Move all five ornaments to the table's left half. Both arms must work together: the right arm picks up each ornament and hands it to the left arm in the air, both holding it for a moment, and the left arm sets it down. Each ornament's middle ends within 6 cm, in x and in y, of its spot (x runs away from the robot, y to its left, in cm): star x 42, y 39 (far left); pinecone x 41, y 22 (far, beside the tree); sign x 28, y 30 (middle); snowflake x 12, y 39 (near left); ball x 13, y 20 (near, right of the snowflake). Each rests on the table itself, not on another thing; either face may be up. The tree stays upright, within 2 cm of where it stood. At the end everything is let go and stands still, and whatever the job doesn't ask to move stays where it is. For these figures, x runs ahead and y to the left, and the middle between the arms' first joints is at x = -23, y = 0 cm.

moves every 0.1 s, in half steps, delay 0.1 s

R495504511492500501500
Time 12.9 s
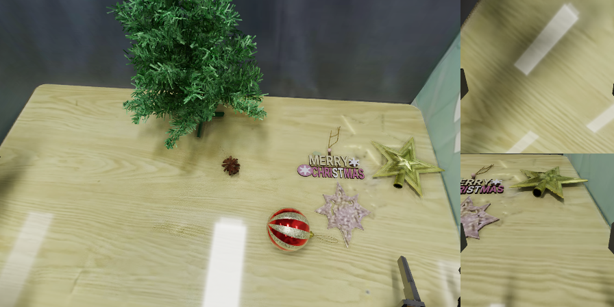C562 R571619261513537592599499486080e559595114 L364618308502600502583497556081e374594249

R488512518482498502500
R477510543468498502500 L500504500
R468516561454498504500e446596676
R462498578454500506500e450592734
R458492582452498506500
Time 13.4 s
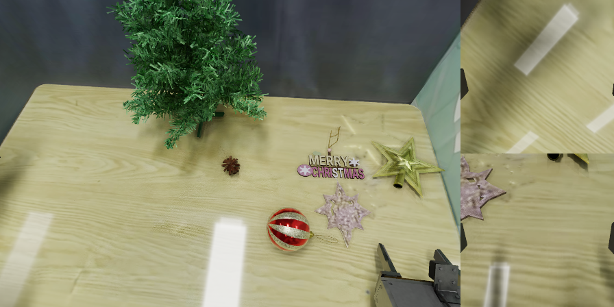C562 R566626270511568572599497488080e553606144 L364618308502600502583497556081e374594249

R454486583450496506500
R456484580450496506500
R455480574448496507500
R456478568448494507500
R458474562450494506500
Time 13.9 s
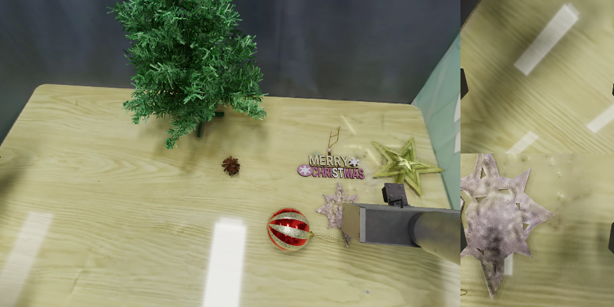C562 R555627286504596529600498492080e548606201 L364618308502600502583497556081e374594249

R461476554450496506500
R471480538464496505500
R481482525478498503500
R491494507488500502500
hold
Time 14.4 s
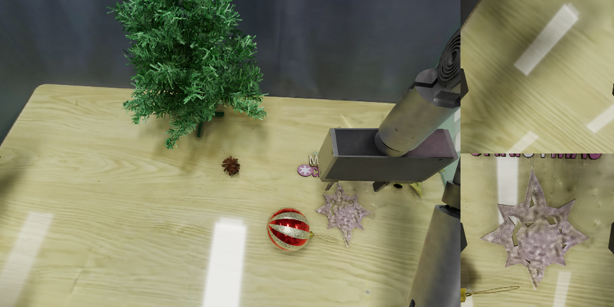C562 R548622295500600502600500495080e547592228 L364618308502600502583497556081e374594249

R499502494
R501504494
R501504494
R501504496
hold
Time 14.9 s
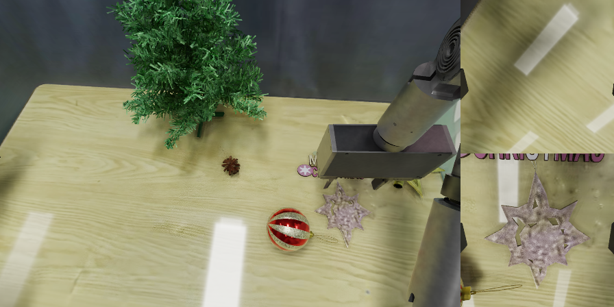C562 R548623294500600501600500495080e547591229 L364618308502600502583497556081e374594249

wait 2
R500512498
R499524496
R499548492
R501566490
R501556490
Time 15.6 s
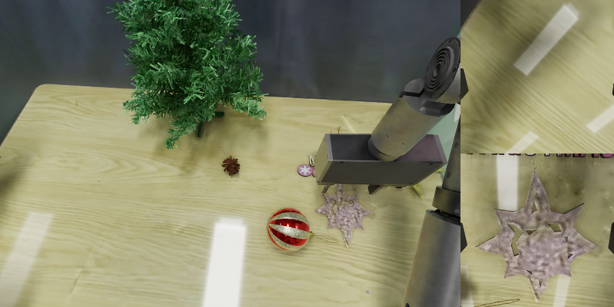C562 R548631293500600501600500495080e546594226 L364618308502600502583497556081e374594249

R499538494
R500518498
R500506498
hold
hold
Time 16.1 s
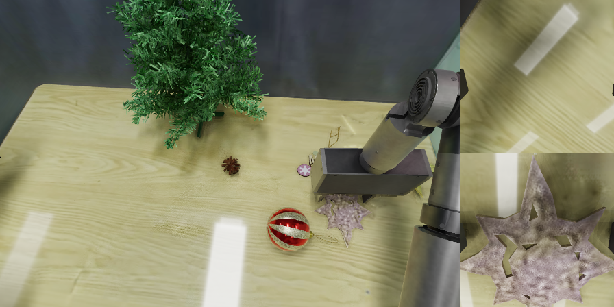C562 R548636293500600501600500495080e546596222 L364618308502600502583497556081e374594249

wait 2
R500502500
R500504500
R500504500
R500506500
R500506500
R500506500
R500506500
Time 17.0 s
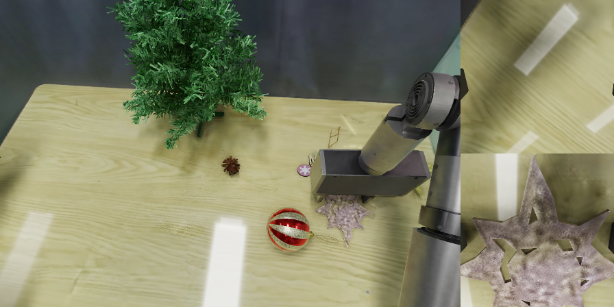C562 R548637293501600501600500495080e546597222 L364618308502600502583497556081e374594249

R500506500
R500500500
hold
R499508496
R499510496
R500506500
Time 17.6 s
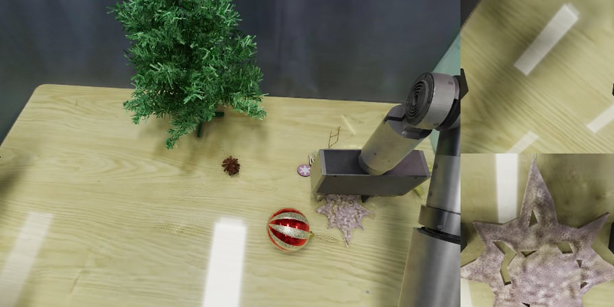C562 R548638293500600501600500495080e546597222 L364618308502600502583497556081e374594249

R500504500
R500504500500500500482
R500502500500500500482
R500502498500500500491
R499504496500500500494
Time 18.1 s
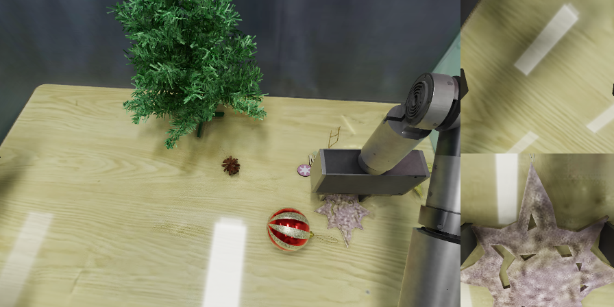C562 R548638293500600501600500495069e546597222 L364618308502600502583497556081e374594249

R499502496500500500494
R500502498498500500494
R500502498498500500504
hold
hold
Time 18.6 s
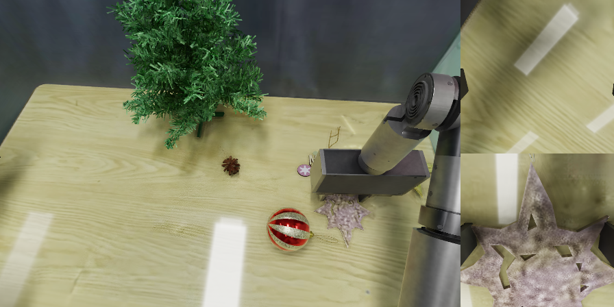C562 R548638293500600501600500495069e546596223 L364618308502600502583497556081e375594249

hold
R500484498 L516496496499502494500
R500466498 L531492492498504488500
R494428501500500502500 L566484481499506474500
R490392503502500504500 L595476474497508464500
R463406509506502517500 L613468471496512456500e542488497
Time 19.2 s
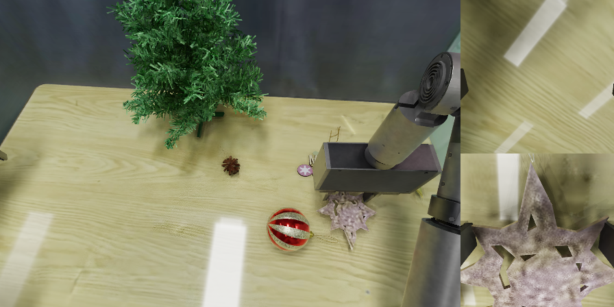C562 R547625291499600500600501495069e545594226 L376616304518598500584484553081e381592248

R436434506506506529500 L621462468498514452500e539490493
R426460502502508534500 L613458467500512452500
R425474500502508534500 L617454467500510452500
R425476498503506536500 L619448467500510450500
R425476498503506536500 L616446465501512447500e500520470
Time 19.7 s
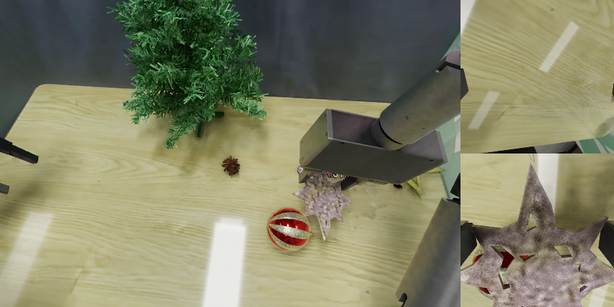C562 R529613293470595504595530489069e538589229 L408604296560580495574448543081e392590244

R429476497502508534500 L604446462502510449500e485532464
R429474497500506534500e478502489 L598446461502510451500
R431472497501506536500e485504490 L598442463504510449500
R439472496500506534500 L598438463503508447500e483538444
R437470496498506534500 L592434462504506449500e478540438
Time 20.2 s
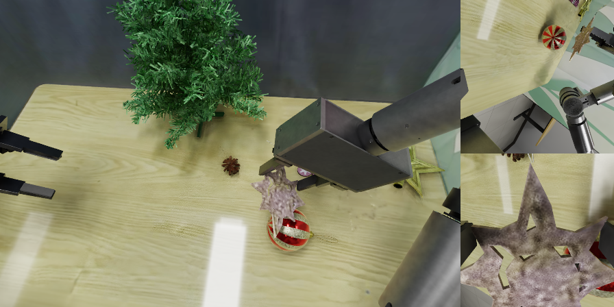C562 R513606292445583508581556484069e532590227 L434589288588547490547419536081e392596235

R437466496498506534500 L586436461504506451500
R439464496498504534500e488510483 L580436463504504451500
R439464496499504536500e495514480 L576434466502504453500e484530442
R449468495498504534500 L553458473502504469500e477524461
R449464495496504535500 L530482480502502484500
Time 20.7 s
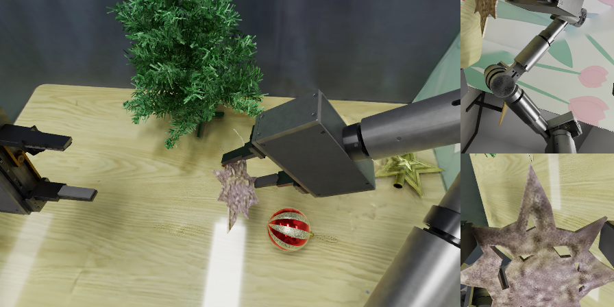C562 R496596291420559511556580480069e525591223 L457569279599503487507405530081e388604221

R445458493496504535500e481508478 L513492492499500492500
R445456493496504535500e488514473 L504498498e460514499
R451462492496502533500 Le440518506
R453460494496502535500 L496510497
R451454494497502537500e477508475 L498504498
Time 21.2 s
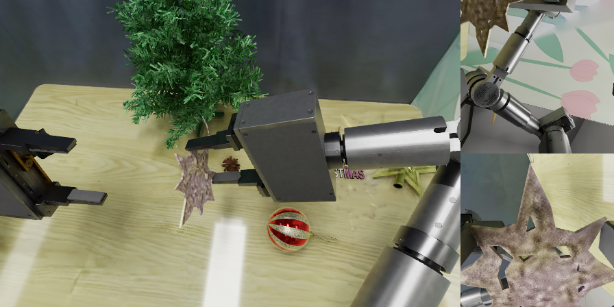C562 R483584290406531512527593477069e518592218 L458568278599500488503405530081e381607219

R453452492496502535490e484512472 Le451510508
R456460490496500531490 Le429514511
R461458493496500531504 L498510496
R471466496497500525500e493508481
R479478497500500516490e512518480 Le437508512
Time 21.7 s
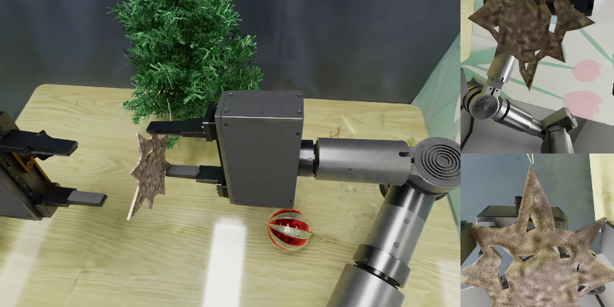C562 R472571289401502513499597474069e513592213 L458569278599500487504405530081e374608221

R491500495 Le435508514
R498502498498498500504 L496510497
hold
R500500500500500500490 L502496502
hold
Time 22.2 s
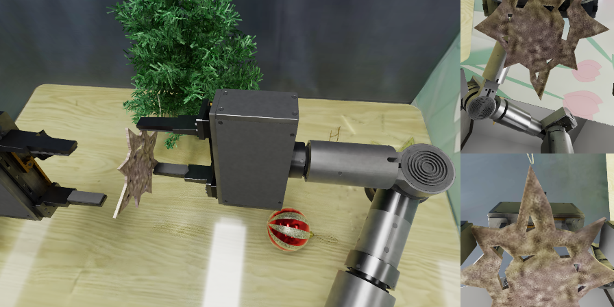C562 R471571289401500513497596473069e514594211 L458568279599499488503405530081e369609222

R500500500500500500504
hold
R500500500500500500490
hold
R500500500500500500504
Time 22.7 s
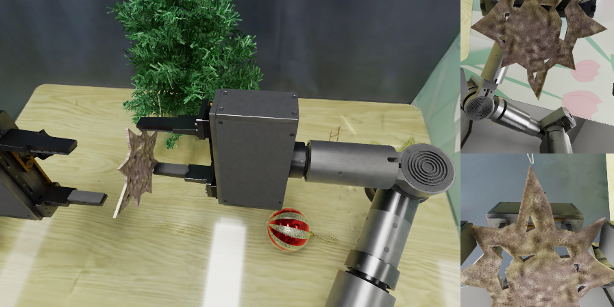C562 R471571289401500513497596473069e514594211 L458568278599500487504405530081e368609222

hold
R500500500500500500490 L518504496
L533506494498500500500
R500500500500500500504 L551504491e496500502
L565502490498500500500e491500509
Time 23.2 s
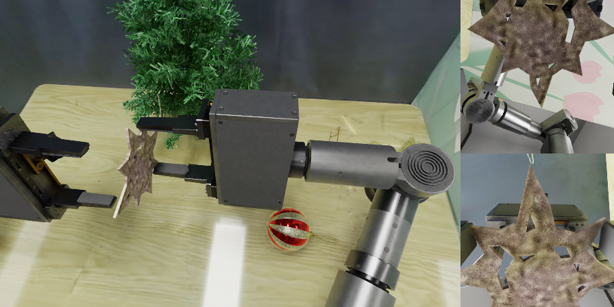C562 R471571289401500513497596473069e514594211 L465568278599499488502405531081e369609222

R500500500500500500490 L551506487
L533502492
R500500500500500500504 L516500498500500500481e485500508
L506498499500500500481e479500509
R500500500500500500490 L498506498500500502492
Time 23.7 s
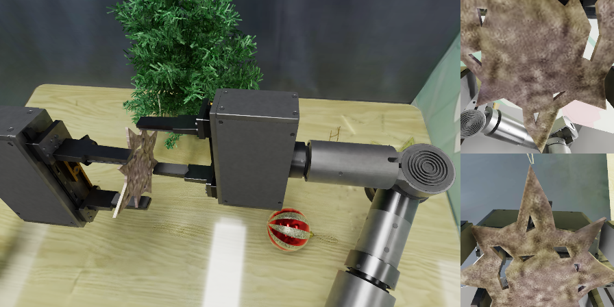C562 R471571289401500513496596473069e514594211 L473568276599499488503405531068e369609223

L498500500500500500494
R500500500500500500504 L500500500500500500494
L500500500500500500494
R500500500500500500490 L500500500500500500504
hold
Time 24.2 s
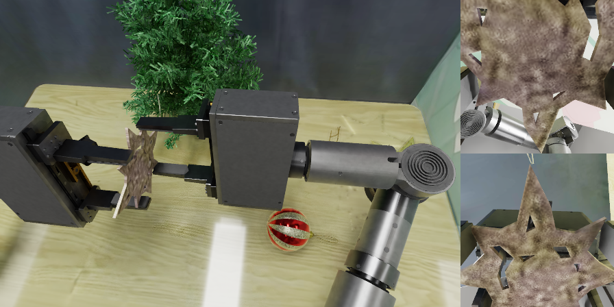C562 R471571288401500513496596473069e514594211 L473569276599499488503405531068e368609223

R500500500500500500504
hold
R500500500500500500514
R500500500500500500512
R500500500500500500505
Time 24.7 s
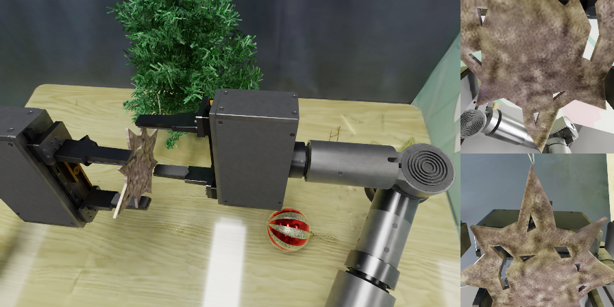C562 R471571288401500513496596473081e514594211 L473569276599500488503405531068e367609223

hold
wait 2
R516500498 L482500502
R534500496 L464500505
R563520502491502489500e570524509 L457502508
R586536507481502478500e599528517 L459502507e447500509
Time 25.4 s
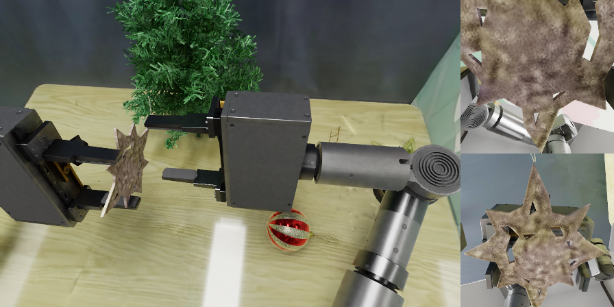C562 R477572288401502512498595470081e519595213 L467569277599500488504405532068e364609224

R577562516472504467494 L474502505e455498510
R554568527465506462494 L490506501
R542564527465508460500
R542560529467510460500e559492533
R544556527467512460500e556490531
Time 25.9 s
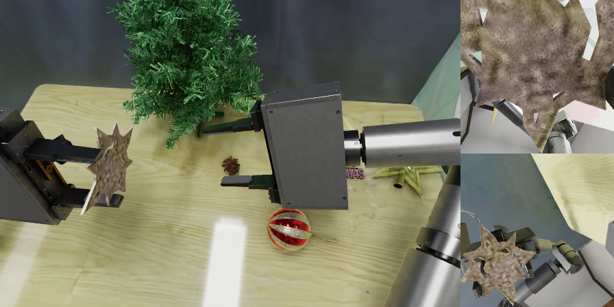C562 R492589293408537511524577442076e536596219 L463570277599500488504405532068e358609225

R548558526467514460500 Le486498504
R550552528469518460500 Le485498506
R550548528471520459500
R552544528473522461500
R554542525473524461500
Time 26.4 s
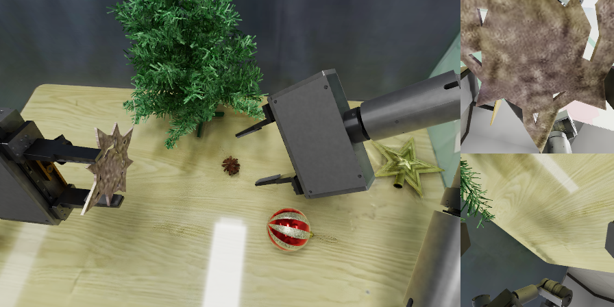C562 R504603300430571509534544417076e545592228 L464570277599500488504405532068e356609225

R558540525475524459500
R560536525477526459500
R562534524481528460500
R564532524483528460500
R566530524483530460500
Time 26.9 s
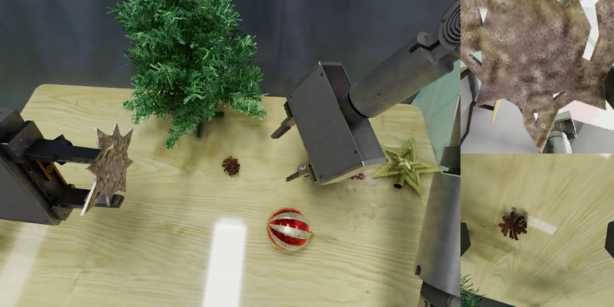C562 R520615306463593505521513403076e549586235 L464570277599500488504405532068e356609226

R568528526484532458500
R566524524489530459500
R563520520493528463500 Le488498504
R544514514497520474500 Le488498504
R527508509498512484500
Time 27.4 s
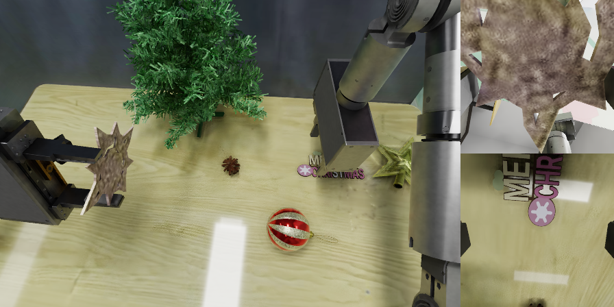C562 R537621311497600500497500400076e550581240 L464569277599500488504405532068e355609226

R513504504499504492500
hold
hold
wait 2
L500506500498500502500e500500500
L498520500497500508500e502500500
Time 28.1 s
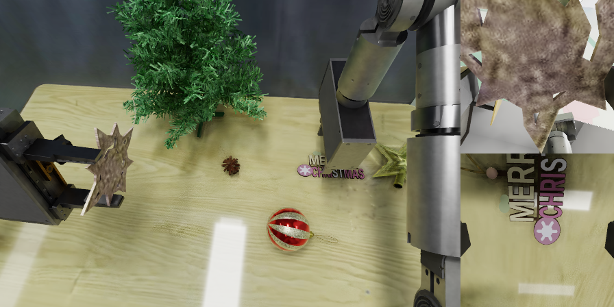C562 R539622311500600500495500400076e550580241 L464570277599500488504405532068e355608226

L496540501496500517500e506500501
L490560503495500527500e508500503
L483574508494498535500e511498505
L474586514491494541500e513498504
L460596519488488546500e514498502
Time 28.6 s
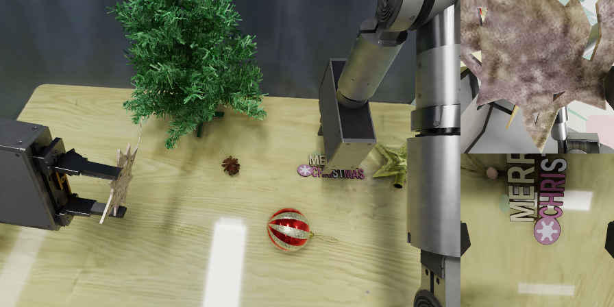C562 R539622311500600500495500400076e550580241 L459588279595528489530413538068e357608227

L445602525484484550500e515498504
L427602530483478555500e517498506
L410596534481470557500e517498506
L395588534479464557500e519496506
L383576529477458557500e519496508
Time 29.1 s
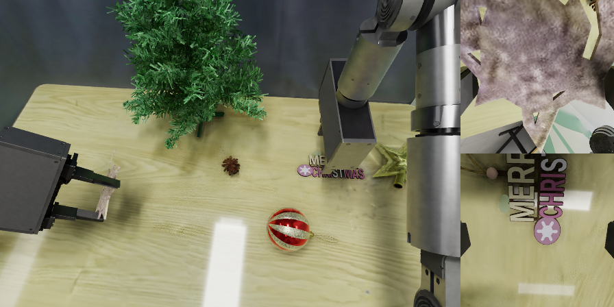C562 R539622311500600500495500400076e550580241 L436616287569572500556446563068e361608228

L374560522479454553500e519496508
L369544515480450551500e519496506
L371530503480446547500e519496506
L378516494481446543500e517496506
L389506484483448539500e515496506
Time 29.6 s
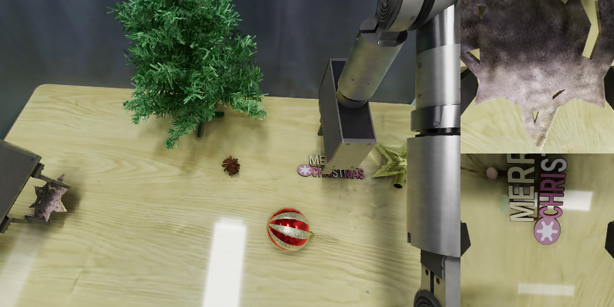C562 R539622311500600500495500400076e550580241 L401627289526596506533485593068e365607229

L404498478486452534500e513496504
L422492476489456528500e512498502
L438490476491464521500e510498503
L457492481494474515500e506498501
L478494489497486508500e504500499
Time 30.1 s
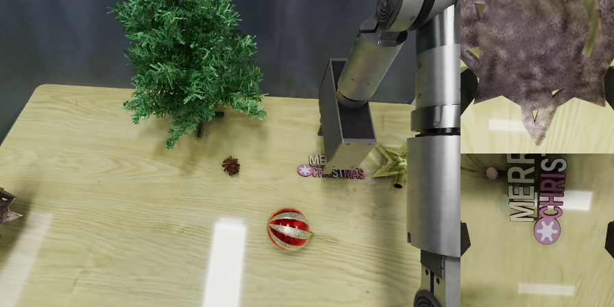C562 R539622311500600500495500400076e550580241 L381625283500600501498499600068e368606230

L494498497e502500500
hold
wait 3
R500514500 L500512500
R500528502 L500522498
R500554500498502500500 L498542496
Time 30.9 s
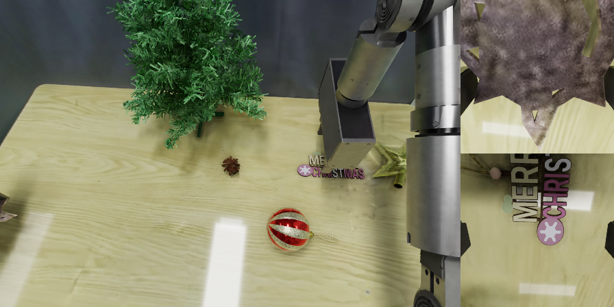C562 R539623312500600501495501400076e550580241 L380626283500600501496499600068e368606230

R500576500 L498558496
R499564496 L497548494
R499544494 L497532494e472508483
R500522498 L498514498e477504495
R500508498 L494504499
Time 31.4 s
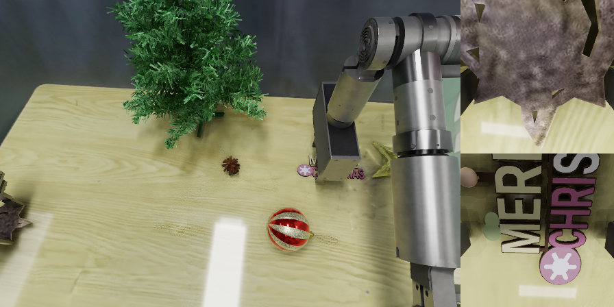C562 R539637312500600500494500400076e550584237 L381636282500600501496499600068e364609224

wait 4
R500502500
R500504500
R500504500
R500506500
R500506500
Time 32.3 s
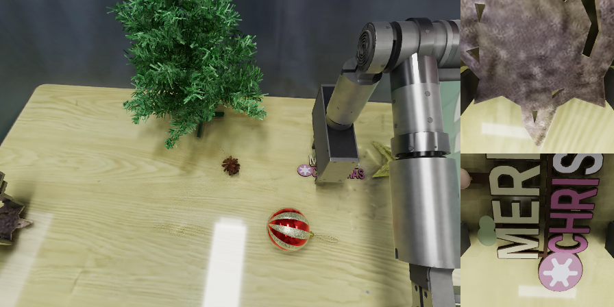C562 R539637312500600500494500400076e550584237 L380636282500600501496499600068e363609224

R500506498
R500500500
hold
R500500500
R500498498
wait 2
R500502500
R500504500500500500472
R500502500500500500472
R500500500500500500489
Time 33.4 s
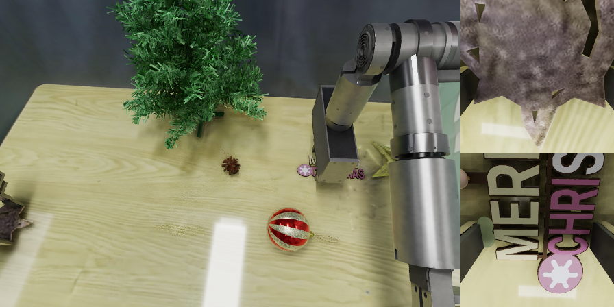C562 R539638312500600500494500400057e550584237 L380636282500600501496499600068e363609224

R500500500500500500492
R500500500500500500492
R500500500500500500492
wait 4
R500482500 L500500500500500500514
R500464500 L502500500500500500513
R471436494502500514490 L500500500500500500505
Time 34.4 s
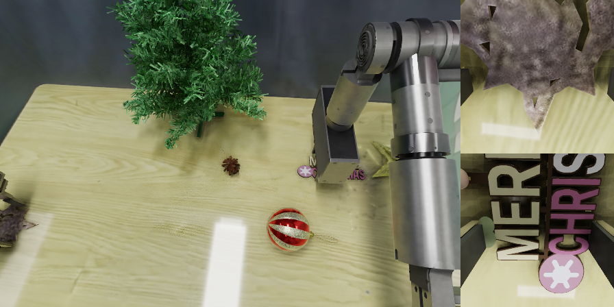C562 R539635311500600499494499400057e549584237 L380636282500600501496499600080e363609225

R446412487506500528490
R425424481507500537490 L501484508
R412446477506502546490 L502470516
R408454472506502548490 L530442526500502488500e515478553
R411450469506500548490 L556422531499502476500e531468567
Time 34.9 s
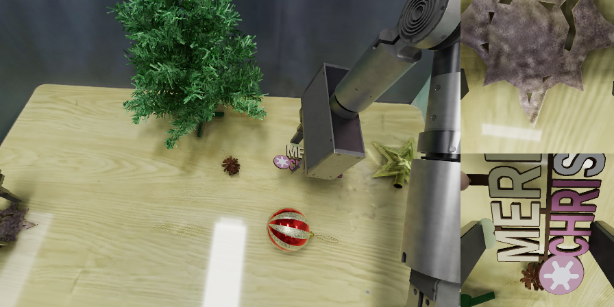C562 R519617307466594505493502400057e545585235 L382631284502600499497501600080e366607228

R415446469506500548490 L588432523499504460500
R417444468506500548490 L614450507497506448500
R421440468506500548490 L618456495495506444500
R423436468504500548490 L614456493495506444500e526496495
R425432467504500548490 L610450496497506444500e507500493
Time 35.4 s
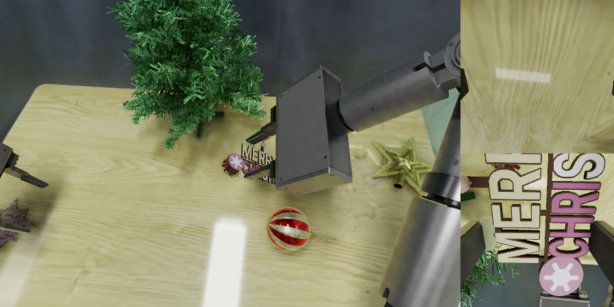C562 R498601299430570509492505400057e535590227 L411616285546589494504504600080e377603233

R429430467506500548490 L594450496497506448500
R431428467506502548490e465518460 L594446496497506446500
R433424466504502548490e468520458 L594440496499506444500e513504478
R443428465504500546490 L590436494499504444500e499510476
R443422465506500546490 L580440494497504448500
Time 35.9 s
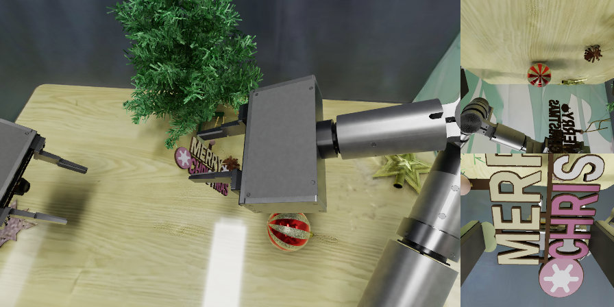C562 R481581290407533512489506401057e523594218 L436600285583555490511500599080e383603229

R445420465506500546490 L578434496497502448500
R449418466504500544490e466512454 L578426496499502446500e514506470
R463442477502500532490e493520463 L572426497499502448500e498510472
R478474483502498518490 L560436494498502452500
R493488493501500508490 L542452497498502466500
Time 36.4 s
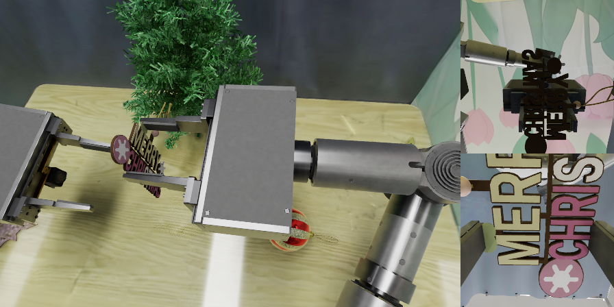C562 R470564284401501513487506401057e515596209 L455582284599510488513494599080e385604223

R498496496e525516493 L528468498497500478500e487508490
Re529516494 L512484500501500490500e473512495
R502508500 L499506496
hold
hold
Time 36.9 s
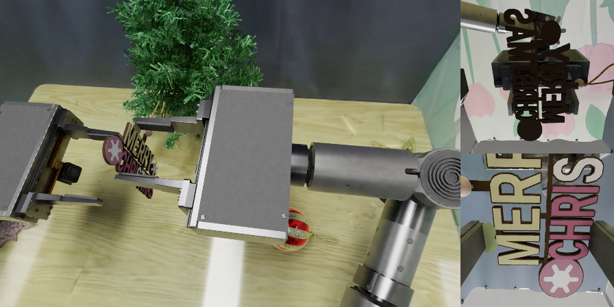C562 R470563283401500513487506401057e517597208 L459577284599500488512494599080e386605221

hold
hold
L516502498498500500500
L532506498
L550504494498502498500e488506498
L561500492e482508498
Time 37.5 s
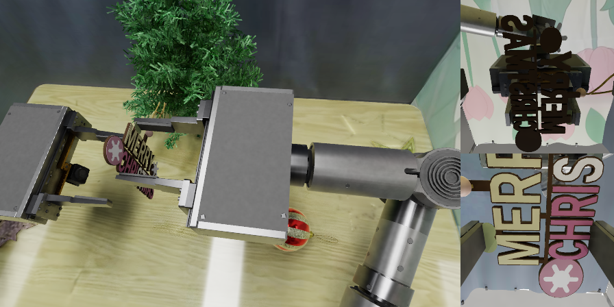C562 R470563283401500513487506401057e517597208 L463577284599500488512495599080e386605220

L547508488
L533504490
L516500496498500500465e480506503
L506498497498500500465e474506505
L498506498500500502483
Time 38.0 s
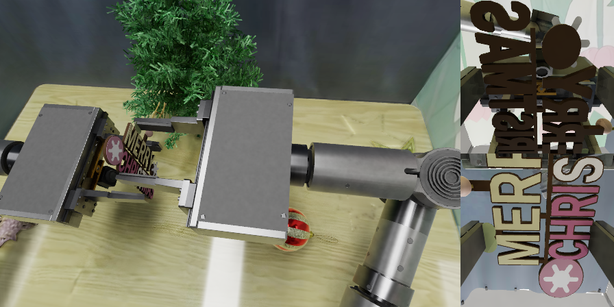C562 R469563283401500513487506401057e517597208 L472577283599499488512496599056e384606220

L498502500500500500490
L498500500500500500490
L500500500500500500490
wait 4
R500500500500500500514
R500500500500500500514
R500500500500500500506
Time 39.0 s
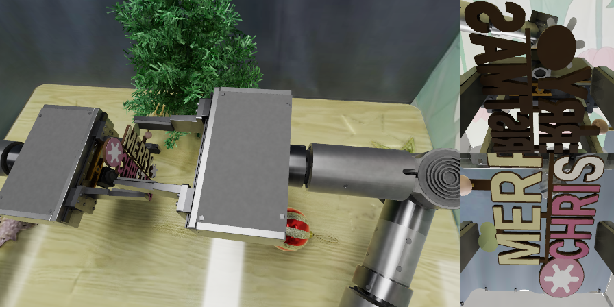C562 R469563283401500513487506401070e517598208 L472577283599499488512496599056e383606220

hold
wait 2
R518500498 L488500502
R536500495 L478500503500500502490
R570506483499500492500e575524504 L471494506502500516490e434504535
R599512469498500484500e603530505 L469486506503500526490e417500557
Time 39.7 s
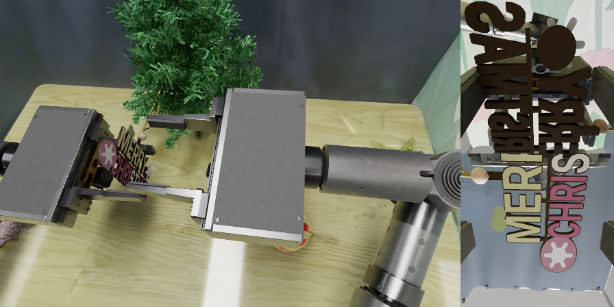C562 R477562281401501512488505401070e523599209 L469578283599504488512498599056e379606223

R606530450497500464510 L470486502508502529490
R596532435496502454510 L476482503508500527490
R570522451497502464500 L486484504507500519490e454484552
R545514472499502478500 L490488503504500512490e451486543
R521506487501500490500 L492500501501500508490
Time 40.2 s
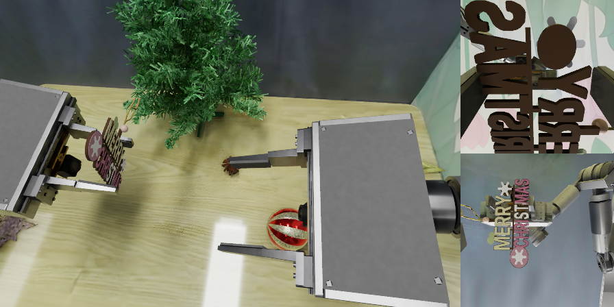C562 R497568268405529512489505401080e542603211 L463574284596524488513497599056e366604235

R506502497e516502500
hold
hold
hold
L497508504502500504490e500498502
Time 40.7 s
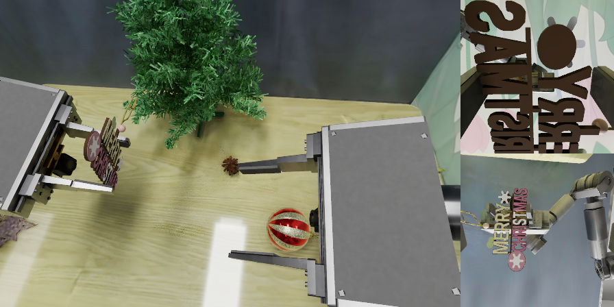C562 R498569268406531512489506401080e545603211 L463574284596525488513497599056e364603237

L490530515512500513490e503496508
L478558529521502523490e506492513
L461582543529502537490e509488519
L443596556532502546490e509486525
L421600561533506554490e512482529
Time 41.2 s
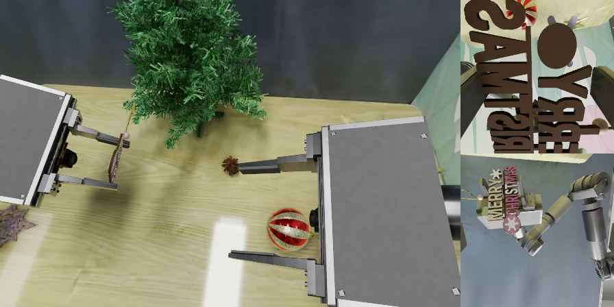C562 R498569268406531512489506401080e545603211 L454592293585552495518480596056e365601241

L397598564532508560490e514480530
L377584564526508563490e514478532
L360566556520508564490e514476532
L352546543514508563490e516476532
L355526529506508560490e514476530
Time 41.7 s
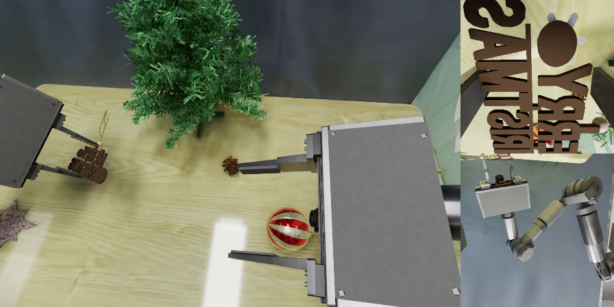C562 R498569268406531512489506401080e545603211 L418614307541591506540476588056e368596248

L367506515501506554490e514476528
L384492505498504547490e511478525
L407486496495502537490e510482519
L432484493493500527490e508486515
L463488495496500515490e505492509
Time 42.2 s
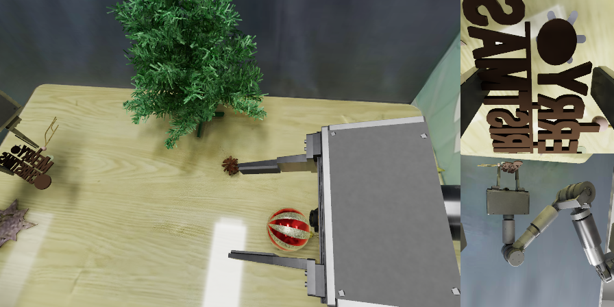C562 R498569268406531512489506401080e545603211 L389613308502600502549497587056e371592253

L488496500e502496504
hold
hold
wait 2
R501502504e500500500
R504506512501504496500e500498502
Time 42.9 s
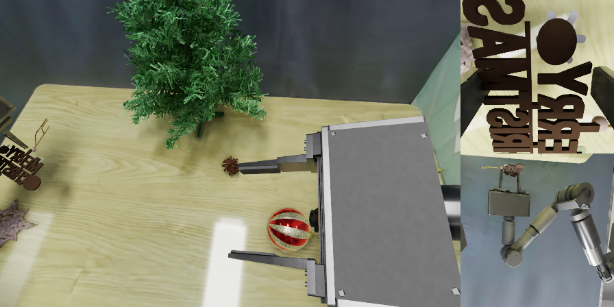C562 R498569268405530512489506401080e545602211 L388612308500600501549499587056e371591254

R505514524503506494500e499496506
R509520537505508491500e497494508
R512526549506508487500e498492512
R515530556508510485500e498490516
R520536564510512481500e496490517
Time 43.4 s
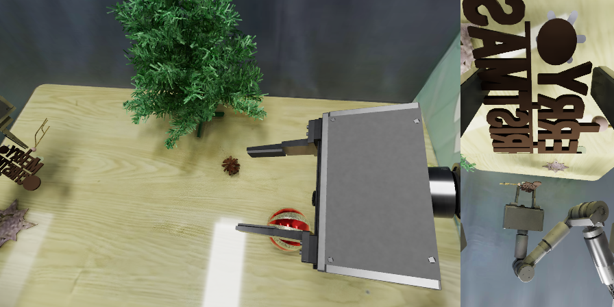C562 R501575279411540521483512402080e545601214 L388612308500600501549499587056e371591254

R527544569511512476500e494488519
R534548572511510474500e495486523
R542552573509510473500e495486525
R548556572508510469500e493484525
R553560570508508465500e493482525
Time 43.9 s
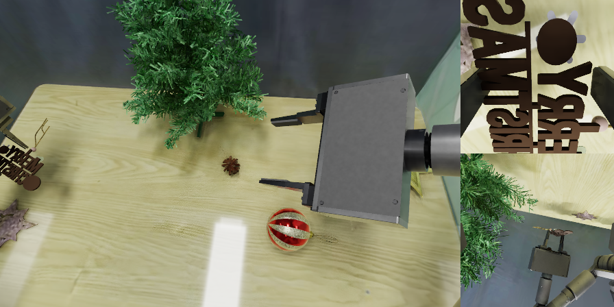C562 R512590298427559534478527406080e544598219 L388612308500600501549499587056e371591254

R561560565507504463500e493482527
R568560558505502459500e493480527
R575560551503500457500e493480527
R580558544503498457500e493480525
R583554536499494458500e493480523
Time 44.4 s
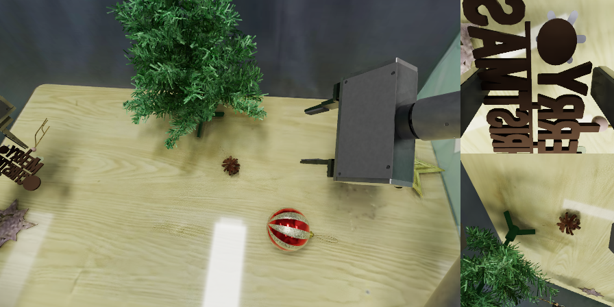C562 R532608313455581538490537408080e542593225 L388612308500600501549499587056e371591254

R584550525496492456500e493478525
R585542519494490456500e493480523
R586538509491488459500e493478523
R585530503489488459500e493478523
R580522498487486461500e493480521
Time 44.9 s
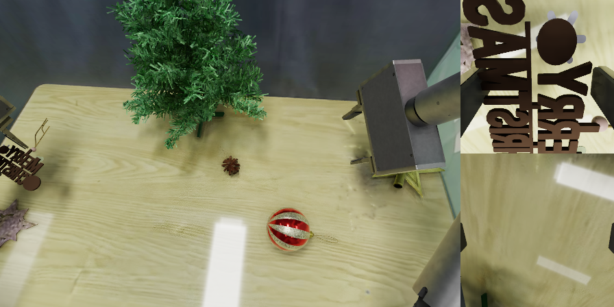C562 R556620316489595528513530405080e541588231 L388612308500600501549499587056e371591254

R578514494487484463500e494480519
R574508492486486468500e494482519
R565504490484486470500e494482517
R559498488485486474500e494484515
R551494489487488477500e496486513
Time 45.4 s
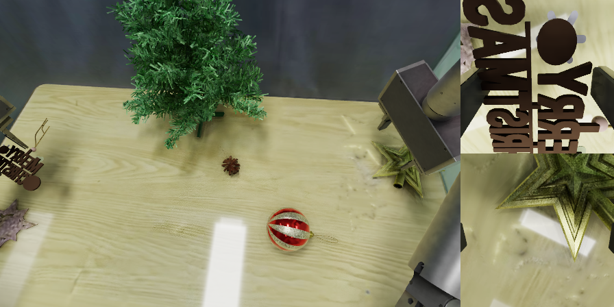C562 R576622313516598515533509406080e539584235 L388612308500600501549499587056e371591254

R543494490490490481500e495490509
R533494492490492485500e497492508
R521496493493494489500e499492506
R512496498495496495500e499496504
Re498498502
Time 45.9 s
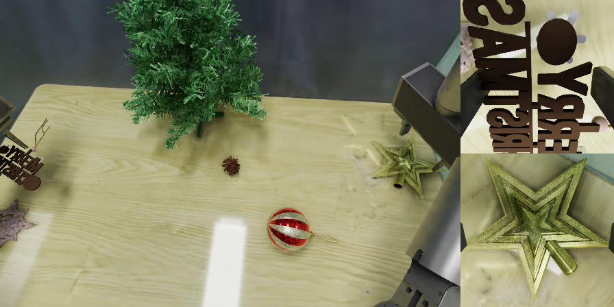C562 R584621311527596508539497408080e539582237 L388612308500600501549499587056e371591254

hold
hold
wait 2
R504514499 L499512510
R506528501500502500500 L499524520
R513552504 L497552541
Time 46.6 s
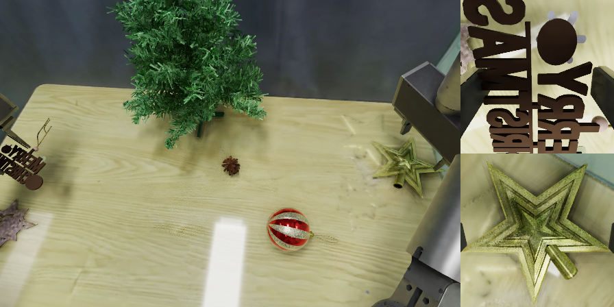C562 R584623312527596508539497408080e539582237 L388614310500600501549499587056e370591254

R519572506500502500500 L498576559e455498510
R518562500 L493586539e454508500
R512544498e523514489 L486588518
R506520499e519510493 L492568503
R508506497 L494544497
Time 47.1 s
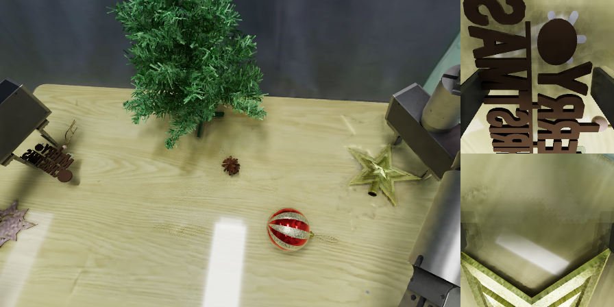C562 R587636313527596508539497408080e542585235 L388634319501600501549498587056e364592254

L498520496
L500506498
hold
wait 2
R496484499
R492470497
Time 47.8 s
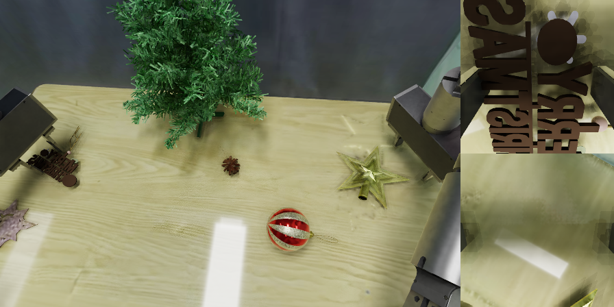C562 R587635312527596508538497408080e542584235 L388636319500600501549499587056e363594252

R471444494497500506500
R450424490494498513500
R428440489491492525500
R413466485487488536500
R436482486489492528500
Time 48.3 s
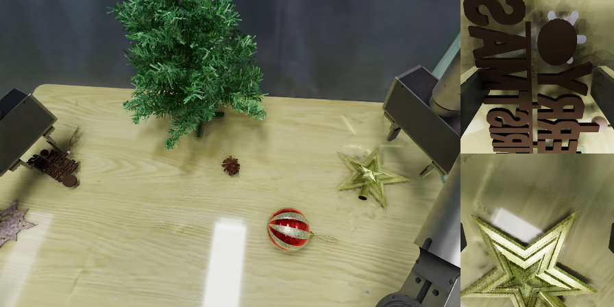C562 R573623308510600500543496410080e541580239 L388636319500600501549499587056e363594252

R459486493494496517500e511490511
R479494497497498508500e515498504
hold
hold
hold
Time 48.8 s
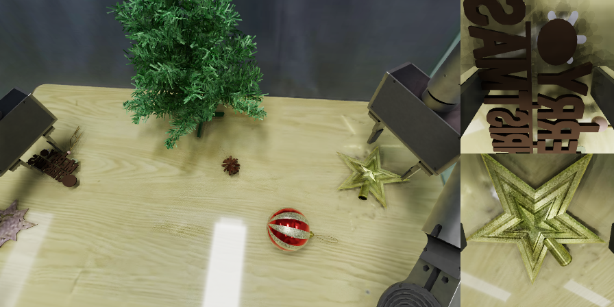C562 R567621307501600497546497411080e541578241 L388636319500600501549499587056e363594252

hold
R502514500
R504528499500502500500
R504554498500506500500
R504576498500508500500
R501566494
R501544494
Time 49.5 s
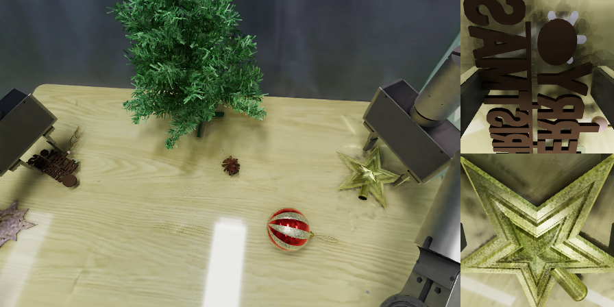C562 R568634307502600498542497409080e542581238 L388636319500600501549499587056e363594252

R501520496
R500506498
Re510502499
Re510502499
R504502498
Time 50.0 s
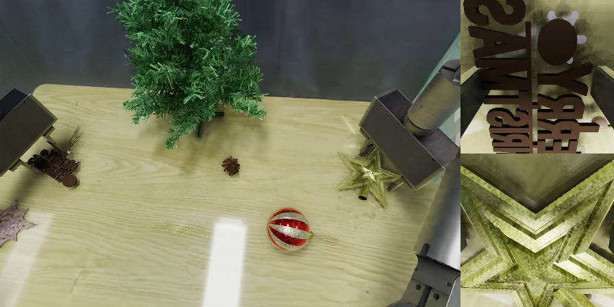C562 R568636307502600498542498409080e542583237 L388636319500600501549499587056e363594252

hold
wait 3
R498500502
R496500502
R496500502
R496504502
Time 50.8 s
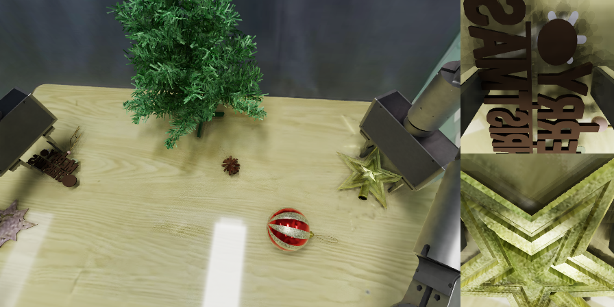C562 R568637307502600498542497409080e543583237 L388636319500600501549499587056e363594252

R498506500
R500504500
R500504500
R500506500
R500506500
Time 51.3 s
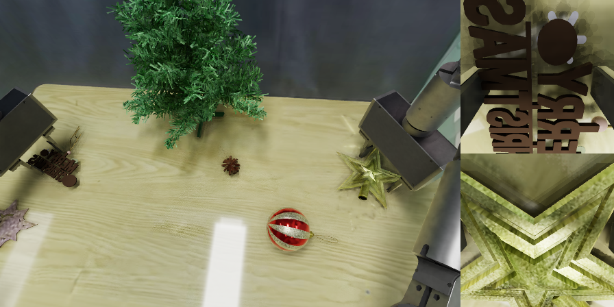C562 R568637307502600498542497409080e543583237 L388636319500600501549499587056e363594252

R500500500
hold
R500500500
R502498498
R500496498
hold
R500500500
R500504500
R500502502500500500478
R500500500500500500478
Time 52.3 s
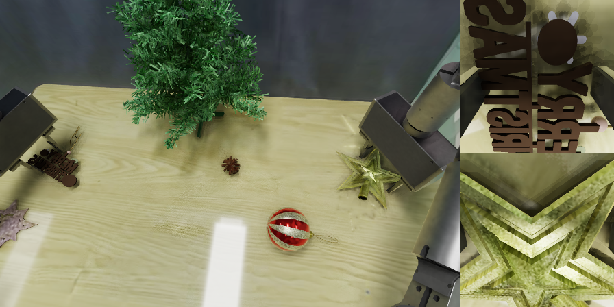C562 R568637307501600498542498409068e543583236 L388636319500600501549499587056e363594252

R500500500500500500491
R500502500500500500492
R500500500500500500492
hold
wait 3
R500484500 L500500500500500500514
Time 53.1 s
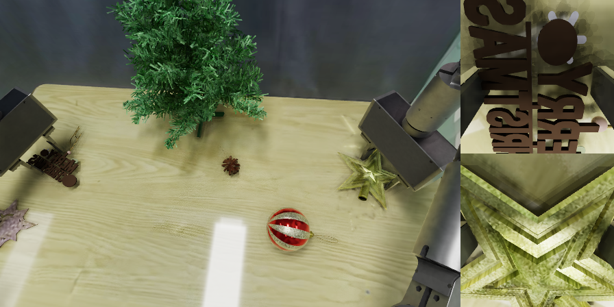C562 R568637307502600498542498409068e542583237 L388636319500600501549499587056e363594252

R500468500 L500500500500500500514
R471444496501504510490 L498500500500500500506
R445422493503508520490
R412436489504514534490 L500482500
R387456482503518542490 L502462500
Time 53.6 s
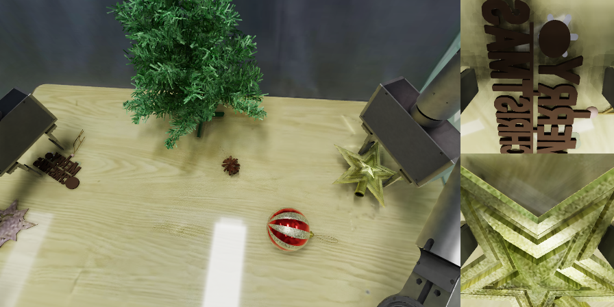C562 R558623305488599499536504407068e539580238 L387636318500600500549500587069e363593253

R376464476500518546490 L533436490500508484500e502486518
R374462476498518549490e459506483 L564418480498514468500e510484517
R376458476496520549490e461508481 L585430473499518458511
R384458473496518549490 L605446466500522450511
R383452471495516551490 L606452462501522445500
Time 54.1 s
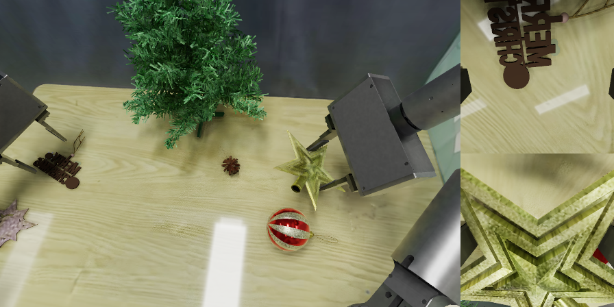C562 R529614299450587503516513402068e529580236 L401620314523597498557488581078e366591254

R381446471493516551490 L602450461503520445500e509518475
R385442470491514552490e446502473 L596446459505518445500e500520472
R387438470489514552490e453510464 L586446461505518447500
R397440469488512550490 L584442463507518447500
R397436467489510552490 L586436463509516444500
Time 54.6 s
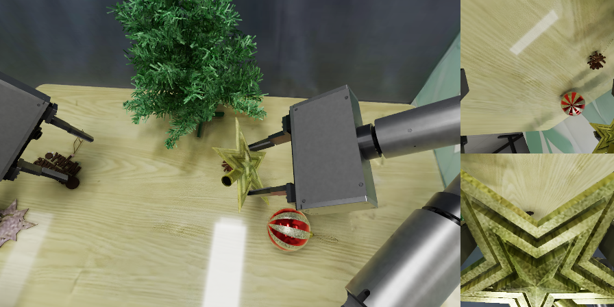C562 R497596292414550508494506400069e515582227 L430605303570571491557452566080e370597246

R403436466486508550490 L582430461511512444500e497526458
R409438463484504550490 L578428462511512444500e486528455
R415438465486502546490 L563434460513510448500
R421440466486502544490e493542428 L564428462513508446500
R444458475490500532490e497532446 L564422464513506446500e512522450
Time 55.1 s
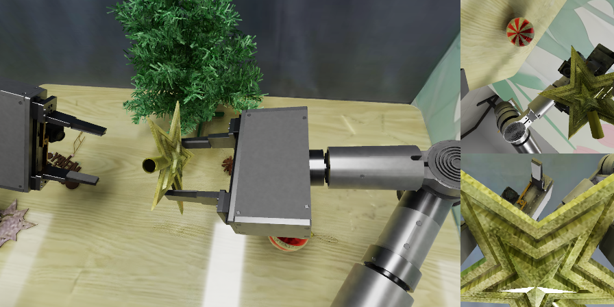C562 R473576284401507510489490401069e510591213 L450585293595528488530420552080e374602235

R467482480492498517490 L558422466512504450500e500520456
R485492492497500508490 L537454473510502466500
R494496499e521518487 L524468483505500477500
Re525518491 L511484493501500490500e485506494
R502508498 L504496498e474504503
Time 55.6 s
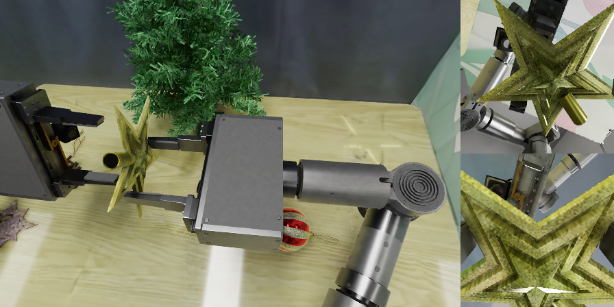C562 R469573282400499510490487401069e510595206 L461571288599499488505411546080e377605227

L498506498
hold
hold
hold
L516498500
L534498500
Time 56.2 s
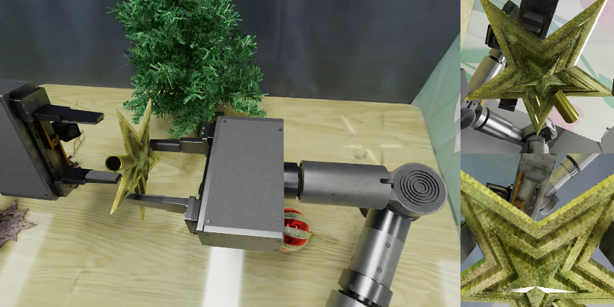C562 R469573282400499510491486401069e512595206 L461572288599501488506411545080e375606227

L554496497e491498511
L568496493e486500514
L551506489
L535502491
L518500496498500500476e483500510
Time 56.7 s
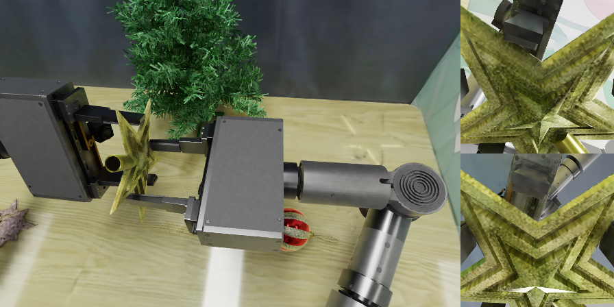C562 R469573282400499510491487401069e512595206 L473571287599500488506411545080e375606229

L506498497498500500476e477500511
L498506500500502502491
L498502500500500500492
L500500500500500500492
L500500500500500500492
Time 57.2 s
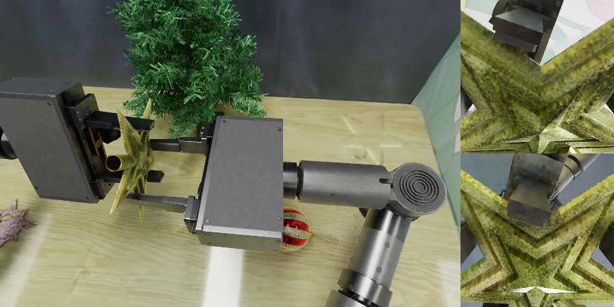C562 R469573282400499510490486401069e512596206 L475571286599500488506412546065e373605230

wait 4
R500500500500500500514
R500500500500500500512
R500500500500500500505
hold
hold
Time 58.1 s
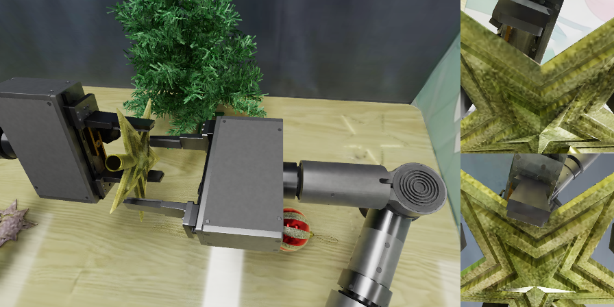C562 R469573282400499510490486401081e513596206 L475571286599500488506412546065e373605231

hold
R516500498 L486498500501500504490
R532500496 L470496500501500510490
R559522506497506490500e563526502 L468488490506500529490e436484555
R579544518495510480500e587534503 L475478479508500547490e435464591
R565582536493516465486 L476476473513502553490
R541602551492522455486 L481470476513502553490
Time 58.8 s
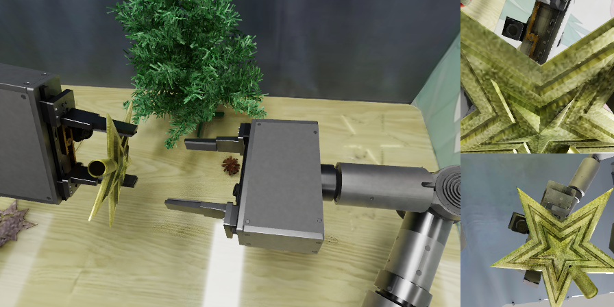C562 R483583286402513517482485403073e524601206 L468569283595530488532417545065e364600243

R533604550492524453494 L488474483509502537490
R536602548492524453500e545518486 L493476491509502523490
R540598547492524453500e543516488 L498490496504500512490e492474533
R546600544492524453500 L500492500e486488516
R546588540492522457500
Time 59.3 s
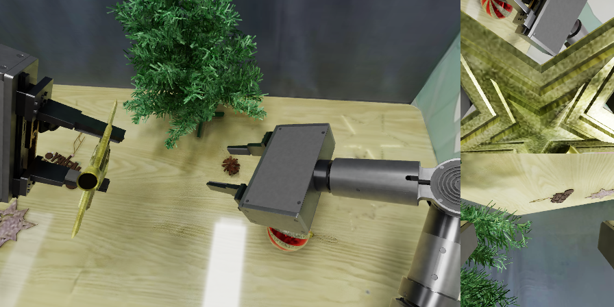C562 R492609300423554534454492411068e533604205 L466565280586549490549423541065e363589258

R545580539495522460500
R534554528496516472500
R520532514498508482500
R509516507499504492500
R502504502e512502500
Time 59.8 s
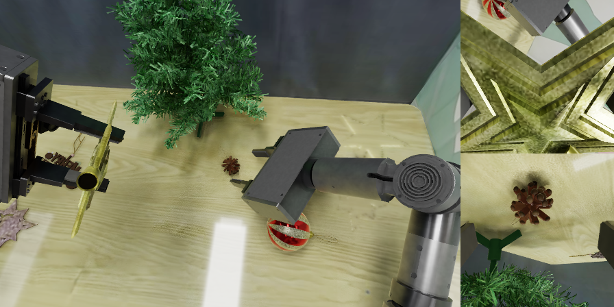C562 R500623305442571541443500418068e536605204 L466565280586550490549423541065e362589258

Re510502501
hold
hold
hold
L497508508502500502490e502502498
L484528532509496509490e504502498
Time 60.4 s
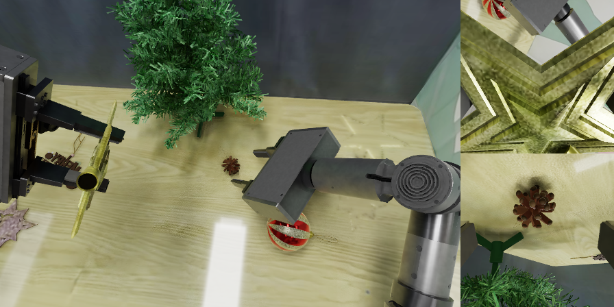C562 R500623305442571541442500418068e537605204 L466565280586550490549423540065e362589258

L464552563519492520490e506502497
L443572588524490529490e512502496
L418588601523488539490e516502496
L394598600522488548490e515502494
L371598591517490552490e517504494
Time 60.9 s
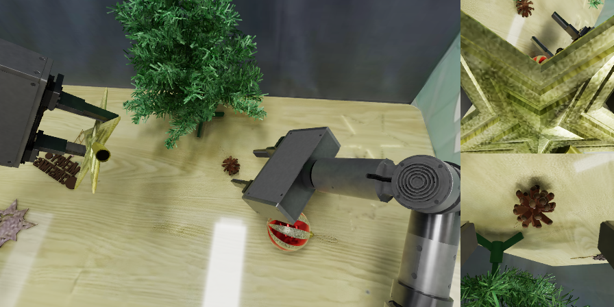C562 R500623305442571541442500418068e537605204 L446586304566575511569435530065e365590257

L352596572509490555490e519504491
L343588547501492556490e519504491
L343574518493496555490e519502493
L354558495486498550490e517502494
L374544478481498543490e515502494
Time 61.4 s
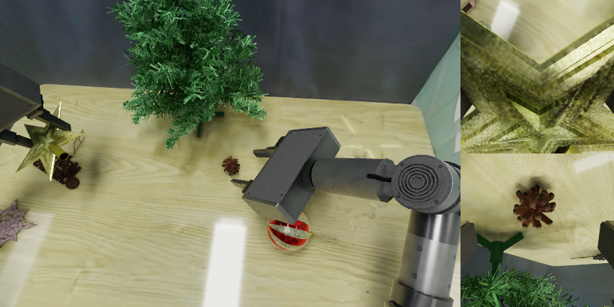C562 R500623305442571541442500418068e537605204 L404607314519597512592478533065e369590256

L399530471482498533490e513502494
L428518471485498522490e511502494
L461508481490500513490e508500497
L487502492495500505490e502500500
L498500498
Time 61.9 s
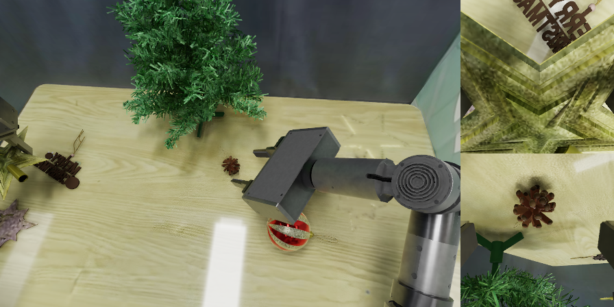C562 R500623305442571541442500418068e537605204 L388612308500600501593499536065e371590255

hold
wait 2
R491510507 L496506519
R481520512 L495510537
R467540522 L487518574
R452554530 L478526608e451454555
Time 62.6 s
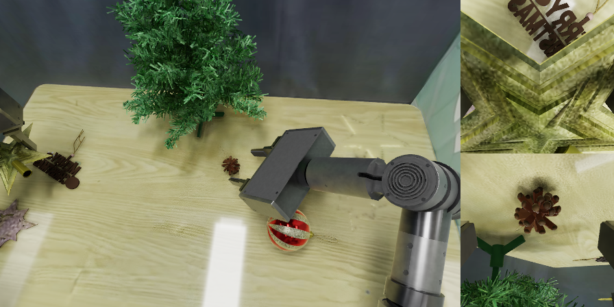C562 R497628309443571541442500419068e536605204 L387615316501600500594499535065e369586259

R459544523 L470528623e448438565
R470530514e503498506 L462528630
R485512508e515502504 L467528631
R498506500 L469526631
L476548592
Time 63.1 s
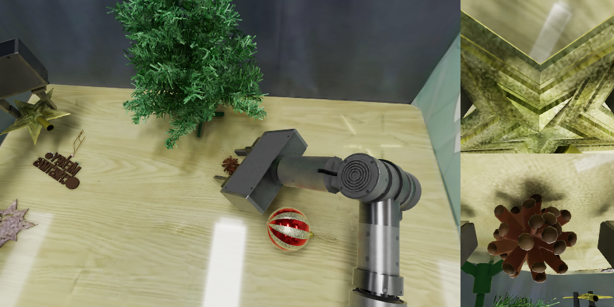C562 R490634312442571541442500418068e535605205 L381624350501600500594499535065e362570273

L485566554
L494562519
L498540502
Re514502502 L502518500
Re514502502 L500506498
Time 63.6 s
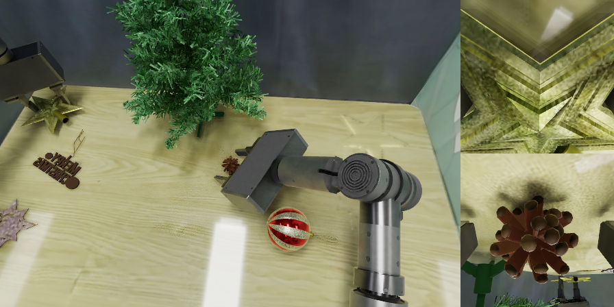C562 R490634312442571541442500418068e535605205 L378637357500600500593500536065e363560279

hold
hold
hold
hold
R500498500500500500460 L500500500500500500514
R500500500500500500460 L500500500502500500514
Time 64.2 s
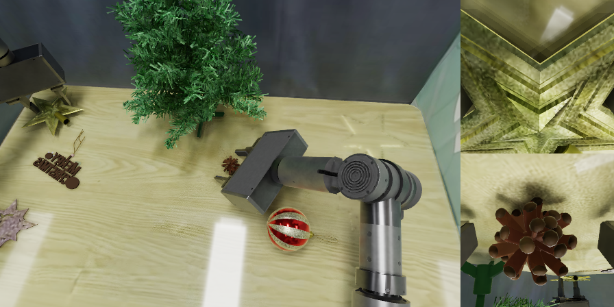C562 R490634312442571541443500418049e537605205 L378637357500600500593500536072e363560279

R500500500500500500479 L500500500500500500506
R500500500500500500491
R500500500500500500491
R500500500500500500491
hold
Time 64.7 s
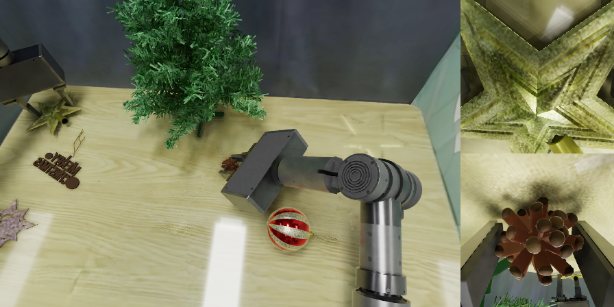C562 R490634312442571541443500418037e537605205 L378637357500600500593500536078e363560279

hold
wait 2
R504486498 L502482500
R509474493 L502464500
R504444481499496504490 L528440480501502490500
R498420470497492508490 L553424461500504482500
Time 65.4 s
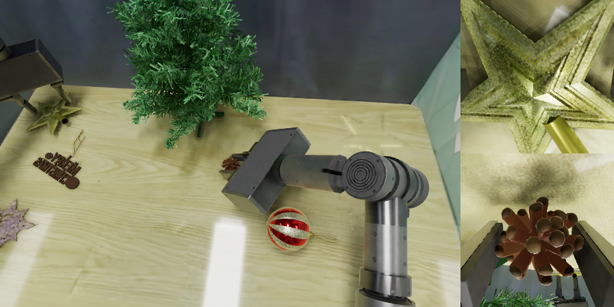C562 R491629309441571539444498417037e537604206 L382628355503600500594497535078e364562277

R471412461496486517490 L581442441498506472492
R443418451493482523490 L599466423498508466492
R432420444491478525490 L606472416497508464500
R432420442491476525490 L606470416497508464500
R439424447493480525490 L606466416497506462500
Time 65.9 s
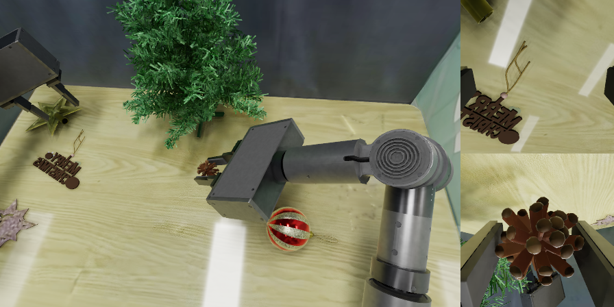C562 R478608296423560522461482410037e534602210 L405617337531595497591471529071e368576268

R443428451493482523490 L606464416499506462500e526552450
R459450465494486515490e499494510 L606462416499508462500e522550449
R475468481497492510490e513498508 L598462415500508466500
R493490491 L598456415499506464500
L602452412499506462500e525542442
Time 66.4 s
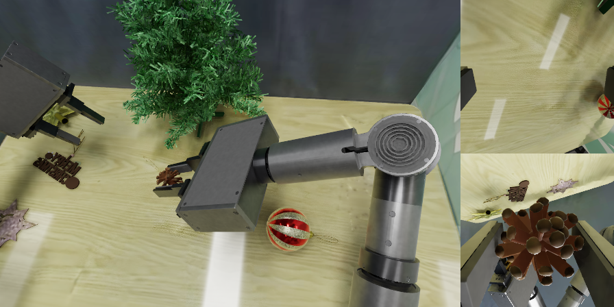C562 R469596288414549511473474407037e532601212 L432606315560579494578442524071e377588255

L600450413499506462500e513542444
Re521502503 L591454412501508464500
Re525504505 L588452416502506466500
R504504501 L588450420500504466500e517532441
L565462441499504474500e487528463
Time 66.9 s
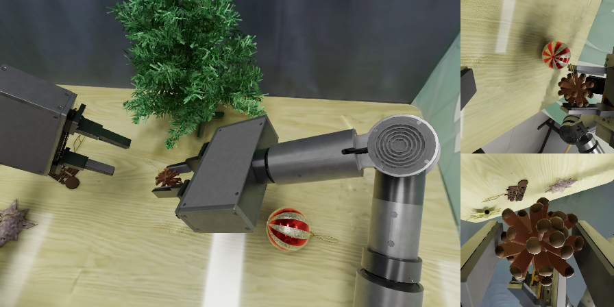C562 R469596288414550511473474407037e534601212 L458591293583554490555419520071e384597241

L533484461500504488500
L514494484
Re517502504 L505498493e490504497
Re514502502 Le486504502
hold
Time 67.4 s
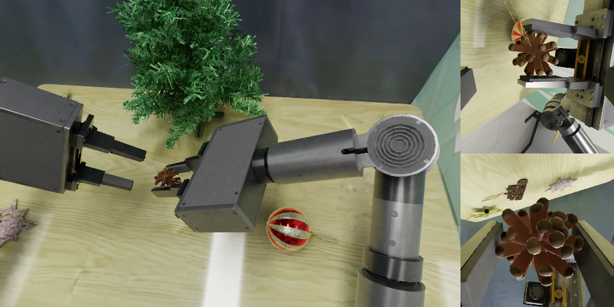C562 R469596288414549511473474407037e536601212 L462589289586550489551416519071e383600237

hold
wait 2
L514512498
L526522499
L544532494e475510497
L556536493e468510500
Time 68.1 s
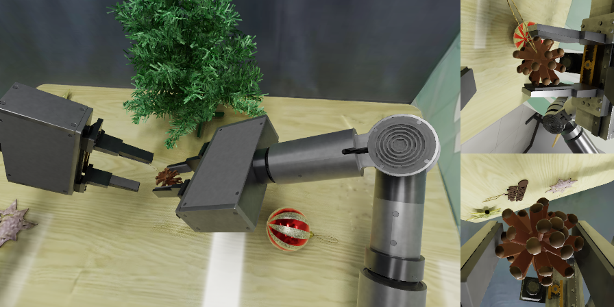C562 R469596288414549511473474407037e536601213 L468591289587548490549415519071e381601236

L535538491
L525524493
L514510496500500500460e479502507
L504502498500500500460e475502511
L496506501500500502475
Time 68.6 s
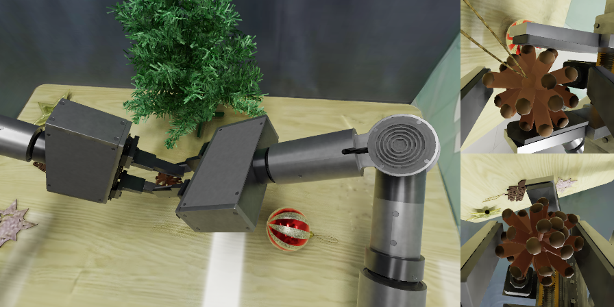C562 R469596288414549511473474407037e536601213 L474597287586549489550416519038e378602236

L500502502500500500490
L500502500500500500491
L498500500500500500491
hold
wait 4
R500500500500500500514
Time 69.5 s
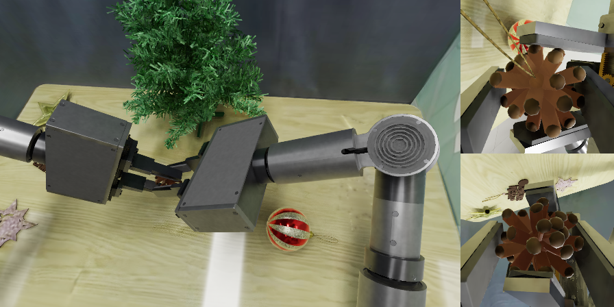C562 R469596288414549511473474407037e536601213 L474597287587549489550416519037e377602237

R500500500500500500514
R500500500500500500506
hold
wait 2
R514492498 L486494504
R528484496 L471490506500498502490
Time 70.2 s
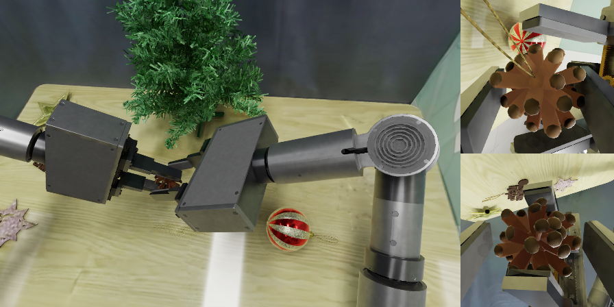C562 R470596287414549511473474407050e538601213 L473597287586549489550416520037e374601238

R563484492495504491500 L441510530500492518490e437490540
R593490486488506481500 L418530549502488530490e422480554
R597518485482512468530 L404550569505486538490
R591544484478516458530 L409554578505482540490
R586548481478518456512 L414550586505482540490
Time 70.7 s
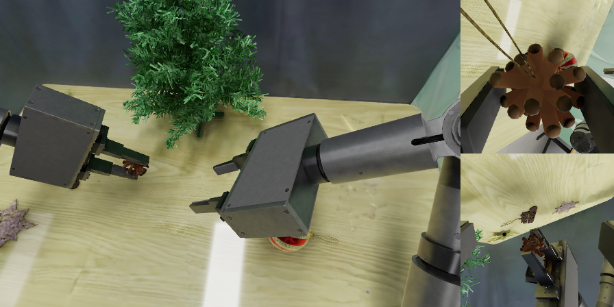C562 R490598283427568509460468414081e546600218 L453605300572570499567431525037e363597248

R586546481478520456500 L417544589505482538490
R588542481480522456500e510492513 L420540595505482536490
R590540480482524456500e504492512 L422536597505482536490
R582532481485524462500 L422532601506482533490
R580528482487520461500 L425530603506484531490
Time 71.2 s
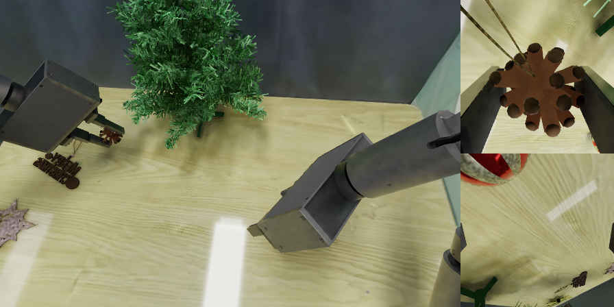C562 R513610277460592505432474431081e551598221 L432616325544589512582455536037e359587260

R561520486490514473500e499498504 L430526598506484529490
R537512493496510482500e482502498 L435520593506486528490
R509504495497506494500 L454514566504490518490
L471506544504494512490
L488502520501498506490
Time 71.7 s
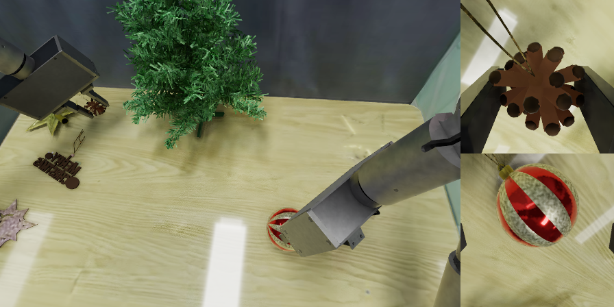C562 R523613276475597503423483439081e552597221 L418622344524595520585470544037e358578269

Re488500500 L497500504
Re490500499
hold
hold
hold
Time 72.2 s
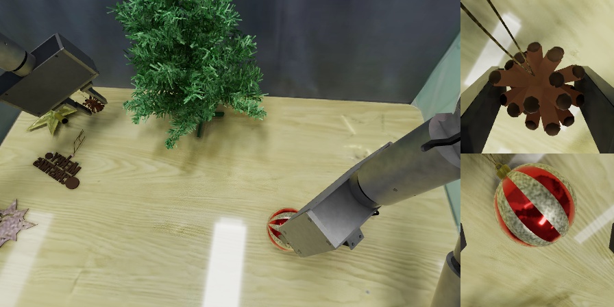C562 R522613275475597503423482439081e551598221 L417621345523595520585471544037e358577269

hold
R498514502 L502512502
R494528503 L504524501
R488552502 L506542501
R482572500e468526456 L506558501
R483564496e462522458 L506548499
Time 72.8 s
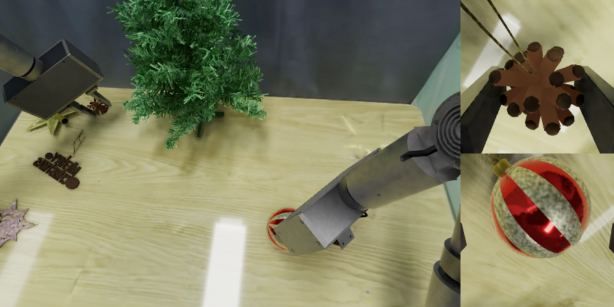C562 R521623277476597504423483438081e550600217 L418629347523595521585470544037e358578269

R481546494 L504532498
R490534497 L502514500
R494526499 L500504500
R496516499
R498506498e487502496
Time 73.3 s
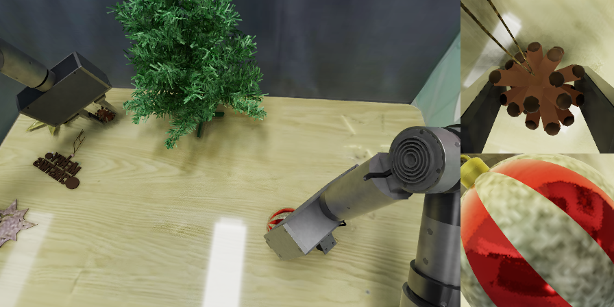C562 R518631277475597503423482439081e546603211 L418633346523595520585471544037e359579267

Re488500498
hold
hold
hold
R500500500500500500489 L500500500500500500514
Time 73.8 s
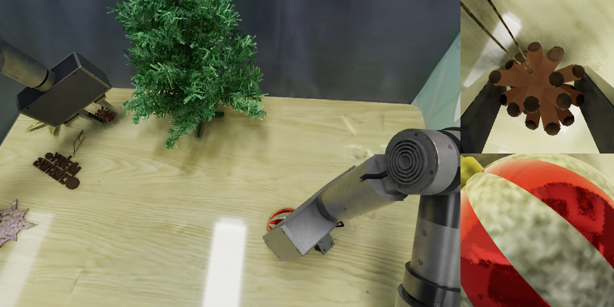C562 R518631276475597503423482439081e544603210 L418633346523595520585471544037e359579267

R500500500500500500489 L500500500500500500514
R500500500500500500494 L500500500500500500506
R500500500500500500494
R500500500500500500494
R500500500500500500504
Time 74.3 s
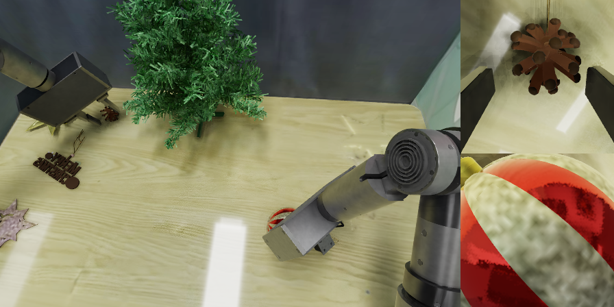C562 R518631276475597503423482439077e544603211 L418633346523595520585471544050e359579268

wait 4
R502482500 L498484498
R504466499 L495468495
R495432505503500508500 L491432489500498498500
R485402506504500514500 L486402486
R447410513506500531500e452474530 L512394466497500480530
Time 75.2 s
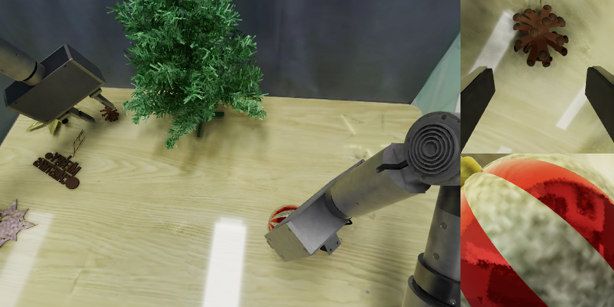C562 R517619275471596503424478438077e541601214 L417621343523595519585471544050e358580267

R414430519508500549500e432484505 L537398447495500462530
R401440513507500556500 L552418431492498453512
R407442510505500556500 L561432424489498449500
R412440509505500556500 L562440419485500447500e527554446
R416438509505500556500 L560440422483500448500e535552443
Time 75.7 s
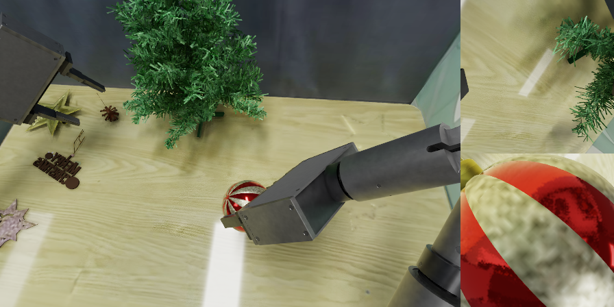C562 R495601280430571509441451436077e528597215 L430599326560579511567443548080e359586260

R422432506505500556500e463500477 L560440420483500448500
R426428506505500556500e468502474 L556442418483502448500
R436432506505500552500 L552446419481502448500
R438426506505500554500 L550446419479504448500
R442424505507500552500 L548448419479506450500e513542430
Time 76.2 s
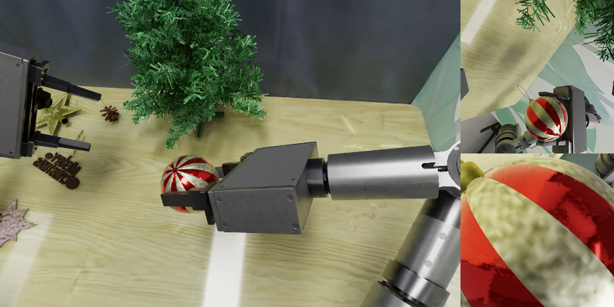C562 R476582282405528512472433432077e517596210 L446583304590544499536427558080e367598244

R448426505504500550500e472500473 L544448420477506450500e505540427
R464446503503500536500e497510476 L536458421478508454500
R480474499501498520500 L533462427480508456500
R492488499501500508500 L526472448486506470500e493524448
Re525516491 L516484468490504481500e468516472
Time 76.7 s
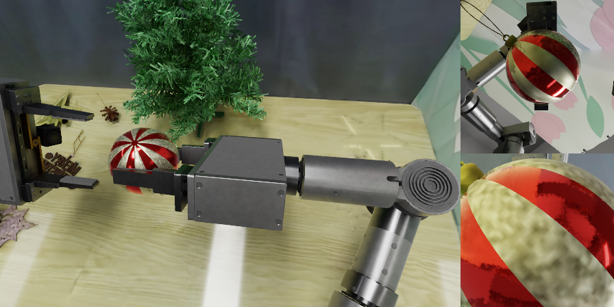C562 R468569283401500512491430429077e512596206 L456570286599503488510428569080e371606229

Re527518492 L504500483495502495500
R502510498 L501504494
hold
hold
hold
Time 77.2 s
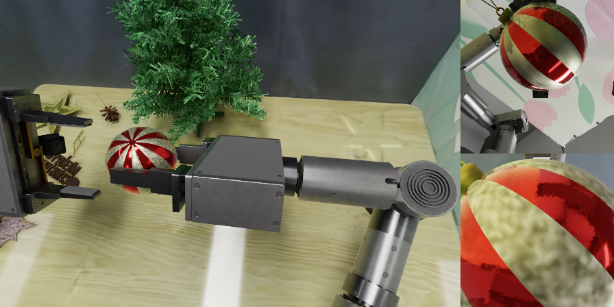C562 R468569283401500513491430429077e514597205 L457570284599500487509429570080e369607226

hold
L512500502
L525500503
L546498500502500498500e491498511
L563498500e490496517
L558506495
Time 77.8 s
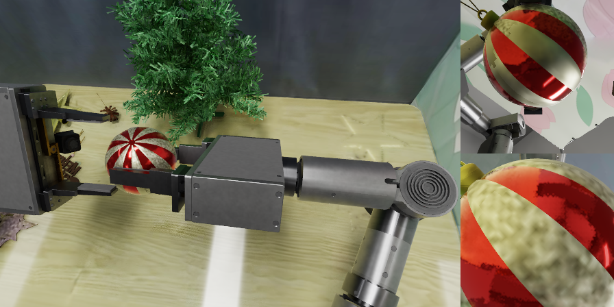C562 R468569283401500513491430429077e514597205 L465570284599499488507429570080e369607227

L553502491
L539498493e490496513
L528496494e472496520
L510506497502502502489
L504504498500502502489
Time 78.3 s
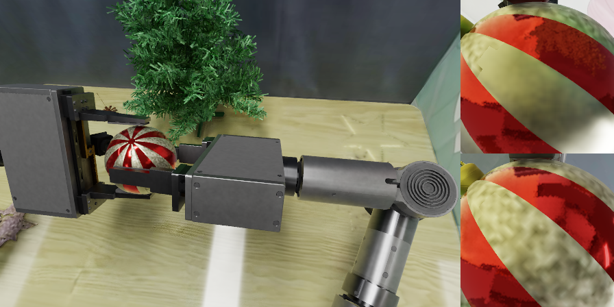C562 R468569283401499513491430429077e514597205 L474570283599499487508429570077e368606229

L500500500500500502493
L500500500500500500494
L500500500500500500494
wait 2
L500500500500500500504
hold
R500500500500500500514
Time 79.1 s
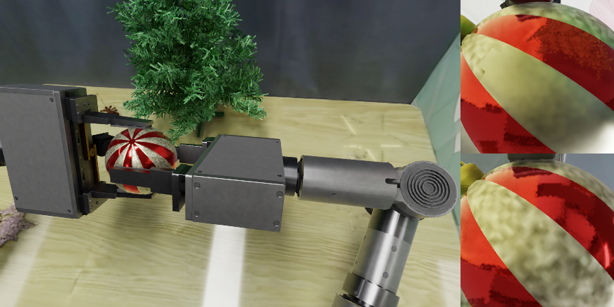C562 R468569283401500513491430429077e514597205 L474570283599500487509429570076e367606230

R500500500500500500505
hold
L500500500500500500490
L500500500500500500504
hold
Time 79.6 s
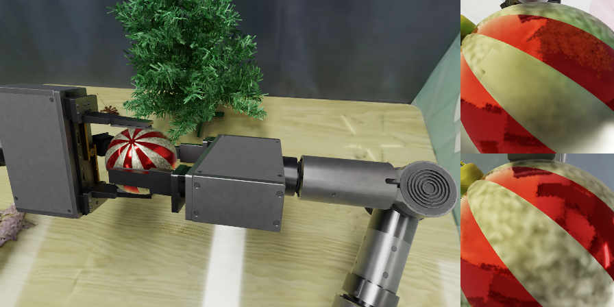C562 R468569283401500513491430429081e515598205 L474570283599500487509429570076e367606230

R512500498
R522500497
R550500496e551520504 L484504504e463498511
R574500492e567524505 L469508506499500504500e447498515
R586508493 L462550517493498525500
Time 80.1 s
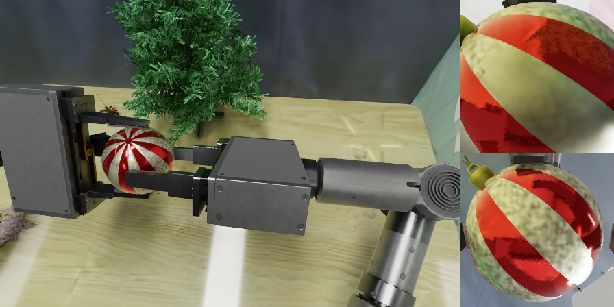C562 R477569281401499512492430429081e521600206 L472571284599500487509429570076e363605233

R582504491 L463578525489498540500
R560502496 L469590526488498548500
R538502499 L477592527489496552500
R518500500 L477588521489492552500
R506500501e518506498 L474582517490492550500
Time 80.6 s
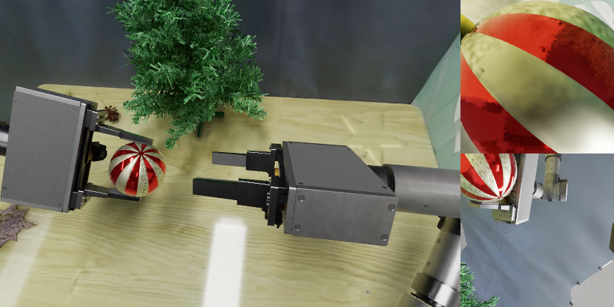C562 R490570280401500513491430429081e530602207 L464594290591541489532449579076e354601242

Re516506496 L467576512490490550500
L463572511491488552490e513478535
L456562502493488551490e516480530
L453552496492486549504
L444542489494484549500
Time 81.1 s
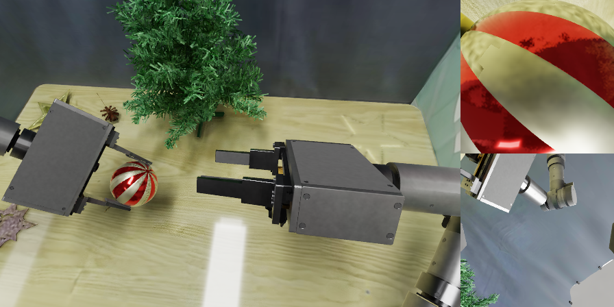C562 R490569280401500513491430429081e532602207 L451613291562578493541476588076e355595251

L435532482496484549500
L424520474498482549500
Re514504496 L415510467500482548500
Re514506496 L412506461502482548500
L410504461502480548500e541512487
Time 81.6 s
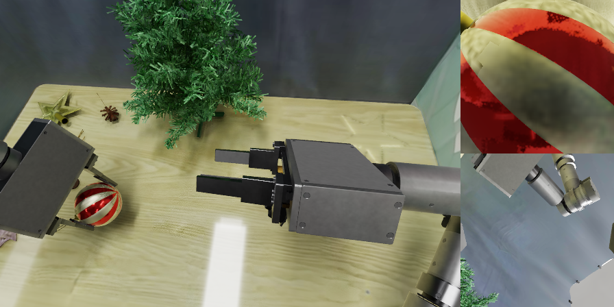C562 R490569280401500513491430429081e533603207 L430619284521598498530495595076e358592255

L429528467503486538500e540530463
L457550467501488526500
L477552481500494514500
L493542493e507528461
L498522498e514522468
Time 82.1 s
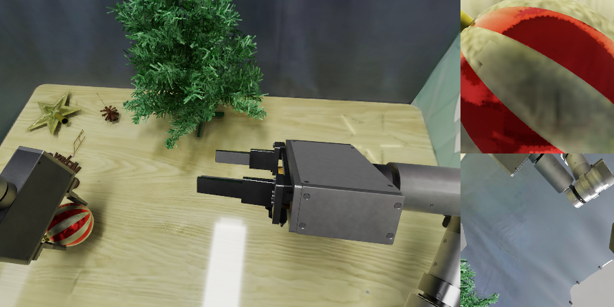C562 R490569280401500513491430429081e533603207 L417628280499600503522498597076e361596251

L505508491
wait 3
L500502500
L500504500
L500506500
L500506500e512510482
L500504500e516512480
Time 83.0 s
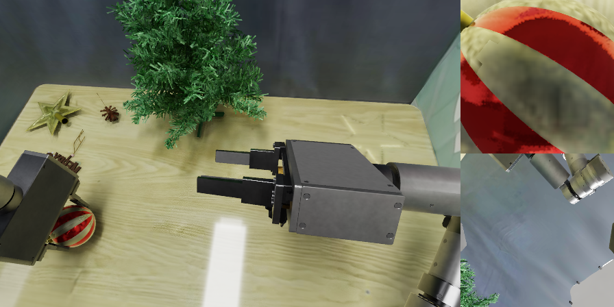C562 R490569280401500513491430429081e534603207 L418629279500600502522498598076e363598247

L503506496
L502506498
L500506500
L500506500
L500506500
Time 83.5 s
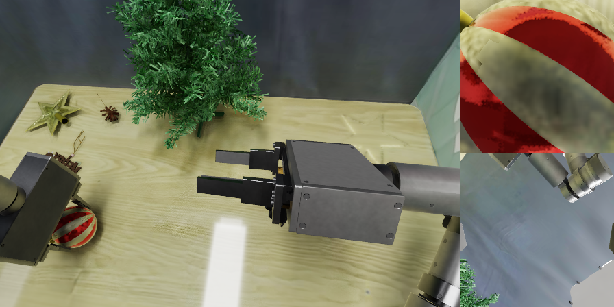C562 R490569280401500513491430429081e534603207 L418631279500600502522499598076e364600245

L500506500
L500500500
L500500500
hold
L500500500
L500498498
hold
L500500500500500500514
hold
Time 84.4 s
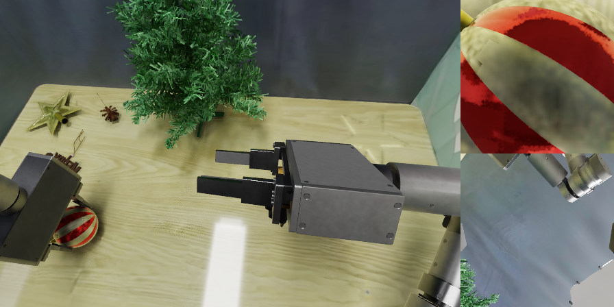C562 R490569280401500513491430429081e534603207 L418631279500600502522498598078e364600245

hold
hold
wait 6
L500484500
L500468500
L502440500
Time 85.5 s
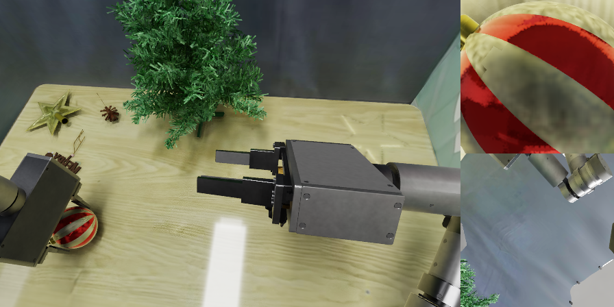C562 R490569280401500513491430429081e534603207 L417629278499600501522499598080e366599246

L502418502
L507428505
L507448505
L504474501
L504490501
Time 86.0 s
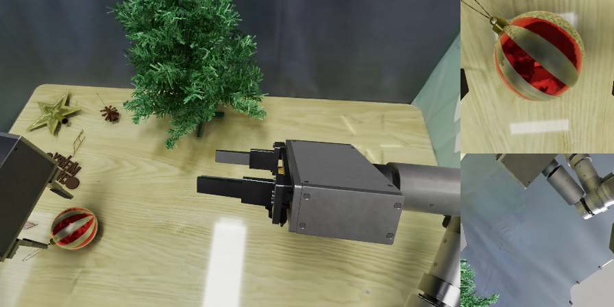C562 R490569280401500513491430429081e534603207 L418614279499600501522499598080e372595250

hold
hold
hold
hold
hold
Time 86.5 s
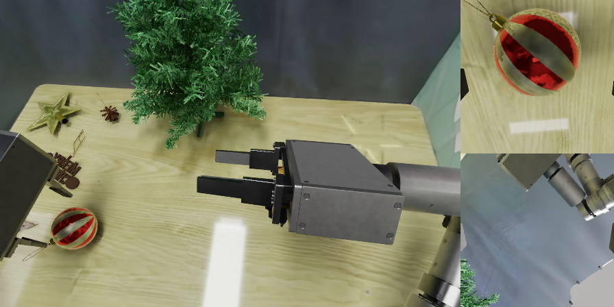C562 R490569280401500513491430429081e534603207 L418614279499600501522499598080e373594250

hold
hold
hold
hold
hold
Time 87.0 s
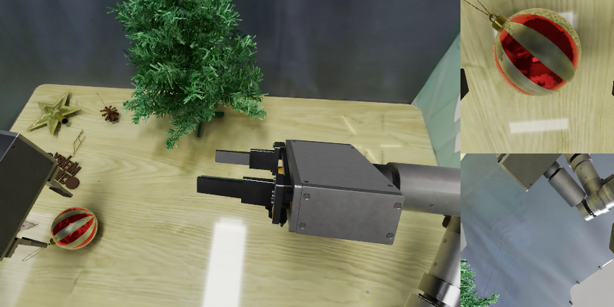C562 R490569280401500513491430429081e534603207 L418614279499600501522499598080e373594250

hold
hold
hold
hold
hold
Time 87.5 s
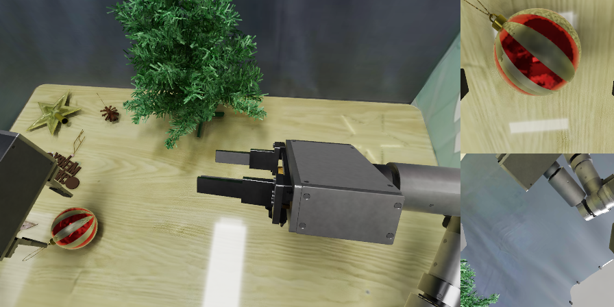C562 R490569280401500513491430429081e534603207 L418614279499600501522499598080e373594250

done
